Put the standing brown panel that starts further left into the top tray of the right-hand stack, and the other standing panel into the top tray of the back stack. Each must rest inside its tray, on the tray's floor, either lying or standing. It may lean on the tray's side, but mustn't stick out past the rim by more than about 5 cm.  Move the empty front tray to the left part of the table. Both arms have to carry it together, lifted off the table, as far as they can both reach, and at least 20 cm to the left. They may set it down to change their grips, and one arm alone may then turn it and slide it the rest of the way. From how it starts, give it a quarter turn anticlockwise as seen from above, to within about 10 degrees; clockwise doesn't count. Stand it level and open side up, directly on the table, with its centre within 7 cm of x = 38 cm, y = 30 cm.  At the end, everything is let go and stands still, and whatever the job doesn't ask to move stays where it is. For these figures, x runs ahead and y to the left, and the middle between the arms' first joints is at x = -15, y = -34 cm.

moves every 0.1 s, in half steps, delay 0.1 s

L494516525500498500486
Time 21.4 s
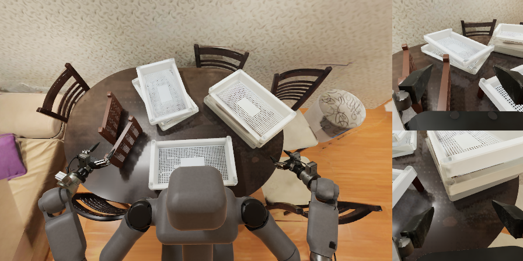C565 R610753331470559575592498539089e606715189 L388714332539527588591502458089e391719185

L488532550498496501486
L494534544497498499489
L492532545496498498500e467476523
L488536557494496499500e458470531
L492544559493498500500
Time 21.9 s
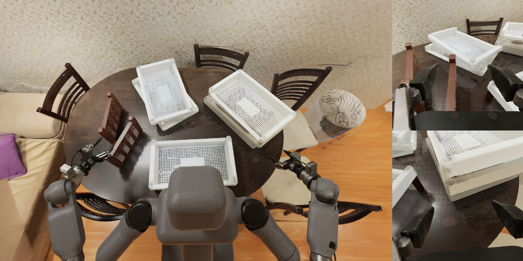C565 R610753331470559575592498539089e606715189 L385720343536528589592503462075e384717190

L492540559493498500500
L489540563493498500500
L492540564492498498500
L490538565490498499500
L489536566488498500500
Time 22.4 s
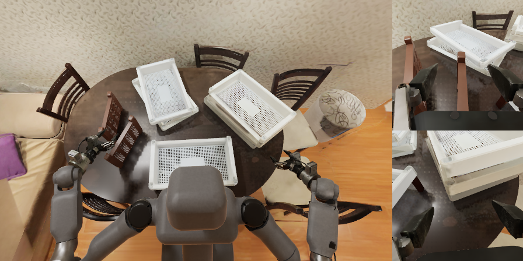C565 R610753331470559575592498539089e606715189 L383728358534534588593502463075e373713202

L488536564488498500500
L486536565486498499500e459468570
L487536567484498501500e460466576
L483528567486498504500
L478518567486496504500
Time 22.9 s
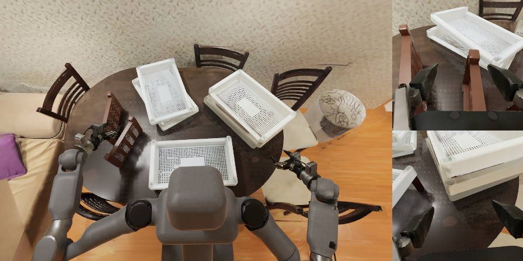C565 R610753331470559575592498539089e606715189 L381737375533544584593498465075e362707220

L475516570485496502500
L477512570485496502500
L466512568479492504500
L461510566475490506500
L466498551482492504500
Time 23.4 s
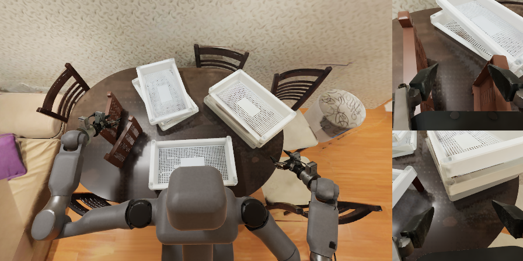C565 R610753331470559575592498539089e606715189 L375745393527562574595494470075e356703242

L456494532493492504500
L464494515499494503500
L483494506
L500494504
L499494503
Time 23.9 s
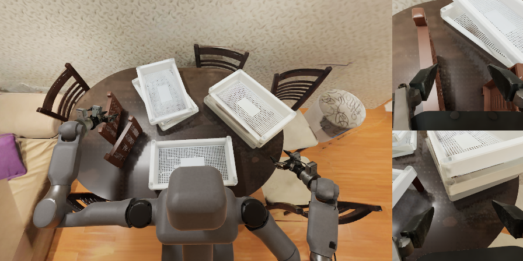C565 R610753331470559575592498539089e606715189 L369745397523565573596495473075e355701250

L499494503
L499494503
L499494503
L499494503
L501494502
L501496502
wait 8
Le500500500
L503500501e500500500
L505502504e499498503
L511502507e499498506
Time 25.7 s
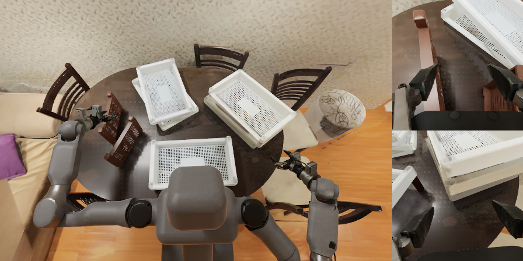C565 R610753331470559575592498539089e606715189 L369744397523564573596495474075e355701251

L515506509e500496507
L516516507e500494507
L516518507e500492507
L514516508499500498500e500488507
L514514508500498500500e500486507
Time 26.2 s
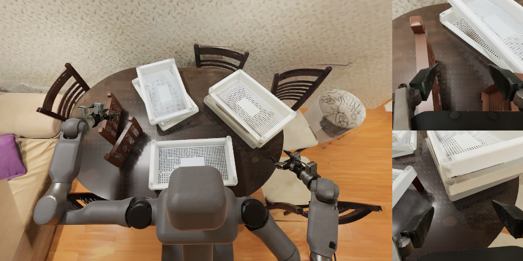C565 R610753331470559575592498539089e606715189 L372742400523563574596495474075e355700253

L510516505e501482506
L509512504497498502500e500480507
L499512503498496504500e501478506
L494510501498496504500e501478502
L489512497497494502500e502478499
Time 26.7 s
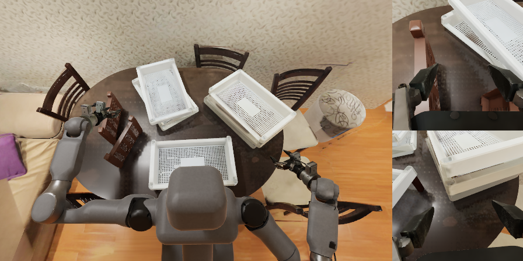C565 R610753331470559575592498539089e606715189 L373742403520563575597497477075e355696254

L481508495498492504500e502478496
L476510491498492504500e502478492
L472510489498492504500e503478489
L466510486498490504500e502480487
L463510483497488502500e502482485
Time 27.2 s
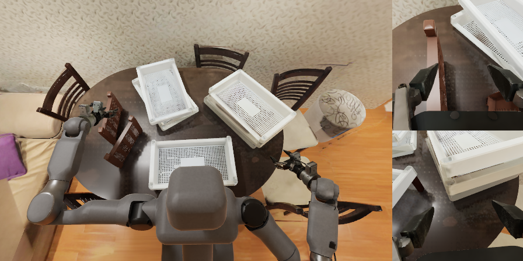C565 R610753331470559575592498539089e606715189 L366741402512564576599500485075e356690252

L462510481498488501500e503484482
L461510479498490501500e503486482
L463514478498490501500e503488482
L464514480498490501500e502490485
L470516478498490501500e502492485
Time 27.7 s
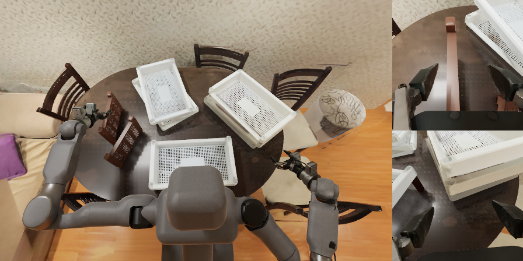C565 R610753331470559575592498539089e606715189 L357740399504563577600501494075e357687249

L477514481497492499500e502494487
L484514486e502498492
L489514490497498499500e500498496
L492518491e501500497
L496516493
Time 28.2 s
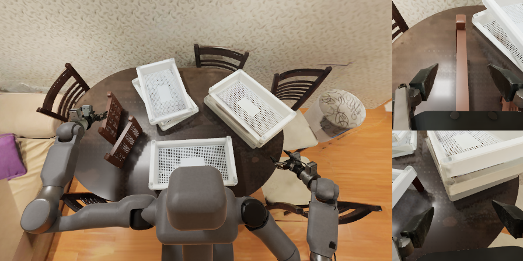C565 R610753331470559575592498539089e606715189 L353740397501563577600501498075e357686246

L499516494
L500516496
L500516496
L500516496
L500514496
L500514496
L501516494
L501516494
L500516496
L500514496
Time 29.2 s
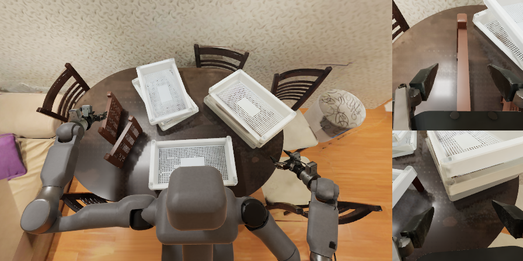C565 R610753331470559575592498539089e606715189 L352740396501564577600501498075e357686246

L501514497
L501514497
L501512497
L501508497
L501508497
L501510497
L501510497
L501510497
L501510497
L501510497
L501510497
L501508497
L501506497
L502504499
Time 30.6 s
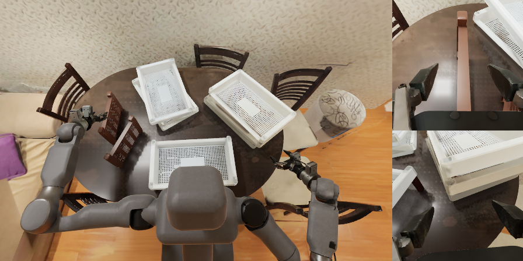C565 R610753331470559575592498539089e606715189 L352742396501564577600501498075e357687246

hold
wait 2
L500524512496500500500
L500548523494500501500
L503552531496500498500e500490542
L496542528497500499500
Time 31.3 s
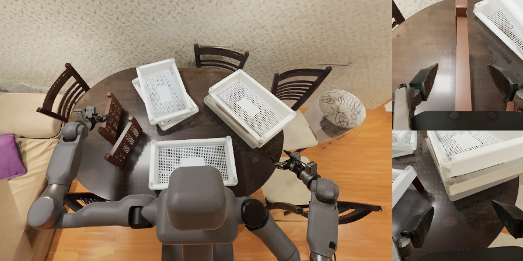C565 R610753331470559575592498539089e606715189 L353751399501567574600500498075e356690251

L495540522494500501500
L497534518e514442545
L497520518498500501500e513450541
L494524509
L492532502494500501500
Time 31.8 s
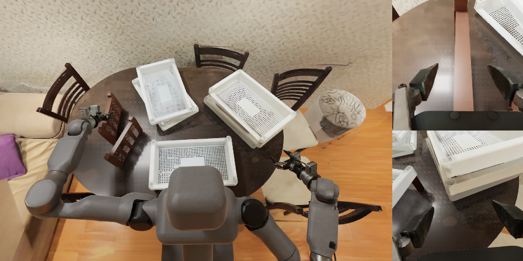C565 R610753331470559575592498539089e606715189 L353757404501568573600500498075e359678260

L497520507
L498502513
L501498513
L503498512e510480520
L504498514500500500500e511478521
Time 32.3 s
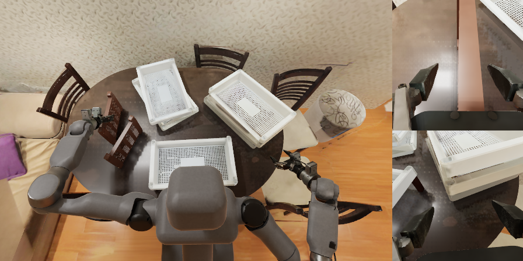C565 R610753331470559575592498539089e606715189 L353763404501570571600501498075e360676264

L496508505
L496508500
L501494506
L502488508
L502488508
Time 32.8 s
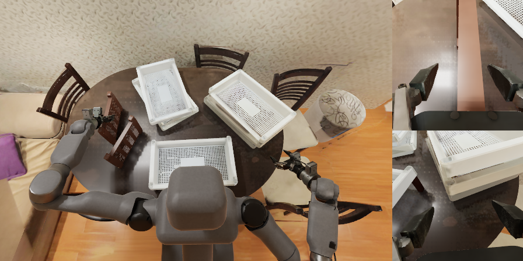C565 R610753331470559575592498539089e606715189 L352765404501572570600501498075e361674267

L502488508
L502488508
L502488508
L501490506
L500494504
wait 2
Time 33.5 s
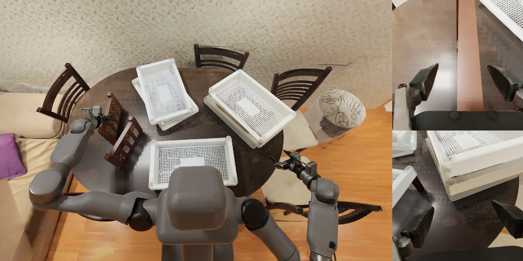C565 R610753331470559575592498539089e606715189 L352763405501571571600501498075e361674267

hold
hold
R500500500500500500485 L503500501500502500460
R500500500500500500485 L500500500500502500460
R500500500500500500488 L498500501500500500460
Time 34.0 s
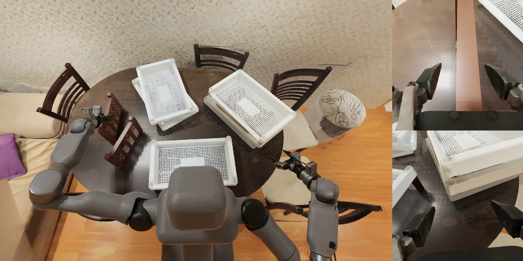C565 R610753331470559575592498539078e606715189 L353763405501571571600501497047e361674267

L498500501500500500460
L500500500500500500465
L500500500500500500477
L500500500500500500477
L500500500500500500477
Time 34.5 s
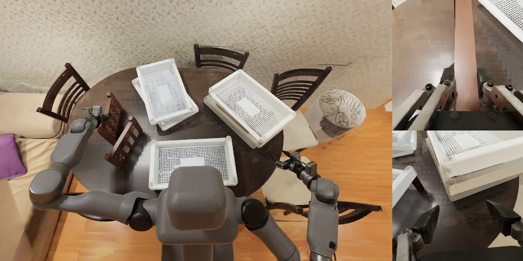C565 R610753331470559575592498539074e606714189 L353763405501571571600501497024e361674267

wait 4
R491496505500496500500 L500488500
R485492509502494499500 L500476500
R480490513503492498500e516462507 L500468500
R478490514503492498500e516452507 L500468500
R480496510499492498500 L501472497
R480492513500490500500 L499476494e512472500
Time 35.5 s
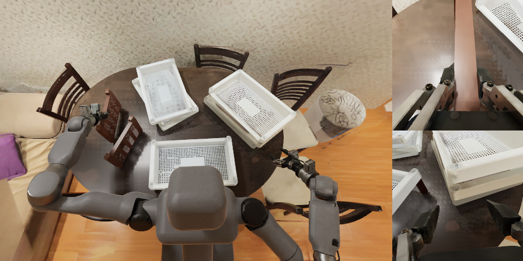C565 R606751333466558574590497543074e608709190 L353756406502570571600500497024e361673266

R485494509502494499500 L497488495e512470504
R486492508502494499500e511466507 L496488493
R483490510502492499500e512460509 L498486489498502501490
R483494510499492498500 L502478492
R481492512502492499500 L502478492e513470499
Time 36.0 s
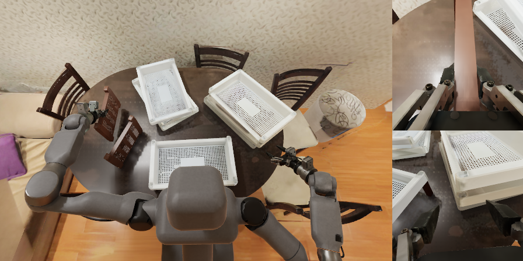C565 R601749336462557572587496549074e612704193 L354750406502570571600500496024e363668265

R481488512502492499500 L502480492498502501490e515464502
R480488513502492499500e514478515 L499480491
R480488513502492499500e514474515 L498480492498502501490
R485494509500494500500 L499484491
R483492510500494500500 L499482491498502501490e515470502
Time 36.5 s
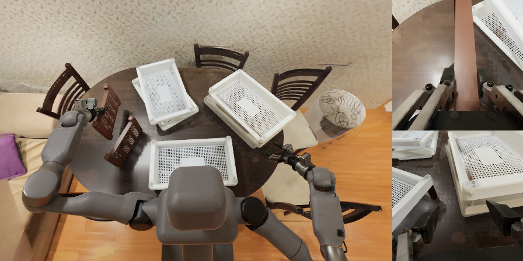C565 R597746339458557571584495554074e615701196 L356743405504570571600500494024e365662265

R481490512502492499500 L501482490498504501490e521464504
R479488511502492499500 L502480492498506501490
R480486510500492500500 L499482491
R479486511500492500500 L498480489498502501490
R480488513502492499500 L501478490498504501490e518470498
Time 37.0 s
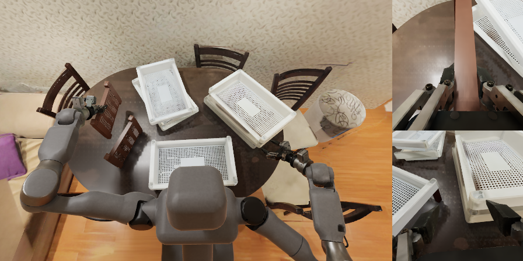C565 R592743341453556568580494559074e618701200 L359737405507571570599500489024e369657265

R479488511503492501500 L504480491498504501490e522466501
R480488510501492502500 L499480491499504503490
R481486512500492500500e515490521 L501482490500504500490
R481486512500492500500e515490521 L503482489500504500490
R480488510500492500500 L504482488498504501490e521472499
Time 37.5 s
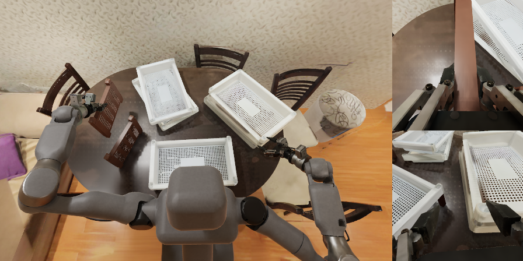C565 R587740344448556565576494565074e622700205 L362729403512570570599500484024e372651264

R480488510500492500500 L507482489498506501490e525466503
R479488511500492500500 L504482488499506503490
R479488511500492500500 L502484487498504501490
R479488511500492500500 L505482490498506501490
R480488510502492499500 L505482490
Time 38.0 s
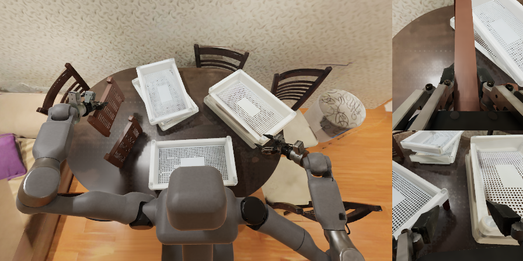C565 R582738346444556562571494570074e625700210 L366724402516571569597500478024e376646263

R482486509500492500500 L507482489500506500490e521478499
R480486510500492500500 L513484487500508500490e522476501
R481486512500492500500 L508490486498506501490
R479488511500492500500 L510490487498506501490
R480486510500494500500 L513488487498508501490
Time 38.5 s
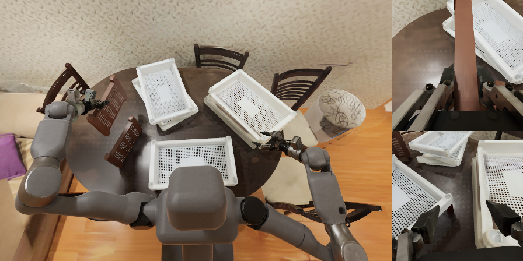C565 R577734349440556558566493575074e628700216 L372718400521570568596500470024e379642263

R477486509500492500500 L515488486498508501490
R479486511500492500500 L513486487500508500490
R480486510500494500500 L513486490500506500490e518482498
R482486509500494500500 L514490489500506500490e519482500
R479486508500492500500 L515496486498508501490
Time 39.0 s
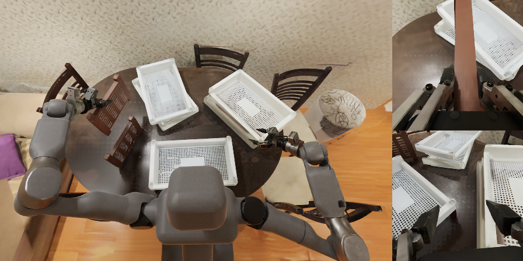C565 R572731351437556554562494578074e630700222 L378713398526570566593501463024e381640262

R477486509500492500500 L516500483498508501490
R477486509500492500500 L518496487498508501490
R479486511500492500500 L519494486500510500490
R480486510500492500500 L520494487500510500490
R479486508502492499500 L521492489500510500490
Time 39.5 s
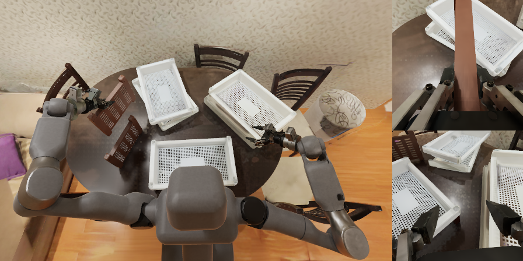C565 R567729353434556550557494582074e633700228 L383712395531571563590500456024e383638261

R482486509501494497500 L520492490500508500490
R479486508499494498500 L523490491501508502490
R479486508500494500500 L529490489501510502490
R479486508500492500500 L533492489500512500490
R479486508499492498500 L532492492502512499490
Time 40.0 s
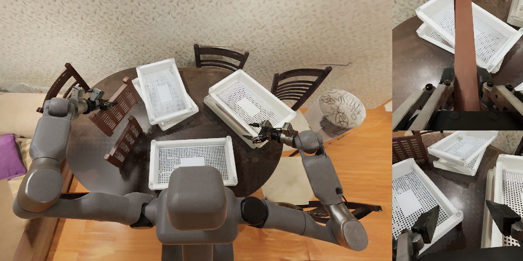C565 R562726355431557546552494585074e634700234 L389711392536571560586500449024e383637260

R477486509499492498500 L531492493502510499490
R477484509500492500500 L531492490502510499490
R477486509500494500500 L531492490500512500490
R482488509500494500500 L528492492501510502490
R481488507499494498500 L526492493503510501490
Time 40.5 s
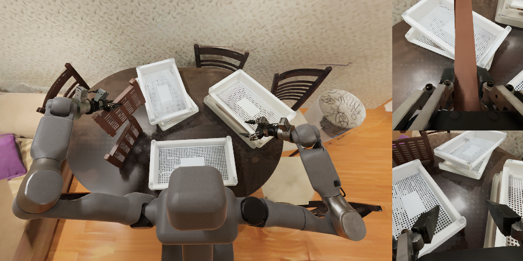C565 R556722357429557540546494589074e636700243 L396710390542571557580500441024e384637259

R479486508499494498500 L529496489502510499490
R476484507501492497500 L531494490500510500490
R478486506499492498500 L533496489500510500490
R478486506500494500500 L531496490502512499490
R477486509500494500500 L531496490502512499490
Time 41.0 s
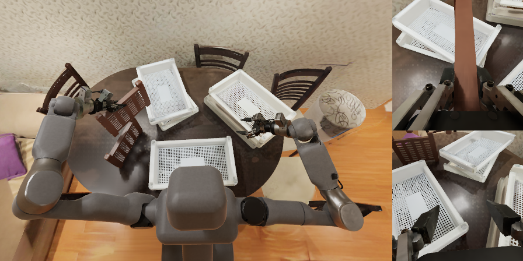C565 R552720358428559536541495591074e636700250 L403709387546571553576500435024e384636259

R477486509499494498500 L531496490500510500490
R479486508499494498500 L531498490500510500490
R480486505499494498500 L531498490500510500490
R478488506499494498500 L529498489500510500490
R475486506501492497500 L531500490500510500490
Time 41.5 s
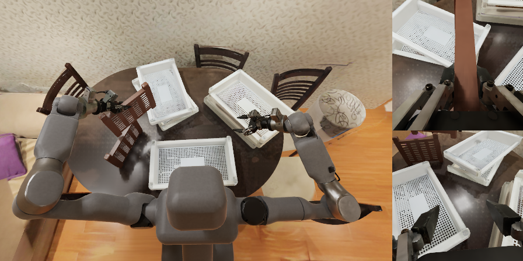C565 R547717360427560532536495593074e636700258 L410709385550571549570500429024e385636259

R477486505501492497500 L531500490502510499490
R478486506499494498500 L533500489502512499490
R478486506499494498500 L532500487500512500490
R477486505499494498500 L531500490500510500490
R477486505499494498500 L529502489500510500490
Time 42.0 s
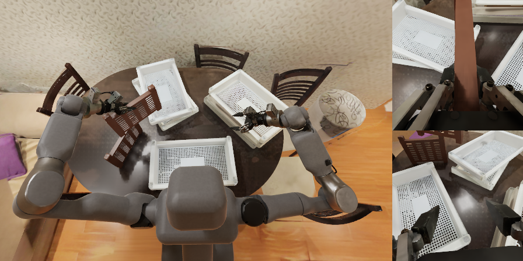C565 R540714361426561527530495595074e636698267 L417709382555571545563500422024e385636260

R478488506499494498500 L530502488500510500490
R477488505498494497500 L531502490500510500490
R477488505498494497500 L533502489500510500490
R479488504500494496500 L530502488500510500490
R479488504499494498500 L532502487500510500490
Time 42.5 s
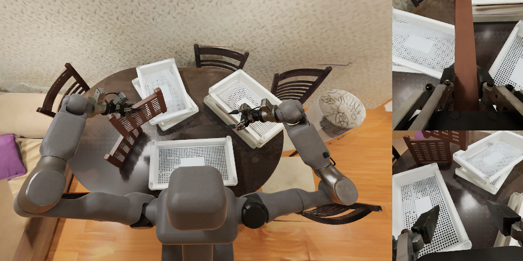C565 R535711362426563522525495597074e634693272 L424709379558571540557500418024e386636260

R476488503499494498500 L533502489502510499490
R477490505498494497500 L532504487502512499490
R479490504498494497500 L529504489500510500490
R479490504498496497500 L529504489500510500490
R476490503498496497500 L530504488500510500490
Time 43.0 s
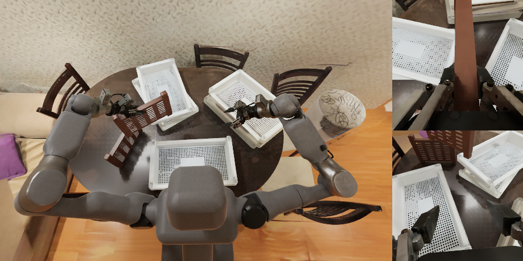C565 R530709363426565518520496598074e632688278 L431710377561571536550501414024e386635261

R477490505500494496500 L530504488500510500490
R477490505500494496500 L530504488500510500490
R476490503500494496500 L532504487500510500490
R475490501500494496500e483462515 L532506487500510500490
R477490500498494497500e484456512 L532506487500512500490e494506506
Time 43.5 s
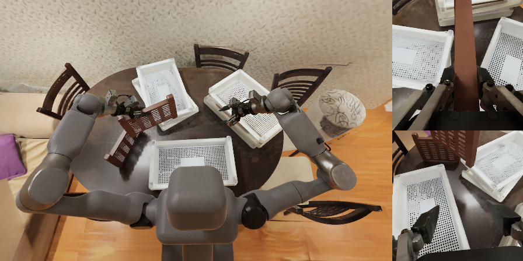C565 R523706363428568513514497599074e629681284 L439711374564571530543501409024e387635263

R482492504 L529504489500510500490e494506506
R480492505500496496500 L529504489500510500490
R478492502500496496500 L530506488500510500490
R475492501499494494500e477452512 L530508488500510500490
R475490501499494494500e475446509 L530508488500510500490
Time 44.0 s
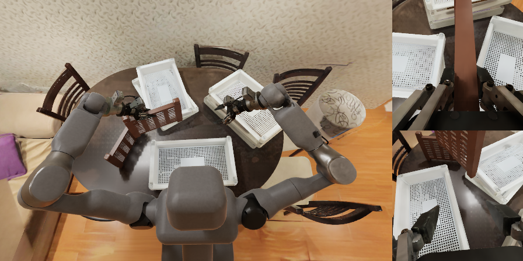C565 R518705364429570510511497599074e625673288 L445713371566571525535501407024e386635265

R479492504500496493500 L530508488500510500490
R478492502501496494500 L532506487500510500490
R478492502500496496500e474454507 L531506486500510500490
R478490502500496496500e471446502 L528506488500510500490
R482494504500496493500 L528508488500510500490
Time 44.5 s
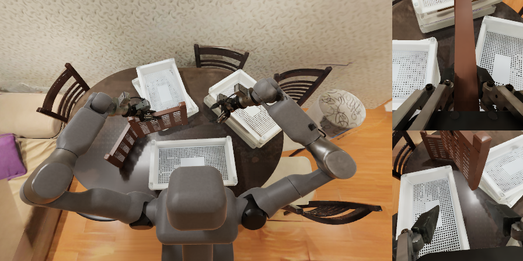C565 R512702364432573506506498600074e619663291 L451714369567571520528501404024e388635267

R478494502500496493500 L529510489500510500490
R476494499499496494500 L530510488500510500490
R475492497499496494500e464448499 L529510487499510498490
R476492499500496496500e459440495 L529510487502510499490
R480496503502498492500 L529512489500510500490
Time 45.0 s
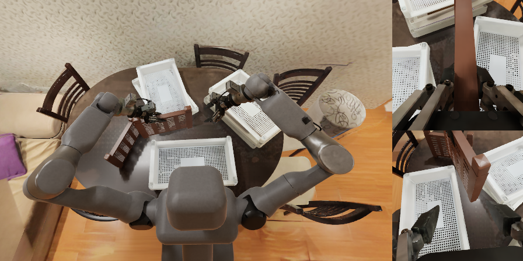C565 R505701363435576502502498600074e611653293 L459717366569571514520501402024e389635270

R480496503500498493500 L530510488500510500490
R477494500499496494500 L528508488500510500490
R486496499e466458490 L516504492
R487498498501498497500e463454485 L515506493500504500490
R493500504503500493500 L517508494500506500490
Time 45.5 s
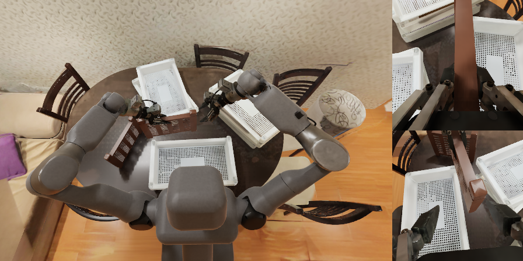C565 R501700363438579500499499600074e603644293 L464719364570571510514501401024e390635273

R487496501501498494500 L521510492500508500490
R485496498500498496500 L518508491500506500490
R486496497500498496500e463464490 L516506492499506498490
R486498497e458460486 L515506493
R494500501501500494500 L513506494500504500490
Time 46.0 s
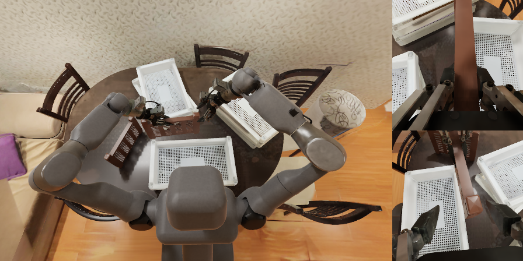C565 R498699362441580499497499600074e597638292 L467721362570571507509500400024e391635275

R494500501 L514504496
R491498501500500496500 L513504494502504499490
R493498500e470476493 L510504494502504499490
R492498498501498497500e468474489 L510504496500504500490
R496500500 L511504495
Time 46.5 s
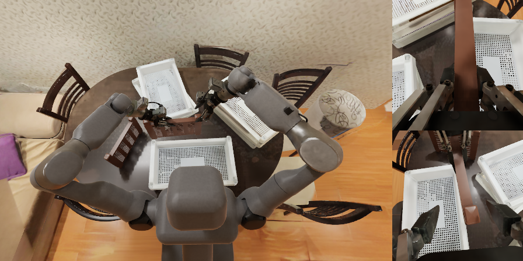C565 R495699362443582499497499600074e590633290 L470722361570571505506501400024e391635277

R493498500501500497500 L510504496500504500490
R493498500501498497500 L510502496
R492498498e472482493 L511504495500504500490
R492498498499500498500e469480491 L511504495
R496500500500500496500 L511504495502504499490
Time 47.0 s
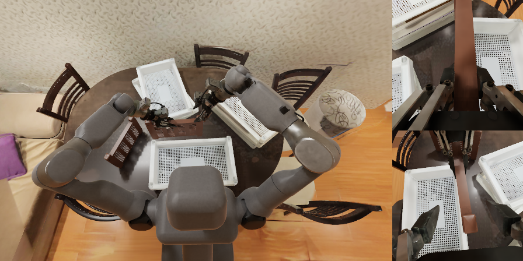C565 R493698362444583498496499600074e586630289 L472723360570571503504500400024e392635278

R494498501 L510504496502504499490
R494498501 L507502496
L505502497
Re488492496
Re488492496
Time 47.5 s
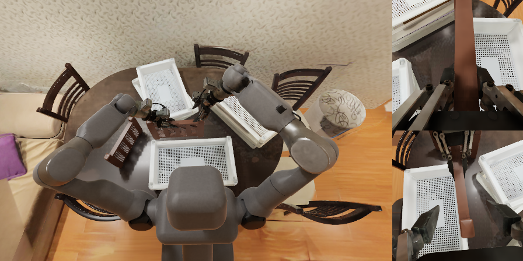C565 R492698362445584498495499600074e583628288 L473723360570571503503501400024e392635279

hold
hold
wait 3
R497510499499498498500
R493522500
R491532501
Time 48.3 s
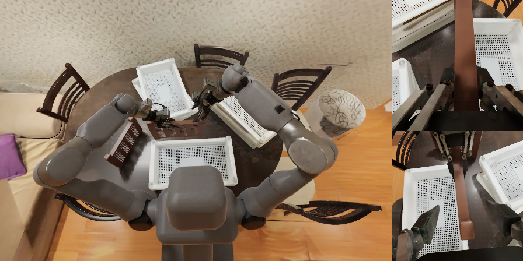C565 R492700362446584498495499600074e582627289 L473724360570571502502501400024e392635279

R491534501
R490532499
R493520500
R492520498
R490524499500498500500
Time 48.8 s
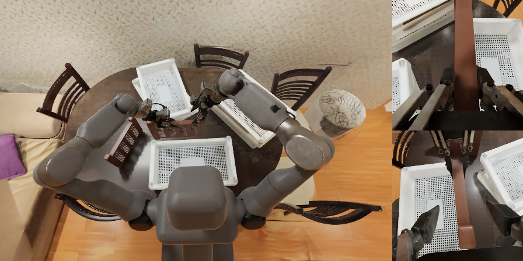C565 R490706363446584498495499600074e581628291 L473724360570571502502501400024e392635279

R489532497
R490532499e489500509
R489530497e491500508
R493530500
R494524499
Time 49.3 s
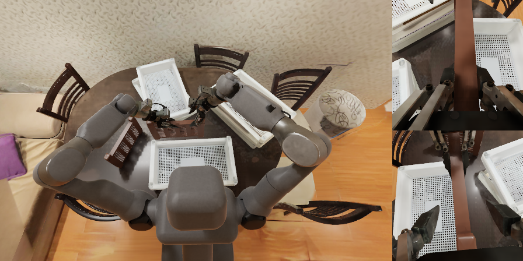C565 R488712363446584497494499600074e579628293 L473724360570571502502501400024e392635279

R493520497
R492520498
R492520498
R493518497
R494516499
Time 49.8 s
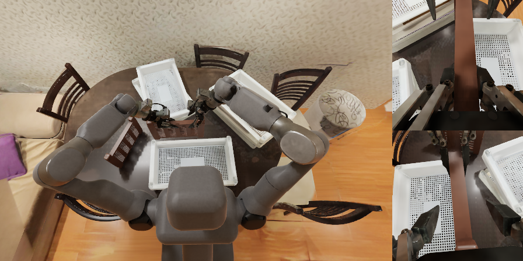C565 R486716363446584497494499600074e579629295 L473724360570571502502501400024e392635279

R494514499
R494514499
R494512499
R496512498
R496512498
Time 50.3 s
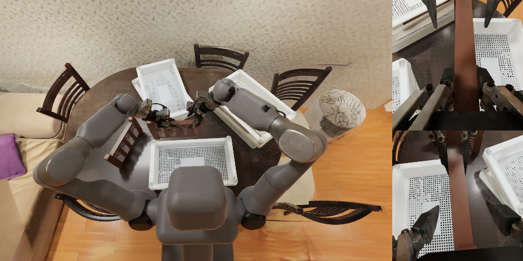C565 R485719363446584497494499600074e578630296 L473724360570571502502501400024e392635279

R494512499
R494512499
R494512499
R496512498
R495510496
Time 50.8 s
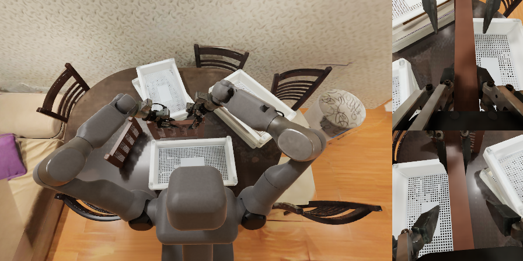C565 R485721363446584497494499600074e578630297 L473724360570571502502501400024e392635279

R493510497
R494510499e508510509
R497508499e508508509
hold
hold
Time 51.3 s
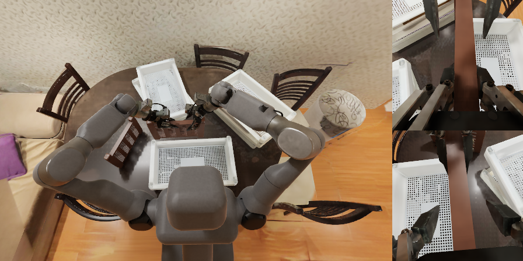C565 R484723362446584497494500600074e578631298 L473724360570571502502501400024e392635279

hold
R500500500500498500460
R502500499500498500460
R500500500500500500460
R500500500500500500460
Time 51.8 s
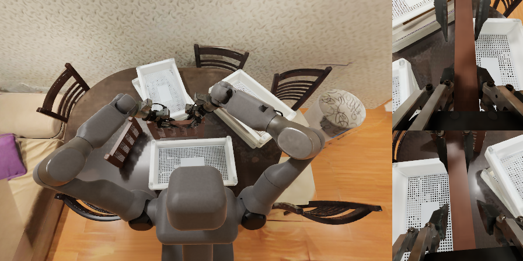C565 R484723362446584497493500600041e578631298 L473724360570571502502501400024e392635279

R500500500500500500465
R499500503503500501476
R499500503503500501476
R501498502500500500476
hold
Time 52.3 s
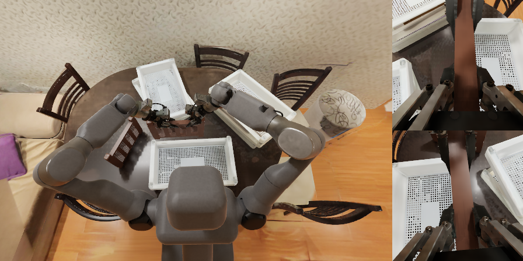C565 R484723362446584497493499600024e579631298 L473724360570571503503501400024e392635279

hold
hold
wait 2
L500500500498502501540
L500500500498502501540
L499500503500500500540
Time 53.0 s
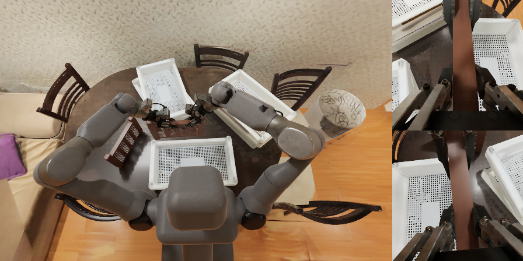C565 R484723363446584497493499600024e579631298 L474723359570571501501500400047e393635279

L497498507502498499528
L497500507502498499514
L497500507502498499507
L497500507
L497500507
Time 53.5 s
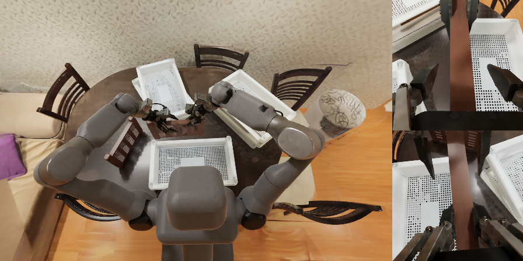C565 R484723362446584497493499600024e579631298 L474723359571571501501500400074e393635279

L497500507
L499500506
hold
hold
L492490502
L487480501
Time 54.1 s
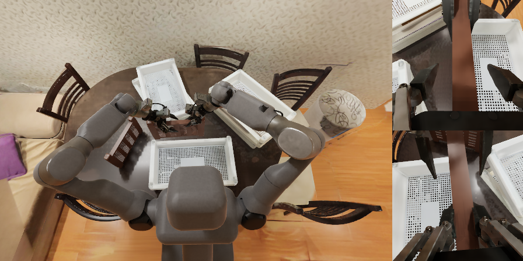C565 R484723362446584497493500600024e579631298 L474723359571571501501501400074e392635279

L482474502
L482474502
L480474503
L483484503
R510498505500502500490 L482484504
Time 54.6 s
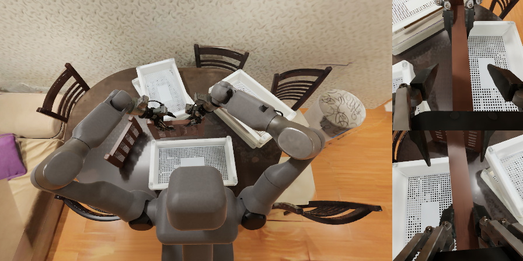C565 R484723362446584497493500600024e579631298 L471716359571570501500502400074e392634276

R520496509500506500490 L480482503
R527494514502508499490 L479478504
R529494513502508499490 L478478502
R529494513500506500490 L476476503
R529494513500506500490 L477476505
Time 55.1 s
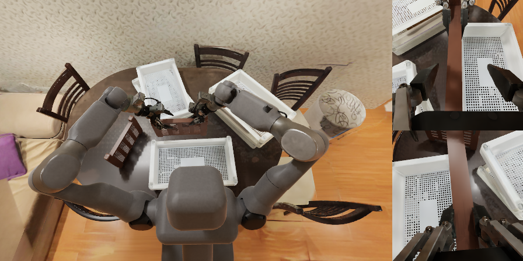C565 R489722364446584499497499600024e581631297 L468711359571571501500501400074e391634274

R521494511 L482484504
R521494511500506500490 L480486503
R526494512500508500490 L479486501
R530492514500508500490 L476482503
R530492514500508500490 L476482503
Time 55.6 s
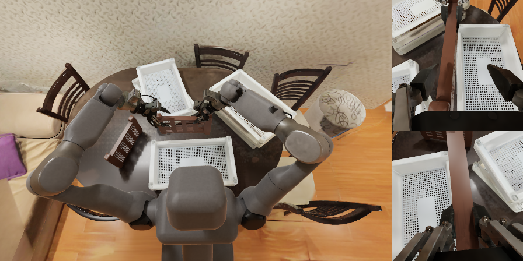C565 R494721367446584502502499600024e584632295 L465706359571571501500501400074e391634272

R530494514501508497490 L476480503498494501500
R530492514501508497490 L478480502e487508490
R529492513500506500490 L478480502e485510491
R523492511500506500490 L488482503
R524494513500506500490 L488486500502496499500
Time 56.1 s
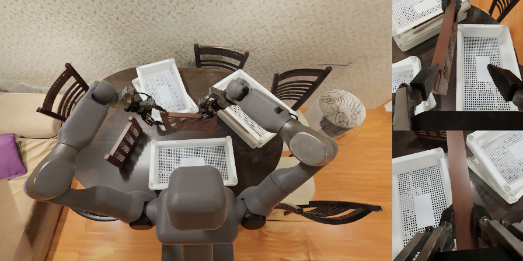C565 R501720370447585505508499600024e586632293 L460701359571571502503500400074e389635270

R524492513500506500490 L481492500502494499500
R530494514500508500490 L476496499500492500500
R530494514500508500490e501492486 L468502498497490499500
R530492514502508499490e498492485 L468502498497490499500
R530492514501508497490 L468502498498490501500
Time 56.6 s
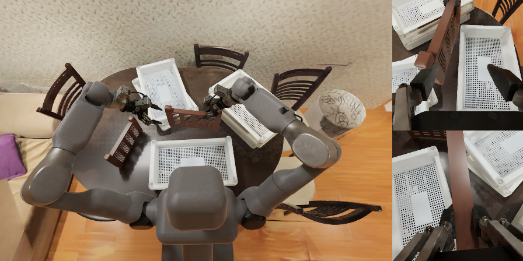C565 R507719373448585508514500599024e588632291 L456699359571570506507501400074e387636266

R530492514500508500490 L470502497498490501500
R527494514500506500490 L475502497500492500500e483512480
R529494513500506500490 L475508497499490498500e481514481
R528494511500508500490 L476508496497490499500
R530492514500508500490e498494489 L474512495497490499500
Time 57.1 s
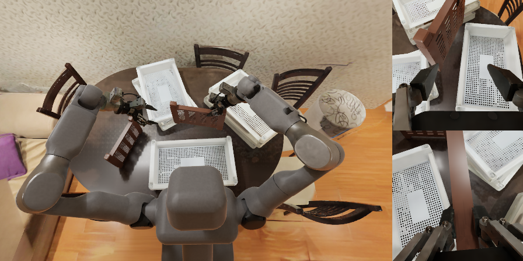C565 R513718376448585511519499598024e589631289 L450698359571570511514502401074e383638261

R530492514502508499490e494492490 L472512496497490499500
R530494514501508497490 L472514496497490499500
R530494514499508498490 L475514497500490500500
R530494514500508500490 L474514495499488498500
R526494512500506500490 L475512494497490499500
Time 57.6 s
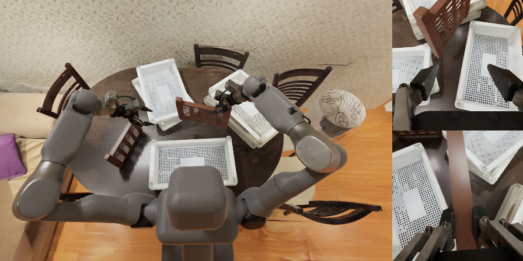C565 R520717379450585514526499597024e589630287 L445700358570569517522502403074e381640256

R526494512500506500490 L476514496497490499500
R527494514500508500490e494494494 L476518496497490499500
R530494514500508500490e493492493 L475520494497490499500
R532494513501508497490 L475520494497490499500e483518480
R529492513501508497490 L475518494497490499500e485518479
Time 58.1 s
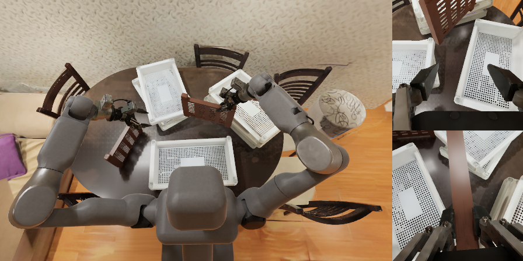C565 R526717382451585517531499595024e590630286 L440702358569569522529501404074e379641252

R529492513500508500490 L475518494499490498500
R530494514500506500490 L475518494500490500500
R526496512500506500490 L478518495497490499500
R526496512500508500490 L480518494497490499500
R529496513500508500490e491494496 L477520493497490499500
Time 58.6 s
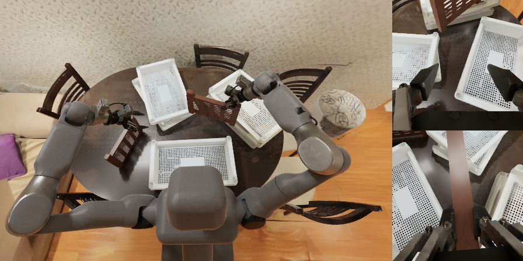C565 R533716385452586519537499593024e590630285 L435705357567569528536502407074e376645246

R531492516500508500490e489492497 L477522493497490499500
R530494514501508497490 L475522494499490498500
R529494513499508498490 L474524492499490498500
R529494513500508500490 L474524492497490499500
R530494514500508500490 L477522493497490499500
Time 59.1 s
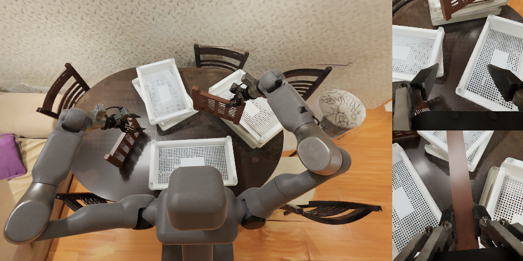C565 R540714388454586522542499591024e589629285 L430709356565568533543502410074e375648242

R526496512500506500490 L480520494497492499500
R526496512500506500490 L479520492497492499500
R529498513500508500490e488494500 L477522493499490498500
R532498513499508498490e487492501 L477524493499490498500
R532496513501508497490 L478524490497490499500
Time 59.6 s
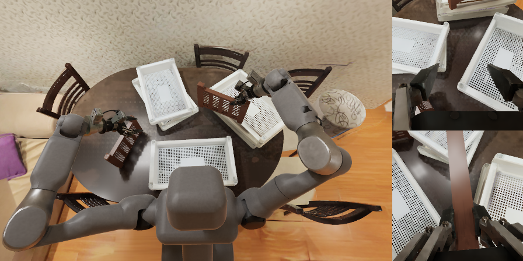C565 R546714391455586525547500588024e590630285 L426712356563568537549502413074e374649238

R530494514500508500490 L476524491497490499500
R531496512500508500490 L476524491497490499500
R532496513500508500490 L476524491499490498500
R525498510499508498490e489496505 L480520494499492498500
R526498512499508498490e487494506 L480522494497492499500
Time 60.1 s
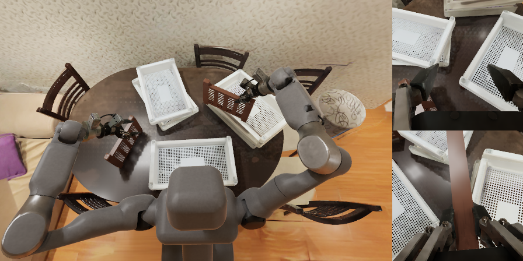C565 R552713394457586528553499585024e589629285 L421716355561567542555502417074e374651234

R528498511499506498490 L479522492497492499500
R530498514500506500490 L478524490499490498500
R530498514500508500490 L476522491499490498500
R531498512500508500490 L476522491497490499500
R529498513500508500490e490498506 L476522491499490498500
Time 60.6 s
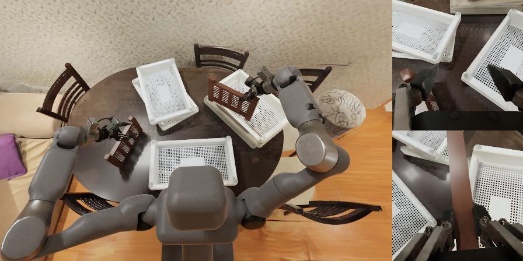C565 R559713397459586530557499582024e588629286 L416720354558567546561501421074e375652230

R530498514500508500490e486498508 L478522490499490498500
R528500511499506498490 L480522491497492499500
R528498511499506498490 L479520492497492499500
R526498512499508498490 L477520493499492498500
R529498513500508500490 L476522491499490498500
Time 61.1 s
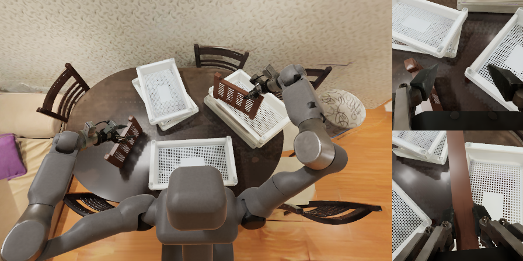C565 R565713400461587532562499578024e587629288 L411723353555567550566501425074e375652227

R529500513500508500490 L478522490499490498500
R532500513500508500490e493502511 L478522490499490498500
R532500513500508500490e488500512 L476522491499490498500
R532500513499508498490 L475522490497490499500
R525498510499506498490 L480520491497492499500
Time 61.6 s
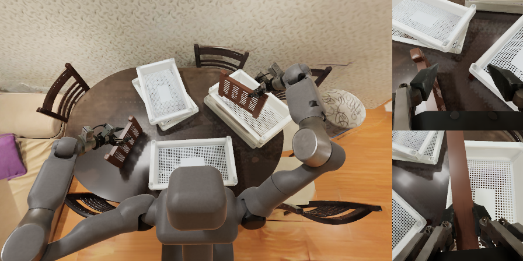C565 R573713403464587535568499574024e586630290 L406728352552566554572501430074e377652224

R523500511499506498490 L480518491500492500500
R526500512500506500490 L478520490499492498500
R529502513498506501490 L475522490499490498500
R531502512498508501490e494504513 L474522492499490498500
R532502513500508500490e490502513 L477520489499490498500
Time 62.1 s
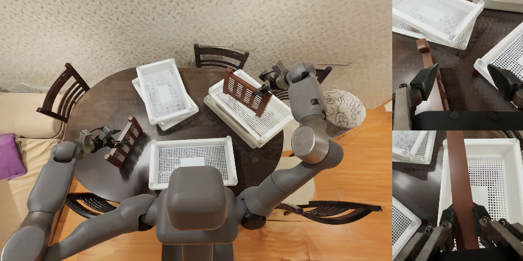C565 R578713406465587536571499571024e587631292 L401731352548566558576502435074e378652223

R531502512499508498490 L477520489497490499500
R531502512499506498490 L477520489497490499500
R525502510499506498490 L479518492499490498500
R522508510 L478518490499490498500
R524514509500506500490 L478520490499490498500
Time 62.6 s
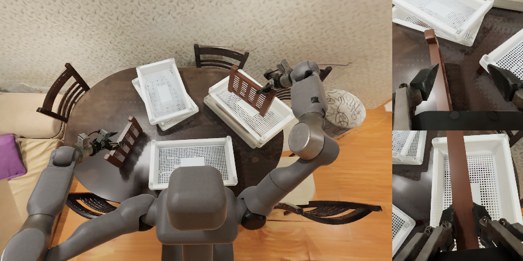C565 R585714409468587537575499567024e586633295 L396734351544565562581502441074e379651221

R525518510500506500490 L475520490499490498500
R525518510500506500490e495508515 L475520490499490498500
R525518510500506500490e493508516 L475518490499490498500
R529520508499506498490 L477518489499490498500
R525518510499506498490 L477518489499490498500
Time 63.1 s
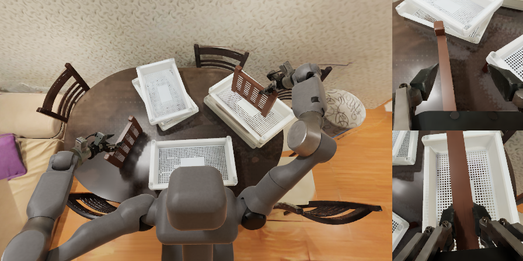C565 R591719411470587539578499563024e586635298 L390737350539565565585502447074e380651219

R517512508 L482516490497492499500
R509514504 L483512492497492499500
R506516501 L483512492499492498500e501506490
R503520501 L484514489499492498500e500508488
R502520499 L487512490499494498500
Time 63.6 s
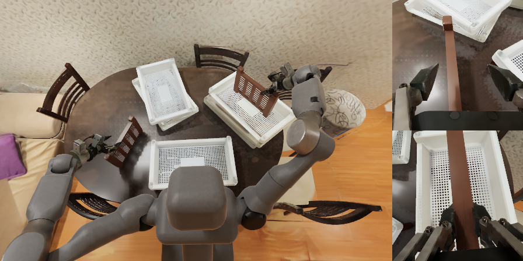C565 R593722412471587539579499561024e586636300 L386738349535564568588502452074e380651218

R500518500 L488512491497494499500
R500514500e493500507 L487512494497494499500
R500512500e493500507 L489512493499494498500
R503514498 L489512490499494498500
R500512500 L490510492
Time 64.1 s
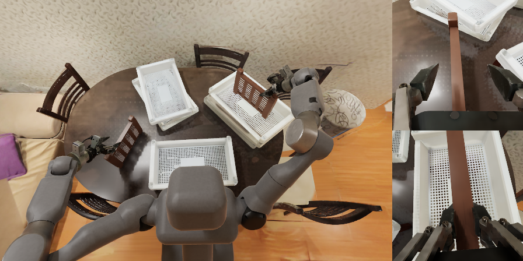C565 R593726412471587539579499561024e586637301 L384740349533564569589502455074e380652217

R500510500 L491508494497496499500
R500510500 L489508493
R500510500 L489510493499494498500
R500510500 L486510492500494500500
R500510500 L490510492
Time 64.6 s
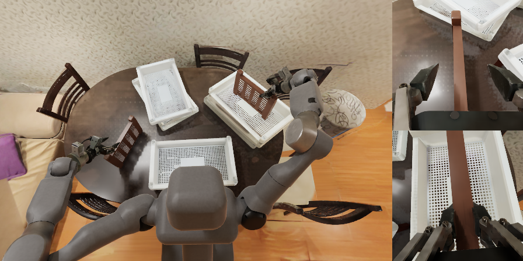C565 R593729412471588539579499561024e586637301 L382740349531564570591502458074e381651216

R500510500 L490508492499496498500
R500510500 L490508492
R500510500 L489510493497494499500
R500510500 L489508493
R500508500 L493508493
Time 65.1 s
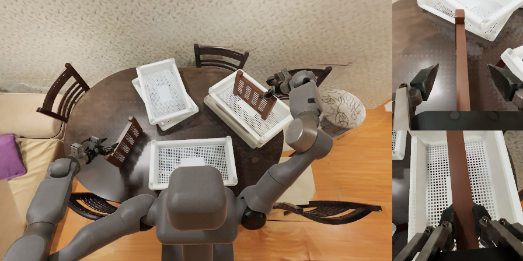C565 R593730413471587539579499561024e587638302 L380741348530564571592502460074e381651216

R501506497 L496508493
R501506497 L496508493
R501506497 L496508493
R501506497 L497506495
R501506497 L498504497
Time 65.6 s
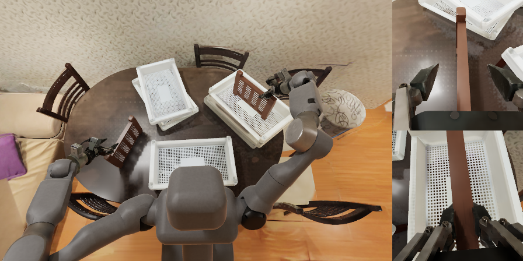C565 R593731413471587539579498562024e587638302 L380741348530565570592501460074e381651216

R501506497
R501506497
R501504497
R501504497
R501504497
R501504497
R501504497
R499504498
R499504498
R501504497
R501504497
hold
R499504498498502501514 L504510507
R499504498498502501513 L506520513
R499504498500502500511 L511526514
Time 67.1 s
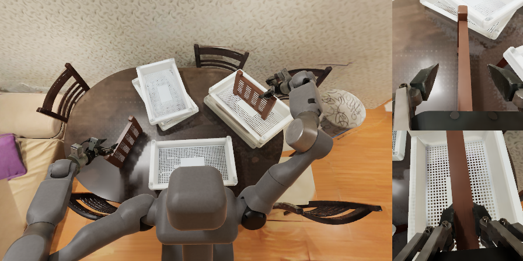C565 R593731412471587539579499561028e587638302 L379743348529565571592501461074e381652216

R501492502 L511526514
R499488503 L511524514
R500488504 L511524514
R500490504 L510524517
R500490504 L510524517
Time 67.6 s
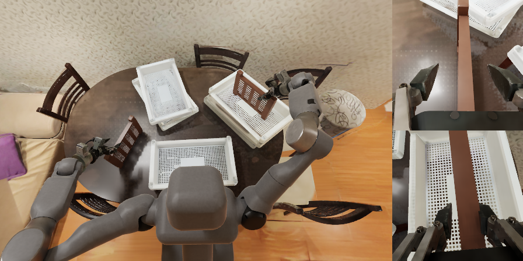C565 R593732412471588539579499561035e587638302 L381749351529565570592501461074e377655220

R502492503 L510522517
R502494503 L508518516
R501496502 L508516516
L507510515
L507508515
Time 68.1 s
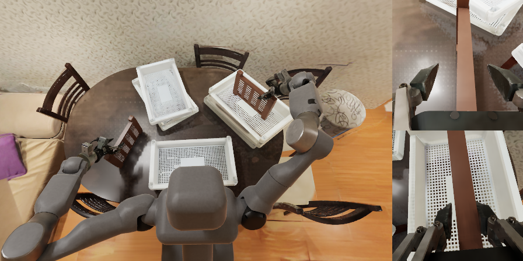C565 R594731412471587540580499560035e587638301 L382755354529565570592500461074e373658224

L507508515
L507506515
L507504515
L505502516
L505502516
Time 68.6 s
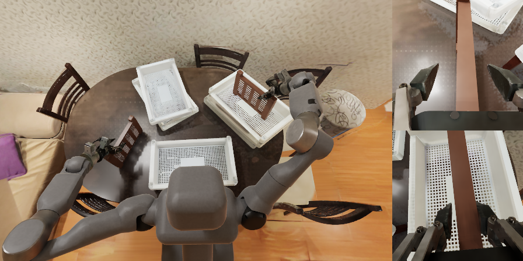C565 R594731412471587540580499560035e587638301 L383759355529566570592500461074e371660226

L505500516
L507498515
L507496515
L507496515
L505496516
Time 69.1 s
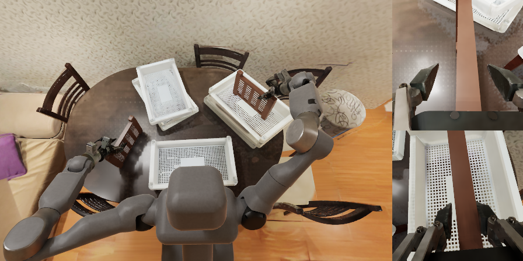C565 R594731412471587540580499560035e587638301 L384762357529566570592500462074e369661227

L505498516
L505498516
L507498515
L505496516
L505496516
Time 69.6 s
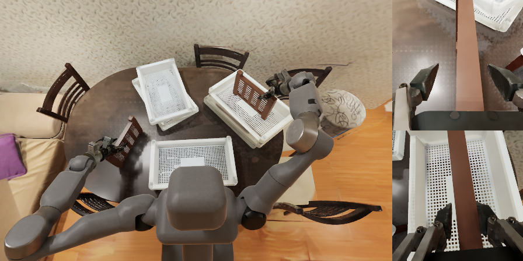C565 R594731412471587540580499560035e587638301 L384764358529566570592500461074e368663229

L504494514
L505492511
L505488511
L505488511
L502492508
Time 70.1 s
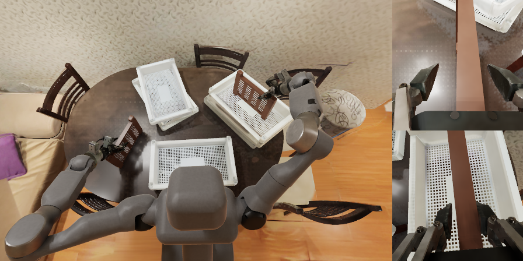C565 R594731412471587540580499560035e587638301 L384764359529565570592500461074e367664229

L501494506
L501494506
L502496503
hold
hold
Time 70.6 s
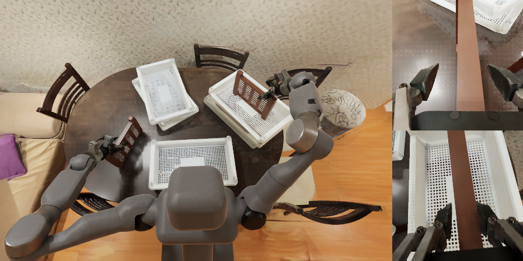C565 R594731412471587540580499560035e587638301 L384763360529565570592501461074e367664229

hold
R500500500500500500538 L501498502502500499460
R500500500500500500538 L501498502502500499460
R500500500500500500529 L502502499500500500460
R500500500500500500511 L501504497500500500460
L501502497500500500466
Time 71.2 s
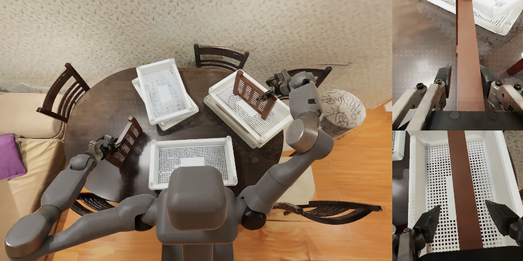C565 R594731412471587540580499560072e587638301 L385763360529564571592501461030e367664229

L501504497498500501477
L500504496497500499477
L500502496499500498477
L501504497
L499504498
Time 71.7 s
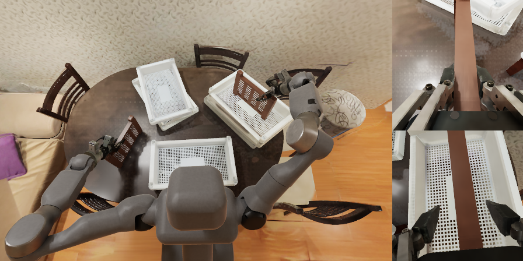C565 R594731412471587540580499560073e587638301 L385763360530564571592501460024e367664229

R502488499 L498504497
R504478495 L498504497
R509470495 L498504497
R510468494 L498504497
R510468494 L498504497
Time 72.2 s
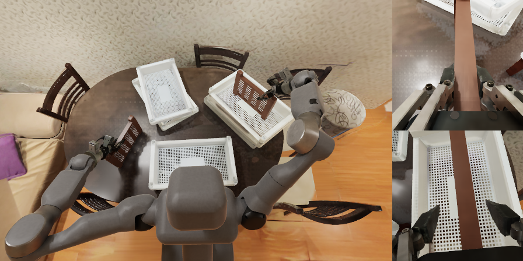C565 R594727411471587539579499561073e587637300 L385763360530564571592501460024e367664229

R510470494 L498504497
R507478496 L498504497
R507478496 L498498497
R507474493 L498490497
R510468494 L499484498
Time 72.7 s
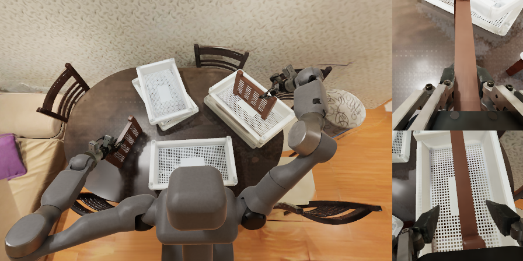C565 R595721409471587539579499561073e587635297 L385762360530564570592500461024e367664229

R510468494 L501480502
R510470494 L502478503
R509470492 L504472507
R507470493 L505470509
R509470495 L505470509
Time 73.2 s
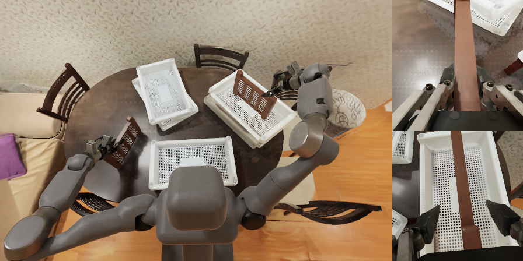C565 R596714407471587539579499561073e586633295 L384760359530565570592500461024e369662228

R503482493499496498500 L505472509
R499492491499494498500 L506472510
R496496490500494500500 L506474510
R496498490500494500500 L506474510
R498498492 L505476509
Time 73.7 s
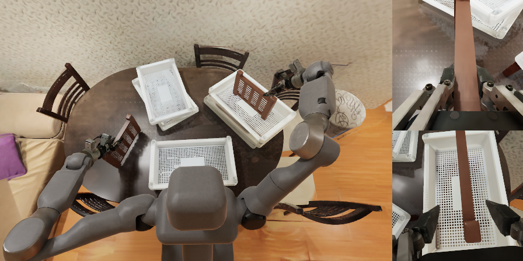C565 R596711405469587538576499564073e586632294 L384756359530565570592500461024e370661227

R498500492500496500500 L505476509
R498500492500494500500 L505478509
R498500492 L506476510
R498500492500496500500 L505476509
R498500492499494498500 L505476509
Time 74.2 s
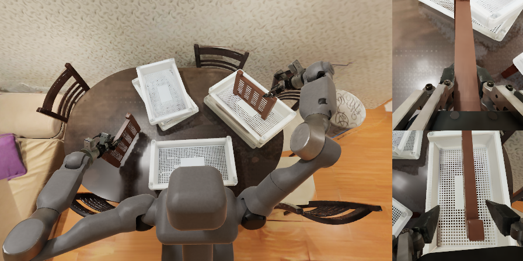C565 R595710404468587537574499567073e586632293 L384754360530565570592500461024e370661226

R498500492 L505478509
R497498495500496500500 L505478509
R496498493 L505476509
R498498492500496500500 L505476509504500502490
R499500494 L505478509
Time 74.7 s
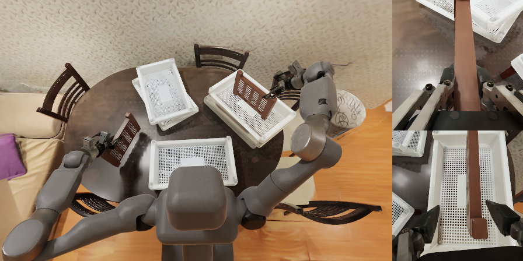C565 R594710402467588535571499570073e586631293 L384752360530565570592500461024e371660226

L507484507
L505486509
L504488507
L504488507
L504488507
L504488507
L504488507
L503492505
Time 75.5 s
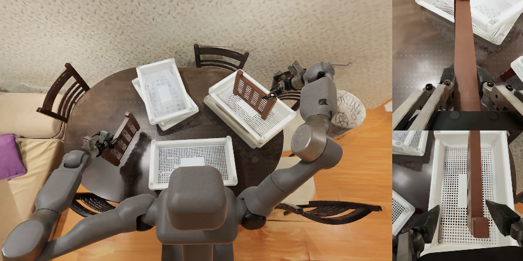C565 R594710401467588534571499571073e586631292 L385750361529564571592501461024e371660225

L501496502
hold
hold
R493504493499492498492 L504488507
R486508485499488498492 L506478513500498500490
R480512482498486501494 L508472516
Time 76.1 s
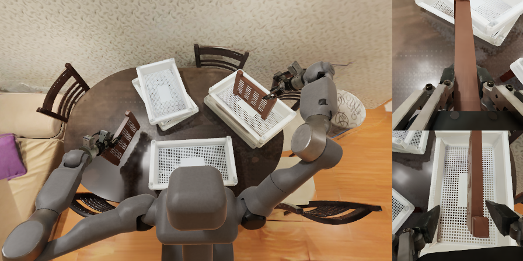C565 R593711400466588533569498573070e586631292 L385748362529564571592501462024e371660225

R479512480498486501500 L507472515500498500490
R480512482497486499500 L507472515
R481510484499488498500 L506476513501498502490
R482510485500488500500e514504492 L505480516501496502490
R482512483500486500500e516504492 L508480516
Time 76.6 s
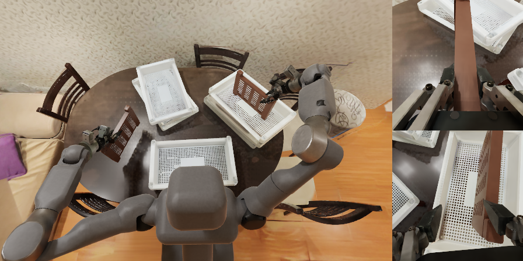C565 R589714396464589528560499580066e586631291 L387742365527564572593501464024e371660225

R478512483498486501500 L510478520502498499490
R479512480497486499500 L509478523
R480512482499484498500 L508480521500496500490
R482510485500486500500 L506482517
R482510483498488501500e511504495 L509482518502498499490
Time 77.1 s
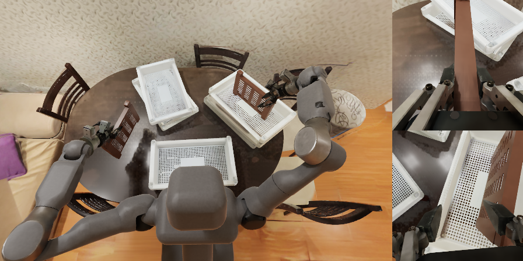C565 R585717392461589523549499587066e588631290 L388737370525564573594501467024e370661227

R484512482497488499500 L511484521502496499490
R480512482500486500500 L509482523
R480514482500486500500 L512480523500498500490
R481514481499486498500 L510480524500496500490
R485512483499488498500 L508482521e504482518
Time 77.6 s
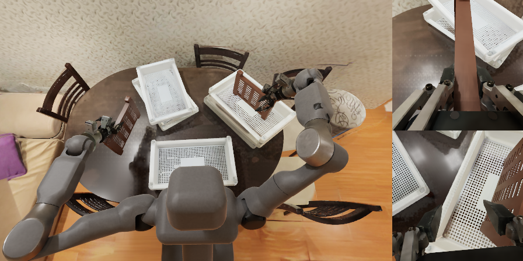C565 R581720388460590518539499592066e590632289 L391732375523564574595501470024e368662229

R483510484499488498500 L510486520502498499490e507476519
R485510483499486498500 L506486522500496500490
R484512482497484499500e511506498 L507484524500494500490
R483514480497486499500e512506497 L509482525
R480514482498486501500 L511484526500496500490e509476525
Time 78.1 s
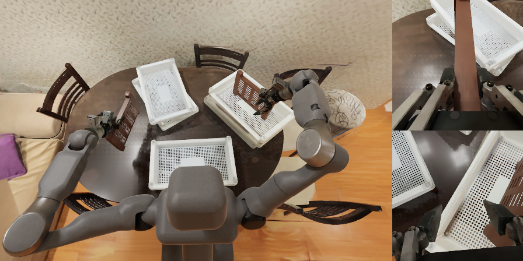C565 R578723384459591513527499596066e590632289 L393728380520563575596501473024e368659234

R483512484500488500500 L509486523e515466524
R488510484500488500500 L508488521501496502490
R488512481499486498500 L507488524
R488512481499486498500 L511486526501496502490
R486512481499486498500 L511488526500494500490e513472529
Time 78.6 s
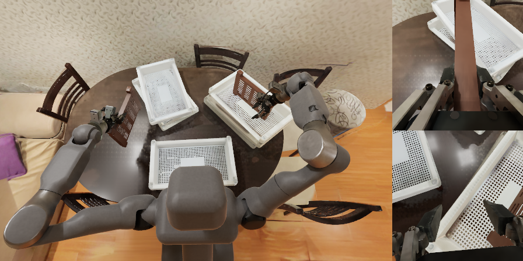C565 R575726380459591508516499599066e591632289 L396725385517563576597501477024e370655239

R486512481499486498500 L514488527e519464531
R488510484499488498500 L507490524501496502490
R490508483499488498500 L506492525501494502490
R491510482499486498500 L511492526
R490510480499486498500 L514490527500496500490
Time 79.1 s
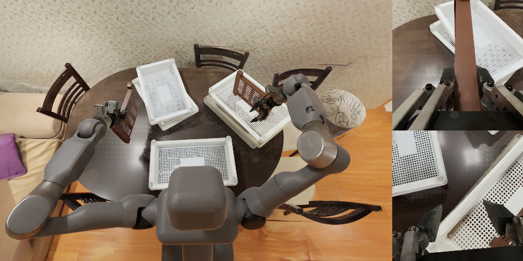C565 R573729376460591503505499600066e591632288 L399723391514563576598501481024e372650246

R490510480499486498500 L512490528500494500490e519472531
R489510479501486497500 L512490528501494502490e522470531
R490508483501488497500 L507492524
R491508485499488498500 L510496524500496500490
R492510484499486498500 L512496528500494500490
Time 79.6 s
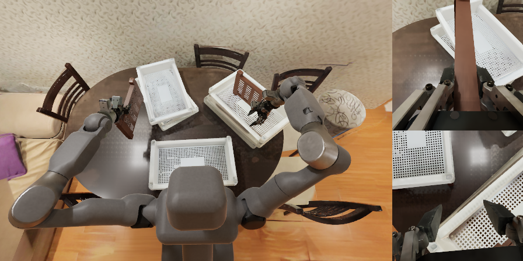C565 R571731371461592498492499600066e591632288 L402721397510563577599501486024e376645253

R490512480499486498500 L515494528501494502490
R489512479499486498500 L515494528500494500490
R490510480501486497500 L513494529
R492508484501488497500 L510494527501496502490
R492508484501488497500 L509496525501494502490
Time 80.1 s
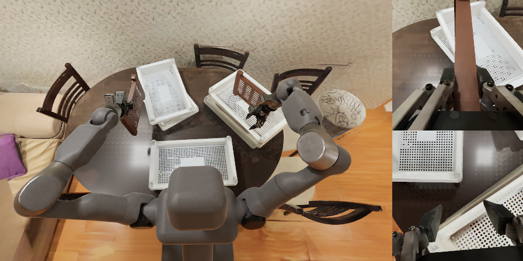C565 R569734367464593493480499598066e590631287 L405720404507564577600501491024e379642261

R492508484501486497500 L516498526
R488508481501486497500e484492501 L515496528500496500490
R488508481501486497500e484492501 L513496529500494500490
R492510479500486496500 L513496529503494501490
R494510483499488498500 L513498525
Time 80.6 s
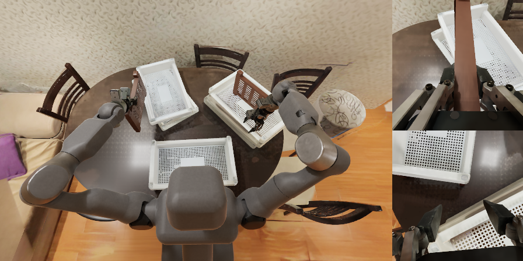C565 R567737362467594490468499595066e589630286 L409719410503563577600501495024e383639268

R492508484499488498500 L512500523500496500490
R492510484501488497500 L512498528500494500490
R488510481502486499500 L516498530
R487510480502486499500 L515500528500496500490
R490510480501486497500 L512500528500494500490
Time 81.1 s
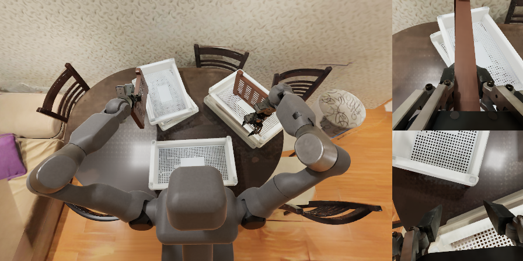C565 R566739359469594487459499591066e589629286 L413720415501564577600501499024e387638275

R491508482499488498500e517508494 L511498526
R490506483499488498500e522510494 L513500525501496502490
R487508482500488500500 L514500527500494500490e503510531
R487510480502486499500 L518500529500496500490e498514532
R487510480502486499500 L518500529502496499490
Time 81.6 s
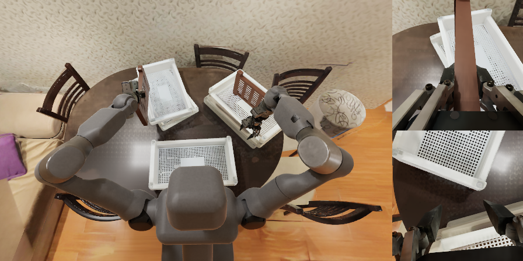C565 R564741354473595484448499586066e591630284 L416720421497564577600502503024e391637282

R487510480502486499500e519508493 L514502527502494499490
R490508483502488499500e523512495 L515500524
R488508484500488500500 L513500525500496500490e498516527
R490508483500486500500 L512502528e496522531
R488510481502486499500 L518502529500496500490
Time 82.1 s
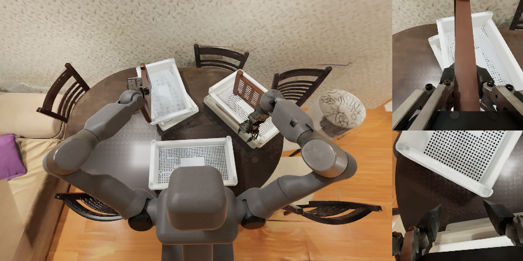C565 R561744349476595482438499578066e594632282 L421721427494564576600501507024e393640289

R487510480501486497500e522512494 L512504528500494500490
R487508480501486497500e527516495 L518502529e503518531
R485508483500488500500 L511500526502496499490e493526528
R488510481500488500500 L512502523502496499490
R490510480500486500500 L513502525500496500490
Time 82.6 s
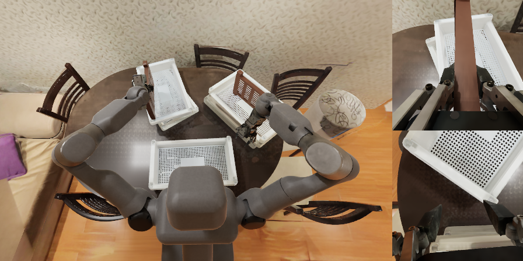C565 R559746346480596481430500571066e598633282 L424722432491564576599501510024e394643296

R489510479500486500500e520514495 L517502527500496500490
R488508481502486499500e525516494 L515502528500494500490e499528533
R487510480502486499500 L513502529e495534534
R490508483500488500500 L516504526501496497490
R490508483500488500500 L512502523
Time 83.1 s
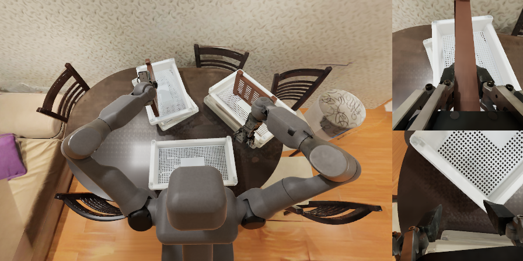C565 R557749340483596479421500561066e601636281 L428724439488565575599501515024e396648304

R491508482502488499500 L514502527502496499490e505524527
R489510479502486499500e523518495 L513500529502494499490e503530531
R490508480502486499500e527522498 L517504527
R487508480500486500500 L514504527500496500490
R491508482500488500500 L512502523
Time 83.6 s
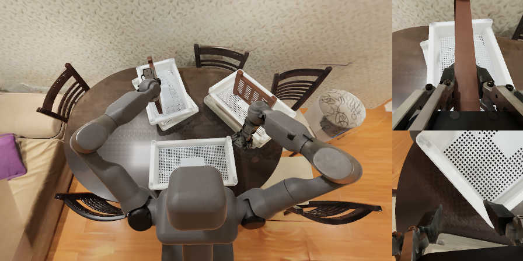C565 R555751336487597479414499552066e604638280 L432724445486564575598501518024e399653310

R493508481500488500500 L510502524500496500490e503532528
R493508481502486499500 L511504526500494500490e500538531
R490508480502486499500e518516498 L517508527
R490508480502486499500e521520499 L515506528500496500490
R490510480500486500500 L514504527500496500490
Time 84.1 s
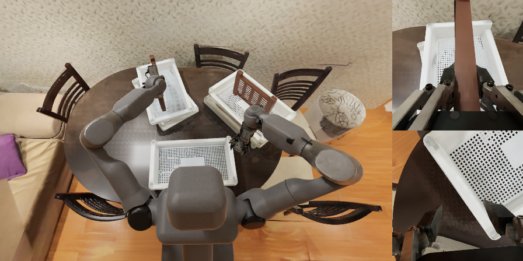C565 R553752332490597479409500542066e606639280 L435726450483565574598501521024e402657316

R493508481500488500500 L510502524500496500490e509530525
R493506481500488500500 L507506524500496500490e504536526
R493506481502486499500 L513510525501494497490
R493506481503486501500e517516497 L511510526
R493506481501486502500e521520499 L514510527502496499490
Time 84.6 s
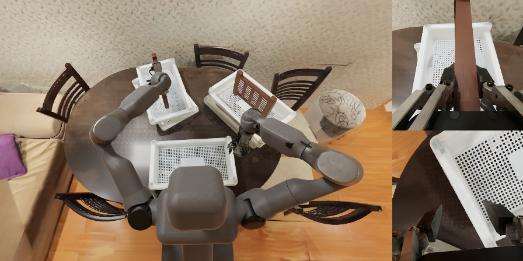C565 R552754328493598479405500531066e608641279 L438728456481565574597502524024e406663322

R493508481500486500500 L510510527e517532525
R496508482502488499500 L509508523500496500490e512536523
R496506482502488499500 L508516516
R495504480500486500500 L507522515502496499490
R495504480500486500500e514516501 L503526512
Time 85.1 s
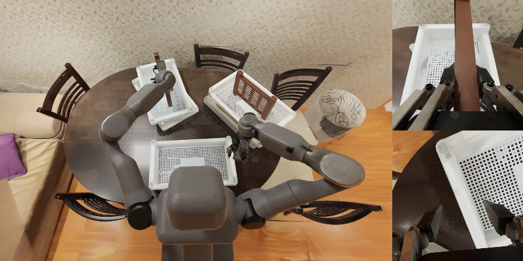C565 R550756324495598480402500520066e611644279 L441730461479565573596501527024e410669327

R496506482500486500500e516518499 L505526511
R495506484501488502500 L500522512e506530513
R498504485502490499500 L498518513500498500490e503530512
R497502488502492499500 L501518506
R498502489500492500500 L498514504
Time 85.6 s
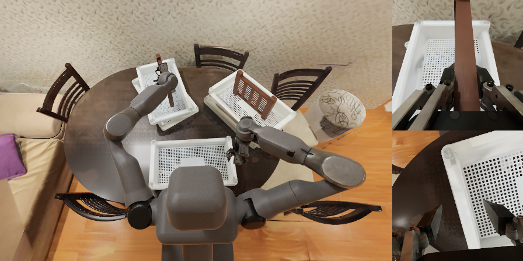C565 R550757320498598480400500510066e614647278 L443736463478564573596501528024e412674330

R499502491500492500500 L499514503
R499502491500494500500 L497514502
R499502491500494500500 L498516501
R499502494501494502500 L497514502
R499500494e511512498 L497514502
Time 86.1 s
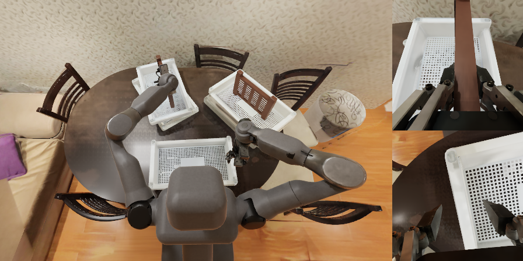C565 R550757318499598480400499504066e614647278 L443739463478564573596501528024e412675331

R499500494500496500500 L496514500e498516504
R500502493502494499500 L496514500e498518504
R500502493 L497514499
R499502491500496500500 L497512499
R499500494500494500500 L497510502
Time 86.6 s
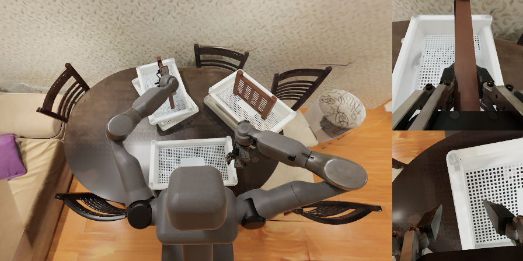C565 R549758316499598481400499500066e616649277 L443742463478565573596501528024e412678331

R501500494 L497510502
R501500494500496500500 L497510502
R501502494500496500500 L495510503
R501502494502494499500 L494512501
R500500496 L494508501
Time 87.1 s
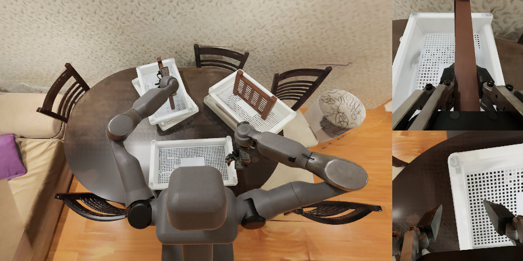C565 R549758315500598482400499496066e616649277 L443744463478564573596501528024e412679331

L496506500
L496506500
L496506500
L496506500
L496504500
L496504500
L497504499
L496504498
L496504498
L497504499
L497504499
L497504499
L497504499
L496504498
L496504498498498501514
L497504499498498501513
L497502499498500501512
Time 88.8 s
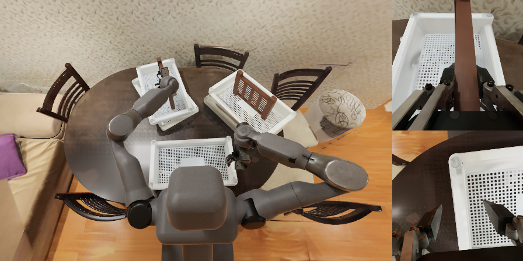C565 R549758314500598482400499494066e616650277 L443745464477564573596501529032e412679332

hold
hold
hold
hold
hold
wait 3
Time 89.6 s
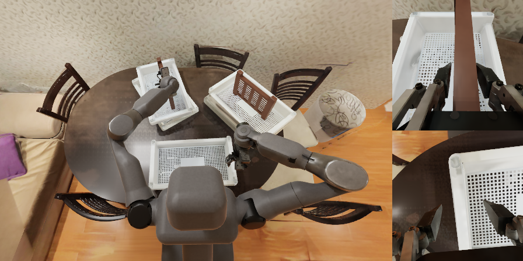C565 R549758314500598482400499494066e616650277 L443745464478565573596501528036e412679332

hold
L500502500500500500530
L500502500500500500530
L500502500500498500522
L500502500500498500507
hold
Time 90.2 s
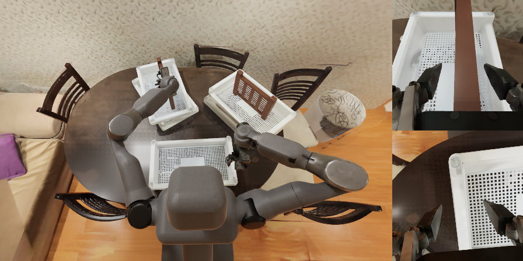C565 R549758314500598482400499494066e616650277 L443745463478565573596501529065e412679331

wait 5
L506470482
L511440465
L520410452
L530402449
L530408434501506497500
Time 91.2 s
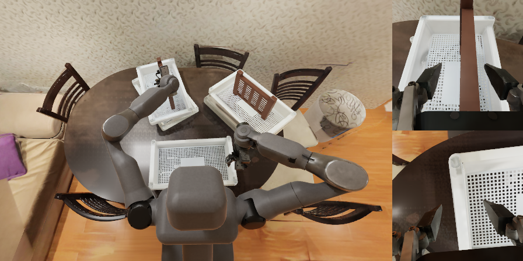C565 R549758314500598482400499494066e616650277 L443735456475565572595502531066e408673328

L524416424501508497500
L512450420498508497500
L509476424495510496500
L503492425493508497500e445504464
L502496426495508496500e446508465
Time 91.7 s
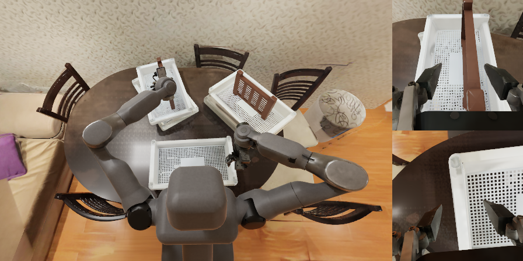C565 R549758314500598482400499494066e616650277 L444723438479568570596502527066e397665318

L507502428495510496500
L502508426493510497500
L501510429493510497500
L499516430493510497500
L500520432493510497500
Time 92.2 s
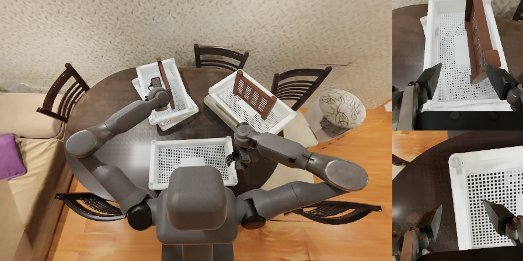C565 R549758314500598482400499494066e616650277 L442728420484573567598501521066e385667309

L500524434492510498500
L498528436492510498500
L495532435492508498500
L492536434492508498500
L491540435490508499500
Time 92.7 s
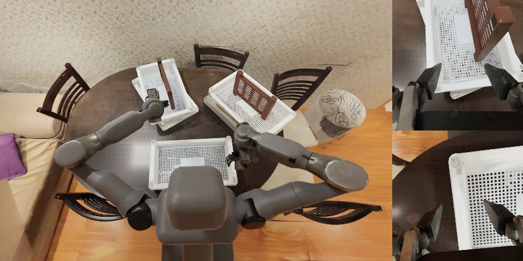C565 R549758314500598482400499494066e616650277 L440735404490578562599500515066e376671300

L491540435490508499500
L491538435492508498500
L490538434493508500500
L490538434493508500500e474508455
L490538434493508500500e476506454
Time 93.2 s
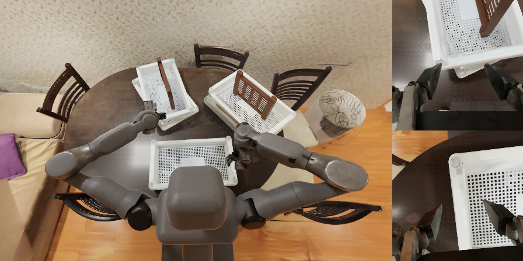C565 R549758314500598482400499494066e616650277 L437745389495582557600500509066e369676291

L487536433493506500500
L489536432493506500500
L489534432493506500500
L489534432491506501500
L489534432491506501500
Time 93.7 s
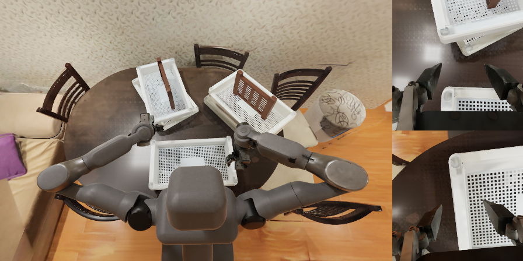C565 R549758314500598482400499494066e616650277 L434754373498586551600500505066e362680280

L489532432490504499500
L488530430490504499500e485514448
L491524435493504500500e487510452
L494516456
L496510463494502499500
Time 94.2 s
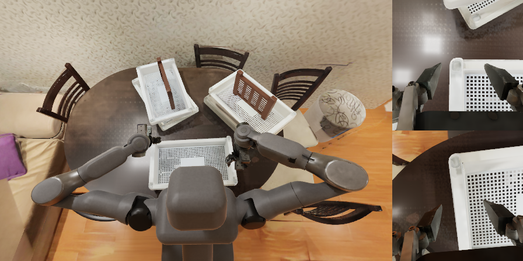C565 R549758314500598482400499494066e616650277 L431761357499589545600500502066e358685269

L494508464493500500500
L495506468493500500500
L497506472
L496504479497500499500
L499506479e500492488
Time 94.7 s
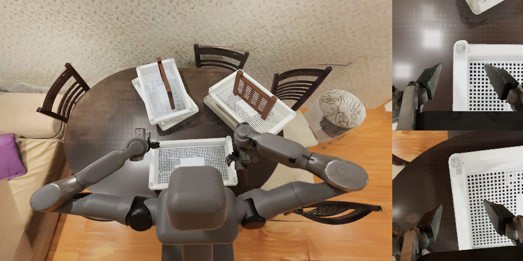C565 R549758314500598482400499494066e616650277 L429763349500592540600499502066e357688264

L498504485497500499500e501486490
L499502487
L500500488498502501500
L499502487
L499504487497500499500
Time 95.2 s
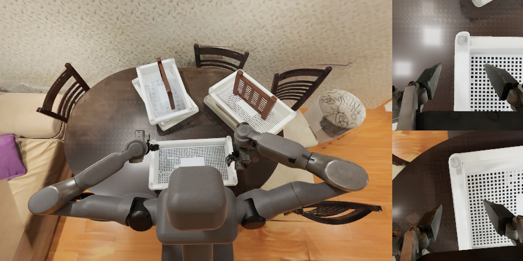C565 R549758314500598482400499494066e616650277 L429764346500592538600500502066e357687262

L499502491
hold
Le502492499
Le501492502
hold
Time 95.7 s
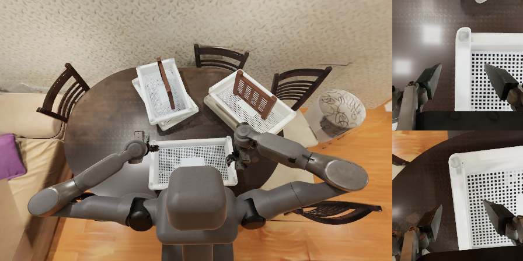C565 R549758314500598482400499494066e616650277 L428765345500593537600499503066e357687260

hold
hold
Le506466499
Le512438497
Le518428496
Le521430496
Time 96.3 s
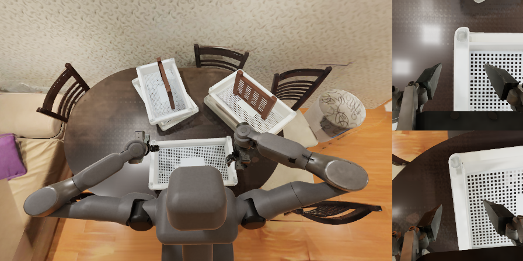C565 R549758314500598482400499494066e616650277 L429765345501593537600499502066e359679260

Le524430497
Le527430498
Le529432498
Le532434499
Le536436501
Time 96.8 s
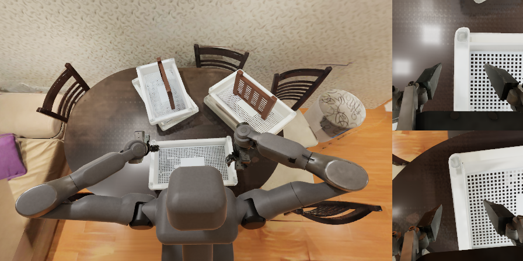C565 R549758314500598482400499494066e616650277 L429764345500593537600499502066e366661259

Le539438502
Le527460502
hold
hold
hold
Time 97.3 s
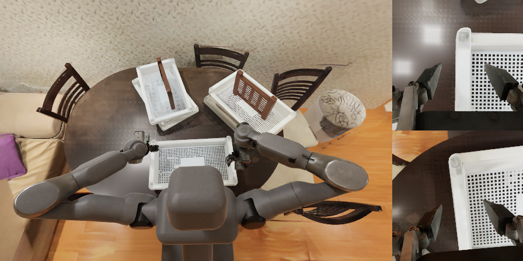C565 R549758314500598482400499494066e616650277 L428764345500593537600499502066e371652259

hold
R501512502 L502510499
R501524502 L502518499
R499532498 L501526497
R501532497 L501526497
R501532497 L500526496
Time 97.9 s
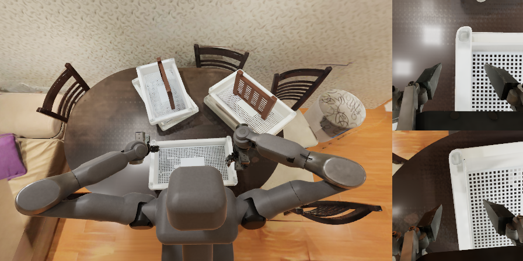C565 R550762315501598483400500494066e617651279 L428767345500593538600500502066e371652261

R500530500 L501526497
R499524498 L502520496
R499522498e509524515 L502518496
R499522498e511526514 L502516499e488520512
R498522497 L502518499e487524513
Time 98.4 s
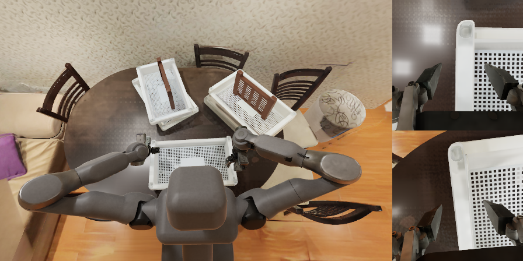C565 R550768315501598482400500494066e618655283 L428773345499593537600500503066e370654264

R499520498 L506514501
R499518498 L506508506
R497516499 L506504506
R497514499 L506504506
R499514498 L506504506
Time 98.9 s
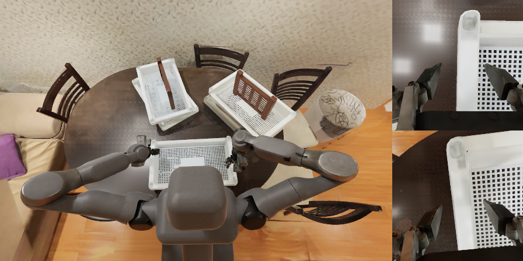C565 R550773315501598482400500494066e619658285 L427777344499593537600500503066e369657266

R500512500e507518507 L506504506e491518508
R499512498e509520506 L506504506e490520506
R498512501 L507502507
R500510500 L507500507
R498510501 L505500509
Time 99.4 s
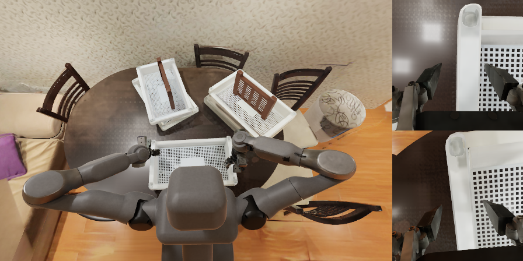C565 R550776315501598482400500494066e620661287 L428779343499593536600499503066e368659267

R498510501 L505500509
R500510500 L505500509
R498510501 L505500509
R498512501 L505500509e493516507
R500512500e506516506 L505502509e491518505
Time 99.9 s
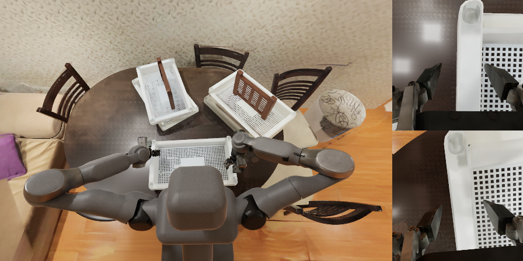C565 R550778315501598482400500494066e620662288 L428781343499593536600500503066e367660269

R500508500e508516505 L505500509
R498504501 L504496510
L505492511
L505492511
L505492511
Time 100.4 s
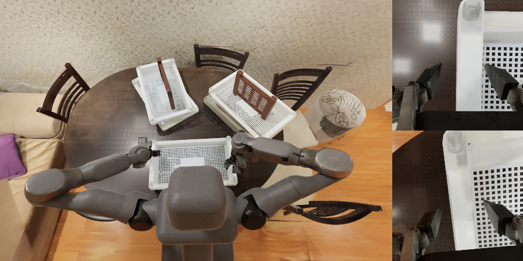C565 R550779315500598482400499494066e620663289 L428782343500593536600499503066e367661269

L504492510
L505492509
L505494509
L505494509
L505492509
L504492510
L504492510
L504492510
L505492509
R500500500500500500460 L508490509503500501460
R500500500500500500460 L509492506503500501460
R500500500500500500460 L508494505503502501460
R500500500500500500461 L506496501500502500462
R504500500499500498469 L500496504500500500469
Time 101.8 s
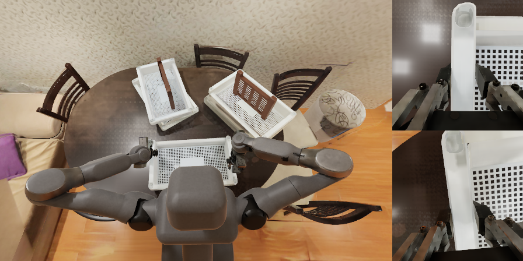C565 R550779315500598482400499494032e620664288 L429781344500593537600499503032e367661270

R503500501499500498469 L500496504501500502469
R503488501500500500469 L500484504501500502469
R502476499 L500472504
R499470503 L498464508
R499468503 L498462508e490506473
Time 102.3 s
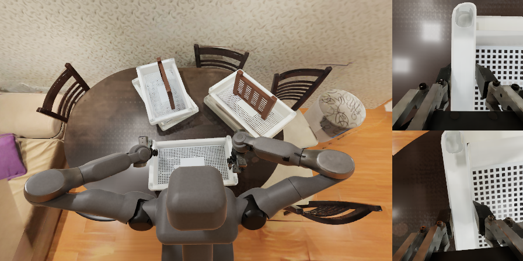C565 R550776315500598481400499495032e620662287 L429778343500593536600499503032e367660268

R499470503 L498464508e491510475
R490476506 L488470512
R480480505 L480474513
R477480505 L476480510
R476482503 L475482509
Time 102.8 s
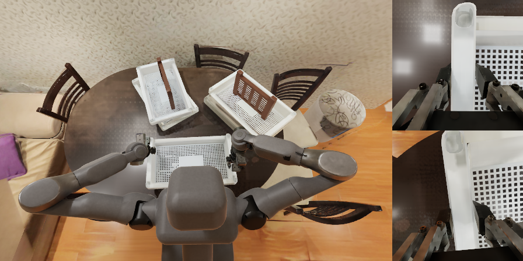C565 R547771315500598481400499495032e619659286 L427771345499593537600500502032e365662262

R474482504 L473482510502500499490
R474482504 L473482510
R485490502 L483490506e507484484
R494496501 L493496504e512476497
L497500502
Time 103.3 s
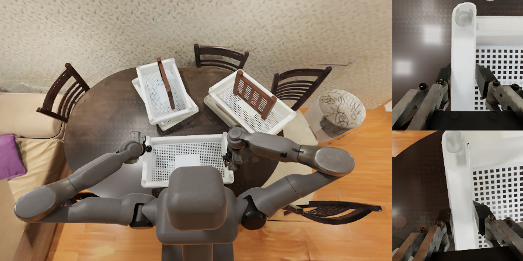C565 R543767316500598482400499495032e614655289 L422768346500593537600499502032e364664255

hold
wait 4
R487498498500502500490 L486500504
R477498500 L475500506
R471498502 L468500505500500500490e506488480
R469500503 L465500505e513476483
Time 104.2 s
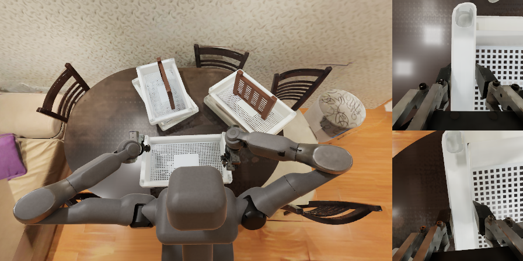C565 R540767316500598482400499496032e612653291 L420768347500593538600499502032e364663254

R469500503 L464500503
R472500503 L467502504498500501490
R474498504 L470500504e516470492
R474498504500502500490e484502524 L470500504e525458494
R472500503e483504527 L467500504
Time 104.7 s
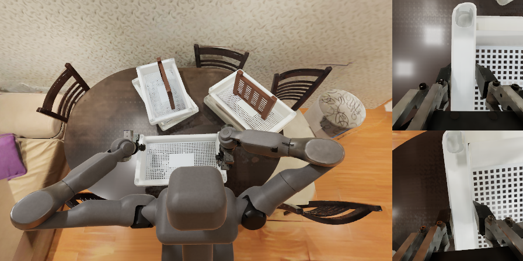C565 R533766317500598482400499496032e606650297 L413768348501593537600499501032e367658250

R469500503 L467502504
R470500504 L465502505500500500490e523466495
R470500504 L465500505e532452502
R469500503 L464500503
R474500504 L469502503
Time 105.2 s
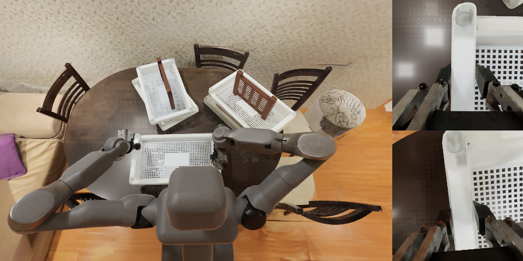C565 R525766317500598482400499497032e600649303 L405768350501593538600499500032e372650249

R474500504 L470502504498500501490e526468508
R472500503500502500490 L467502504e533456512
R469500503 L464502503
R470500504 L466502502
R470500504e477504524 L464502503e523472511
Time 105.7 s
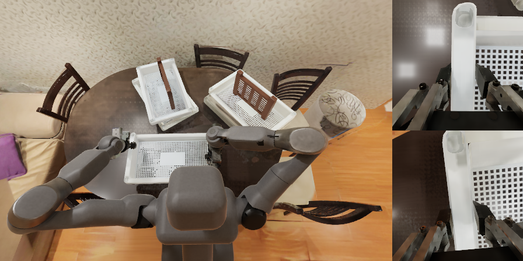C565 R518766318500598482400499497032e593647307 L398768351501593537600499499032e377644251

R470500504e479506523 L465502505500500500490e531464516
R473500502 L469502503
R474500504 L471502502
R472500503500502500490 L469502503e521480515
R471502502 L464502503498500501490e527474521
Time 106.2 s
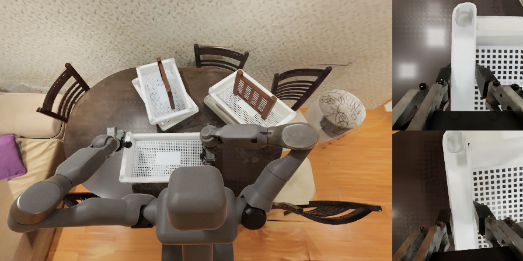C565 R511766318500598482400499498032e588647311 L392768352502593538600499498032e380640252

R469502503 L464502503
R470500504 L464502503
R470500504 L464502503e515486517
R474500504 L469502503e523482521
R474500504500502500490 L469502503499500503490
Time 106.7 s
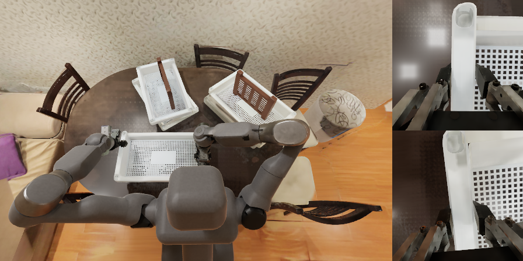C565 R504766319500598482400499499032e581646315 L385768354502593537600499498032e384637256

R472500503 L467502504
R470500504 L465502505
R470500504 L464502503e513490520
R469500503e479514520 L463502501e516488523
R469500503e482518520 L462502502498500501490
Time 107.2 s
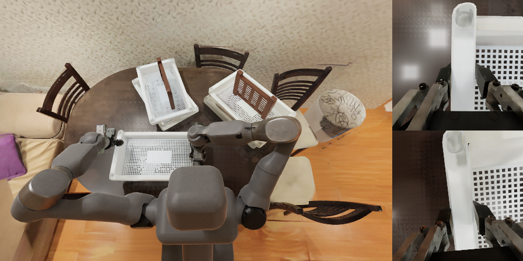C565 R497766319500598482400500500032e574646317 L379768355502593537600499497032e386635259

R473500502 L469502503
R473500502500502500490 L469502503
R472500503 L466502502e508496516
R470500504 L464502503e511494521
R470500504e485524521 L464500503
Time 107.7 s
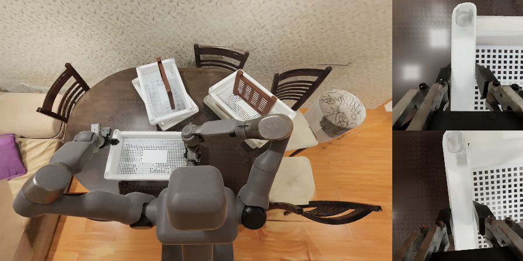C565 R489766320499598482400499500032e569649321 L371768357502593537600499496032e386635263

R469500503e487528524 L464500503500500500490
R468500501 L463502504
R473500502 L469502503e502502515
R476500503 L471502502e506498517
R473500502498502501490e485524518 L467502504
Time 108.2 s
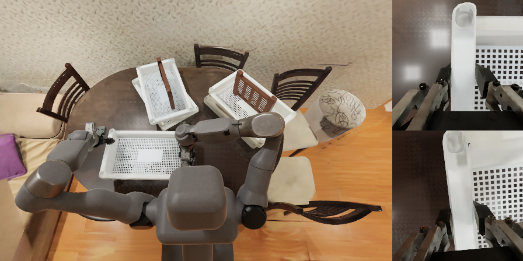C565 R483766321499598482400499501032e564652325 L365768358503593537600499495032e386636265

R469500503e485528521 L465502505
R469502503 L464500506501500502490
R469500503 L463500504
R469500503 L464502503
R473500502500502500490 L469502503e501504516
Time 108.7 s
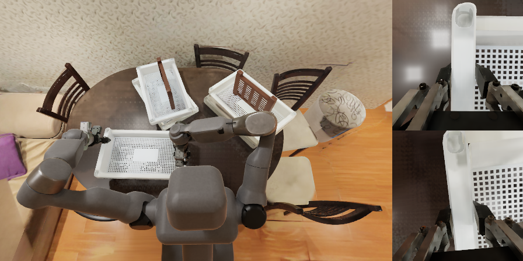C565 R476766321499598482400499501032e560655328 L358767360503593537600499494032e385637268

R473502502e482524516 L469504503e500506519
R472504503e481530519 L467506504
R468508501 L464508503
R469508500 L464510503498500501490
R471506502 L465508505
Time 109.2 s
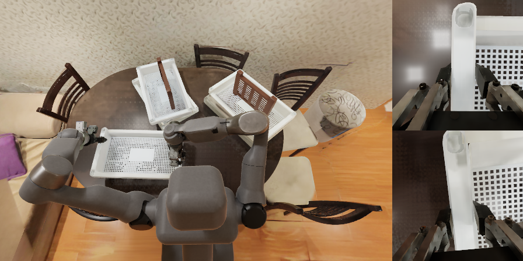C565 R469768322499598482400499502032e554659331 L352769361503593537600499494032e384639271

R473506502500502500490 L468506505
R477506505e482524513 L472504508
R486504504e491526512 L481502507
R494508501 L490508506
R498514501 L495512508
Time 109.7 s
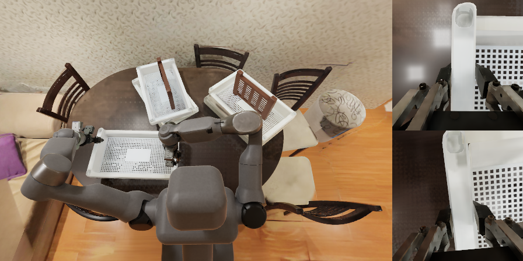C565 R464769322498598482400499502032e550663333 L346771361503593536600499494032e382642273

R499516503 L495514508
R499516503 L495512510
R499514503e499524510 L495510510
R499514503e500526512 L496508509
R500512500 L496508509
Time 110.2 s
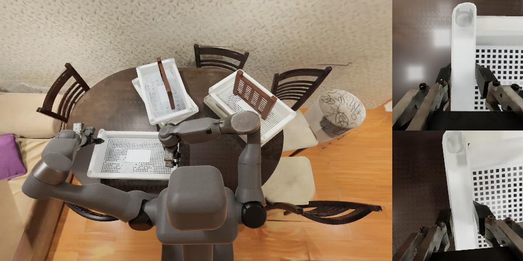C565 R463773322498598482400499502032e549666334 L346775360503593536600499494032e380644274

R501510502 L497506511
R501510502 L497506511
R499510503 L496506509
R499510503e500520507 L496506509
R499510503e501522509 L496506509
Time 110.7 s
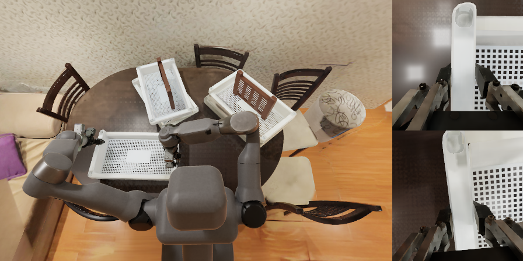C565 R463775322498598482400499502032e549669335 L345777360503593536600499494032e379645275

R500510500 L496506509
R500510500 L497506511
R501510502 L497504511
R501510502 L497504511
R501508502 L497504511
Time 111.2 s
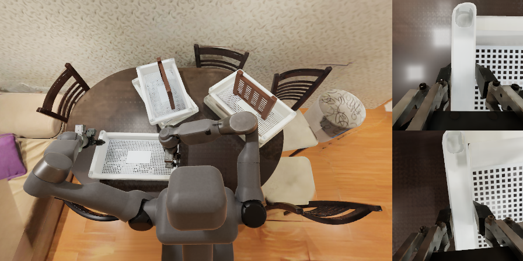C565 R463778322498598482400499503032e549672337 L345780360503593536600499494032e378647276

R501506502e501516506 L497500511
Re503514505 L496498509
L499496510
L499496510
L499496510
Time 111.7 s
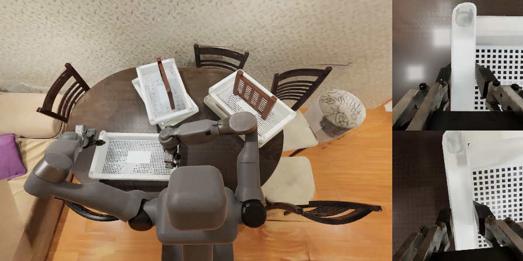C565 R462779322498598482400499503032e549673337 L345780361503593536600499494032e378647276

L499496510
L499496510
L498496508
L496496505
L497498502
L497498502
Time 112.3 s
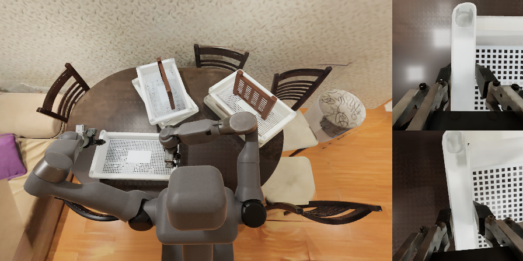C565 R462779322498598482400499503032e549674337 L345780362503593536600499494032e378647276

L497498502
L497498502
L497498502
L497498502
L497498502
L497498502
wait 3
R500500500499500498535
R500500500499500498535
R500500500500500500532
R495500503501500502514 L510504496
R496500505 L510504496
R496500505 L510504496
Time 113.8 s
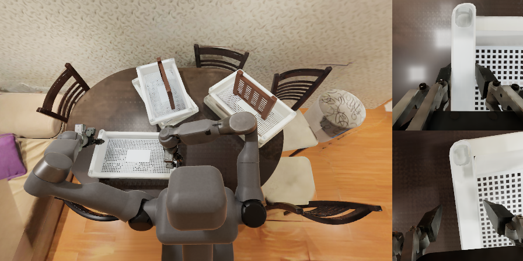C565 R463778321499598481400500503065e549674337 L343780362501593537600501495032e378647276

R496500505 L510504496
R496500505 L510504496
R496500505 L510504496
R494500506 L509504495
R496488505 L507502496
R499476506 L503502498
R499468506
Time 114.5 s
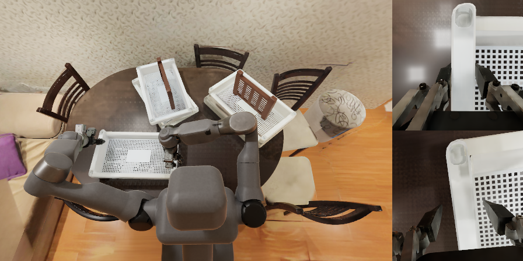C565 R463776322499598481400500503065e549673337 L344780362502593537600500494032e378647276

R499468506
R498474504
R497474507
R499472506
R497468507
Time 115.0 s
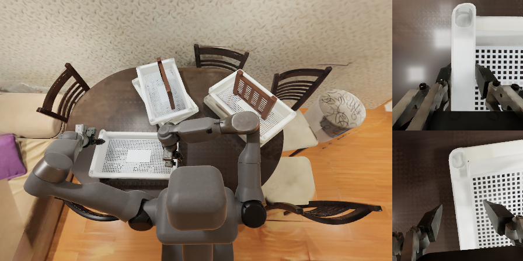C565 R463770322499598481400500503065e550669336 L344780362502593537600500494032e378647276

R497468507
R497468507e499468487
R497478507e499468487
R499486510 L489498497
R499488506 L476496496
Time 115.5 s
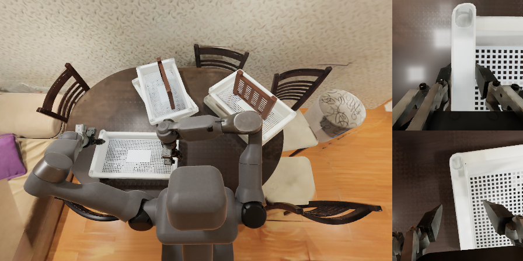C565 R463764322499598481400499503065e551665334 L344780362502593537600500494032e378648276

R499486506 L465494496
R499486506 L461494494
R499488506e498480489 L461496491
R499488506e497478488 L460498489
R499490510 L458498488
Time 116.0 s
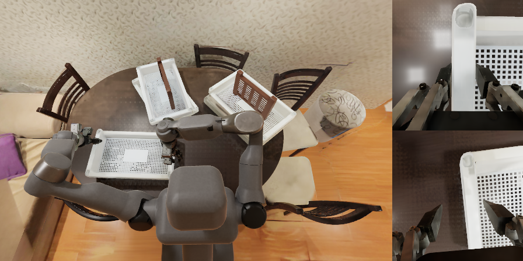C565 R463761322499598480400499503065e551662333 L339778363504593538600499493032e377649276

R499492506 L457498487
R498492504 L457498487
R498490504 L458498488
R498488504 L456498490
R498490504e496480490 L461498491
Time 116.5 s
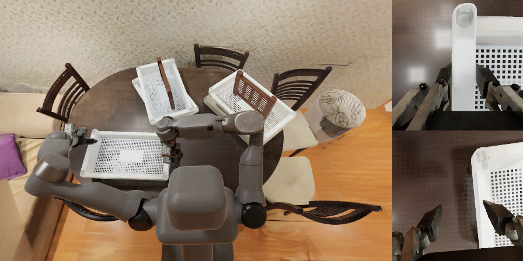C565 R463759323499598481400500503065e550660331 L331777362504593537600499493032e375651276

R499490506e495478489 L460498489499496503490
R500492507 L460498489
R499492506 L457498487
R499492506 L457498487498496501490
R499490506 L457500487
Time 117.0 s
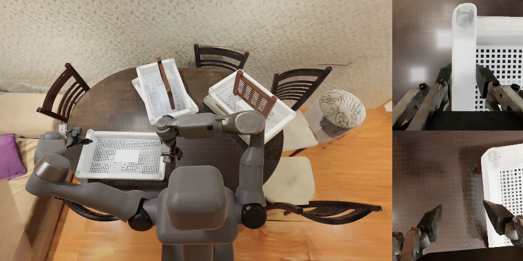C565 R463757323499598481400499503065e550657330 L325776361503593538600499494032e374654277

R498490504 L458500488
R498490504 L460498492499496503490
R499490506e498482489 L461496494
R499488506e497480488 L462498495
R500490507 L462498495501496502490
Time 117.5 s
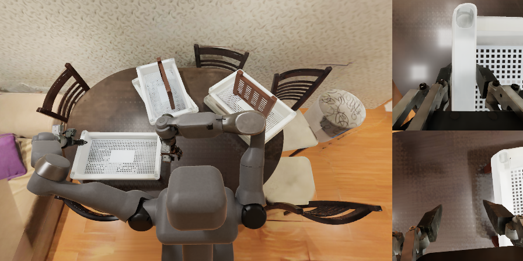C565 R463755323499598481400499503065e550656329 L317776359502593537600499497032e372657278

R499492506 L464498499
R498492504 L463494501
R498490504 L464494503501496502490
R499490503 L466496502
R500490504 L469496503
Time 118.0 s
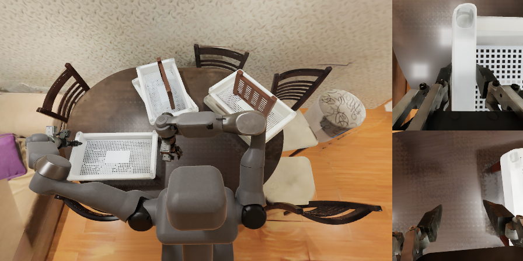C565 R463753324499598481400500503065e550654328 L309776357501593536600499499032e370661279

R499490506e498484489 L466494502501496502490
R499488506e497482488 L465494500501494502490
R498490508 L465494500503494501490
R499490506 L465496500503494501490
R498492504 L465496500
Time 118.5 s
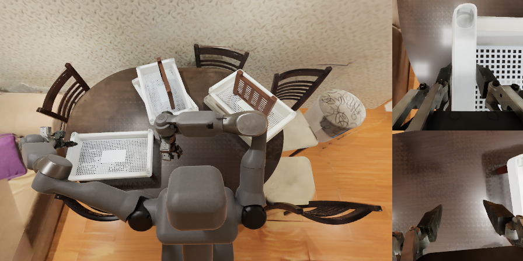C565 R463750324499598481400499503065e550651326 L301776356500593537600499504032e368666280

R498492504 L467494504501496502490
R498490504 L466494502501494502490
R499488503 L466494502501492502490
R498488504e497484488 L467496499501490502490
R499488506e497482488 L466494502501490502490
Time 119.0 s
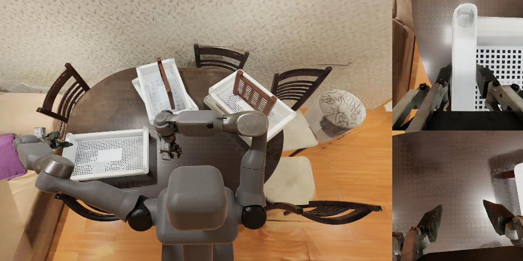C565 R463748324499598481400499503065e550650326 L295776355498593536600499508032e366670282

R500490507 L465496500503492501490
R499492506 L465494500504492502490
R499492506 L470496497501492502490
R499488506 L471494499501488502490e501510513
R498484504 L468494498501482502490
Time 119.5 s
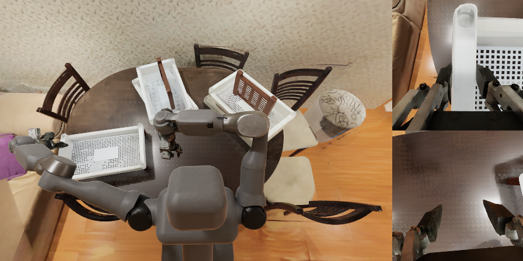C565 R463746325499598481400500503065e550648324 L288776355496593537599498516032e365675283

R499480506 L464498487499480503490
R499484506e499482487 L469498484499484503490
R497478507e497480483 L473498483498478501490
R499474510 L476498484498470501490e506486501
R498482508 L485498491501480502490
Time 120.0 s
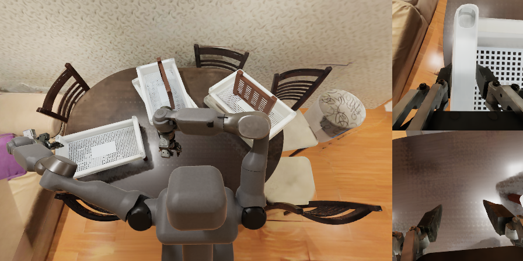C565 R463742325499598481400499503065e550645322 L281776353488593535594499534032e365675283

R499492506 L493500481498482501490
L492500472498472501490
Re496488490 L500500469500466500490e515458493
Re495486489 L508500467499466498490e519454500
R499500506 L511502460496470500490
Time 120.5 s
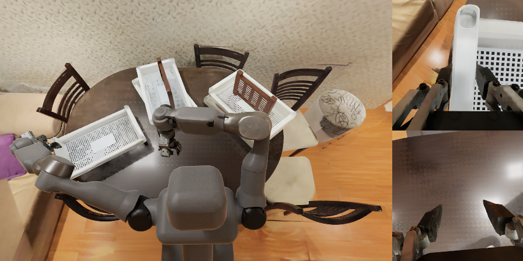C565 R463740326499598481400499503065e550644321 L280776349480592533583498556032e367669281

L514504461497474499490
L515502472497480499490
L515500472498480501490
L515498472498478501490
L518500468498478501490
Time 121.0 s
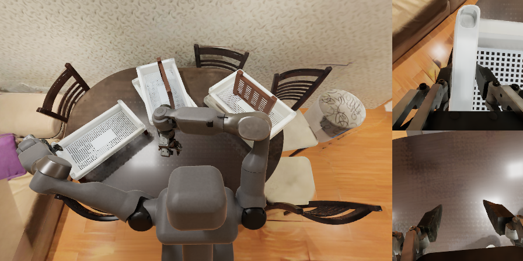C565 R463740326499598481400499503065e549643320 L283776343474593527569498572032e370661278

L510500478498486501490
L511500477498488501490e492492460
Re498492492 L514500473498482501490e489492448
Re498490492 L523502481502480499490
L523500491502486499490
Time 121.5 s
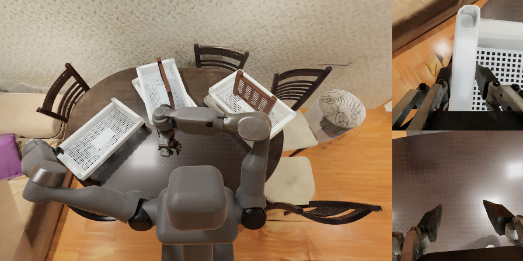C565 R463740326499598481400499503065e549643320 L287776337470593522557499582032e370657271

L519498486500486500490e494496459
L518498475498484501490e482510436
L525500483500482500490
L528500492502484499490
L528500492503484501490e476536430
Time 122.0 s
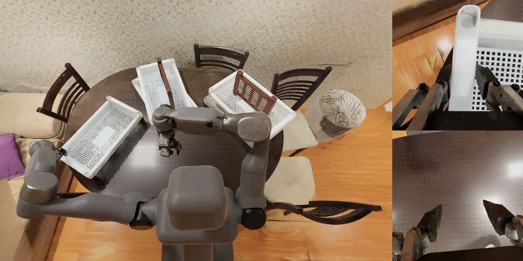C565 R463740326499598481400499503065e548642319 L292776333468593517545499590032e367658260

L528500492503484501490e476544430
L530498496502486499490
L529500489502484499490
L519502488500488500490e486540462
L519508488500490500490
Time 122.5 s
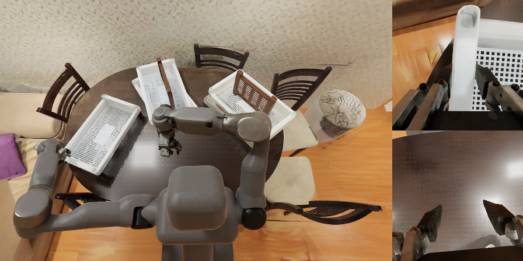C565 R463740326499598481400499503065e548642319 L298776331465593513532499595032e363667247

L523508488500486500490
L527508483499484498490e488540470
L528508485500484500490e488544470
L522508486500488500490
L523510488499488498490
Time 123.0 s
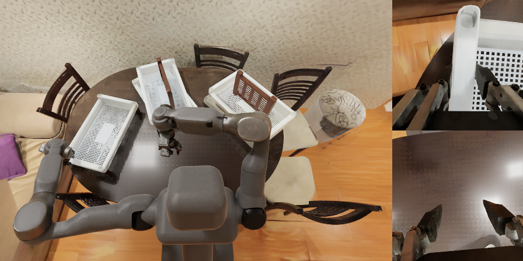C565 R463740326499598481400499503065e548642319 L304776328464593510521498598032e360675240

L523510488499486498490e494526490
L523510488498488501490
L523510488498490501490
L520510487497490499490
L518512487497490499490e495526491
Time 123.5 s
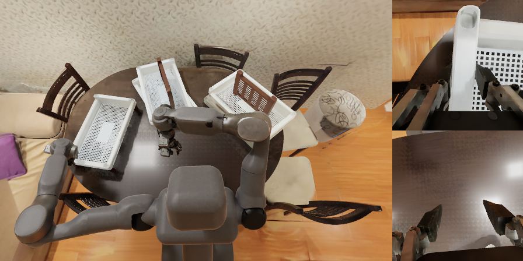C565 R463740326499598481400499503065e548642319 L309777327463593507512498599032e359679238

L512510488497492499490e495524491
L512510488497492499490
L510510487497492499490
L512512485497494499490
L512510485497494499490
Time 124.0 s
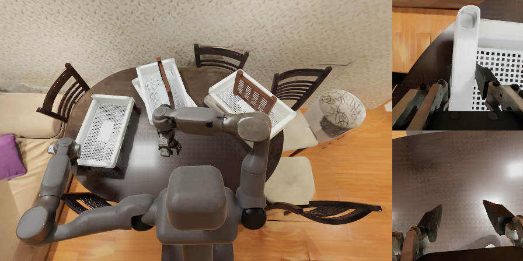C565 R463740326499598481400499503065e548642319 L312778327463593505506497600032e359683237

L510510487497494499490e497520495
L509510485496494500490e497522495
L510510487497494499490
L510510487497494499490
L509510488497494499490
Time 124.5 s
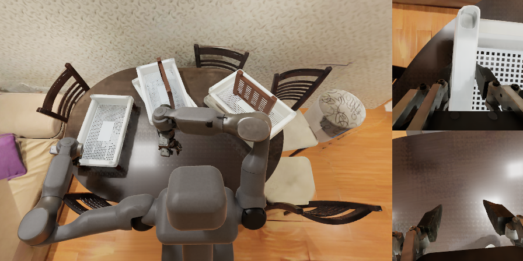C565 R463740326499598481400499503065e548642319 L315778327463593504502497600032e358685237

L508510486496494500490
L510510487496494500490
L510510487496494500490
L509508488497494499490e497516499
L509506488497494499490e498516497
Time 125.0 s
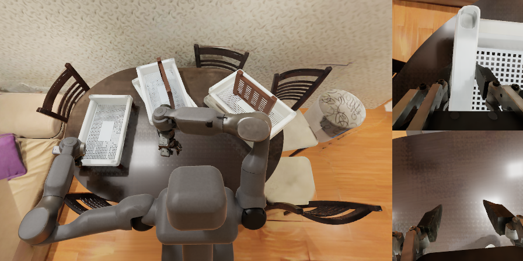C565 R463740326499598481400499503065e548642319 L317779326463593502498497600032e358686237

L505508490
L503508489
L500508488
L500508488
L500508488
L500508488
L501508490
L501508490
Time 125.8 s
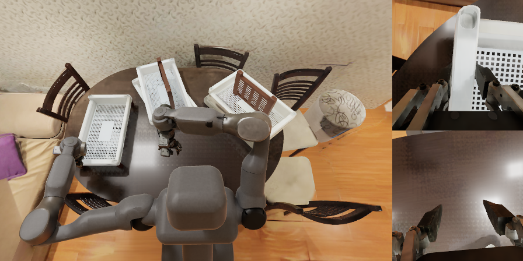C565 R463740326499598481400499503065e548642319 L318779326463593501496497600032e358688237

L501506490
L501506490
L499506491
L499506491
L499506491
L499506491
L499506491
L500504493
L500504496
L500502496
L500502496
L500502496
L500502496
L500502496
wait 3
L499500498500500500535
L500500500500500500535
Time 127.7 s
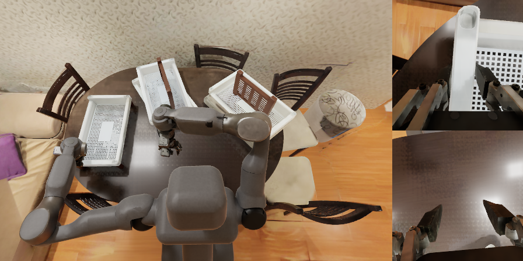C565 R463740326499598481400499503065e548642319 L318780325463593500496498600033e358688237

L501500502500500500531
L502496511503502501514
L501496513
L502496515
L502496515
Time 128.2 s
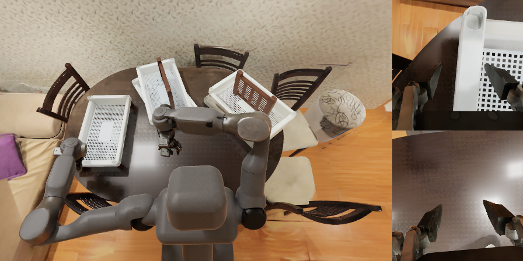C565 R463740326499598481400499503065e548642319 L318780323463593498495500600066e358688237

L502496515
L504496514
L504496514
L502462511
L500430512506506501500
L492406521515518502500
L490406522520528502500
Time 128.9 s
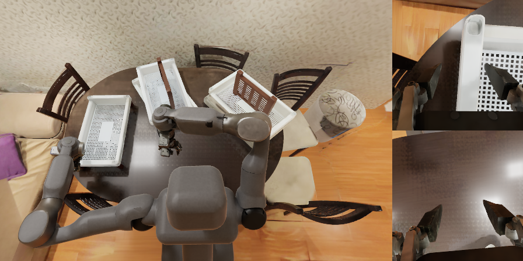C565 R463740326499598481400499503065e548642319 L317772322463593502500498600066e360685233

L487420517519530505500
L488440512518530503500
L490454506517532504500
L489452505518532503500
L497472502510518501500e513508464
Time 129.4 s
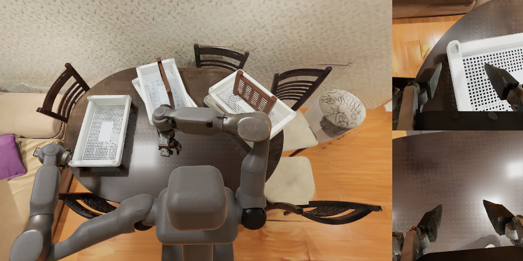C565 R463740326499598481400499503065e548642319 L314757325464590524525485596066e365678221

L499488503504504500500e501518486
L507498512
L505496509
L504496507
L504496510
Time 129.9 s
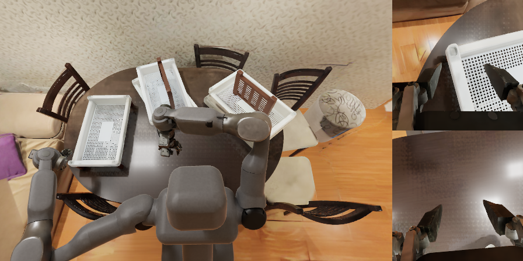C565 R463740326499598481400499503065e548642319 L313755325465590527529483594066e366679217

L504496510
L502496508
L505496509
L505496509
L504496507
L504496507
L505496509
L504494510
L504494510
L505494509
L505494509
L504494510
L504494510
L504494510
L504494510
L504494510
L502494508
L503496505
L502496503
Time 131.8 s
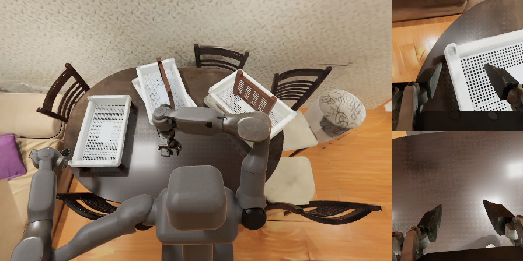C565 R463740326499598481400499503065e548642319 L313755325465590528529482594066e366679217

done
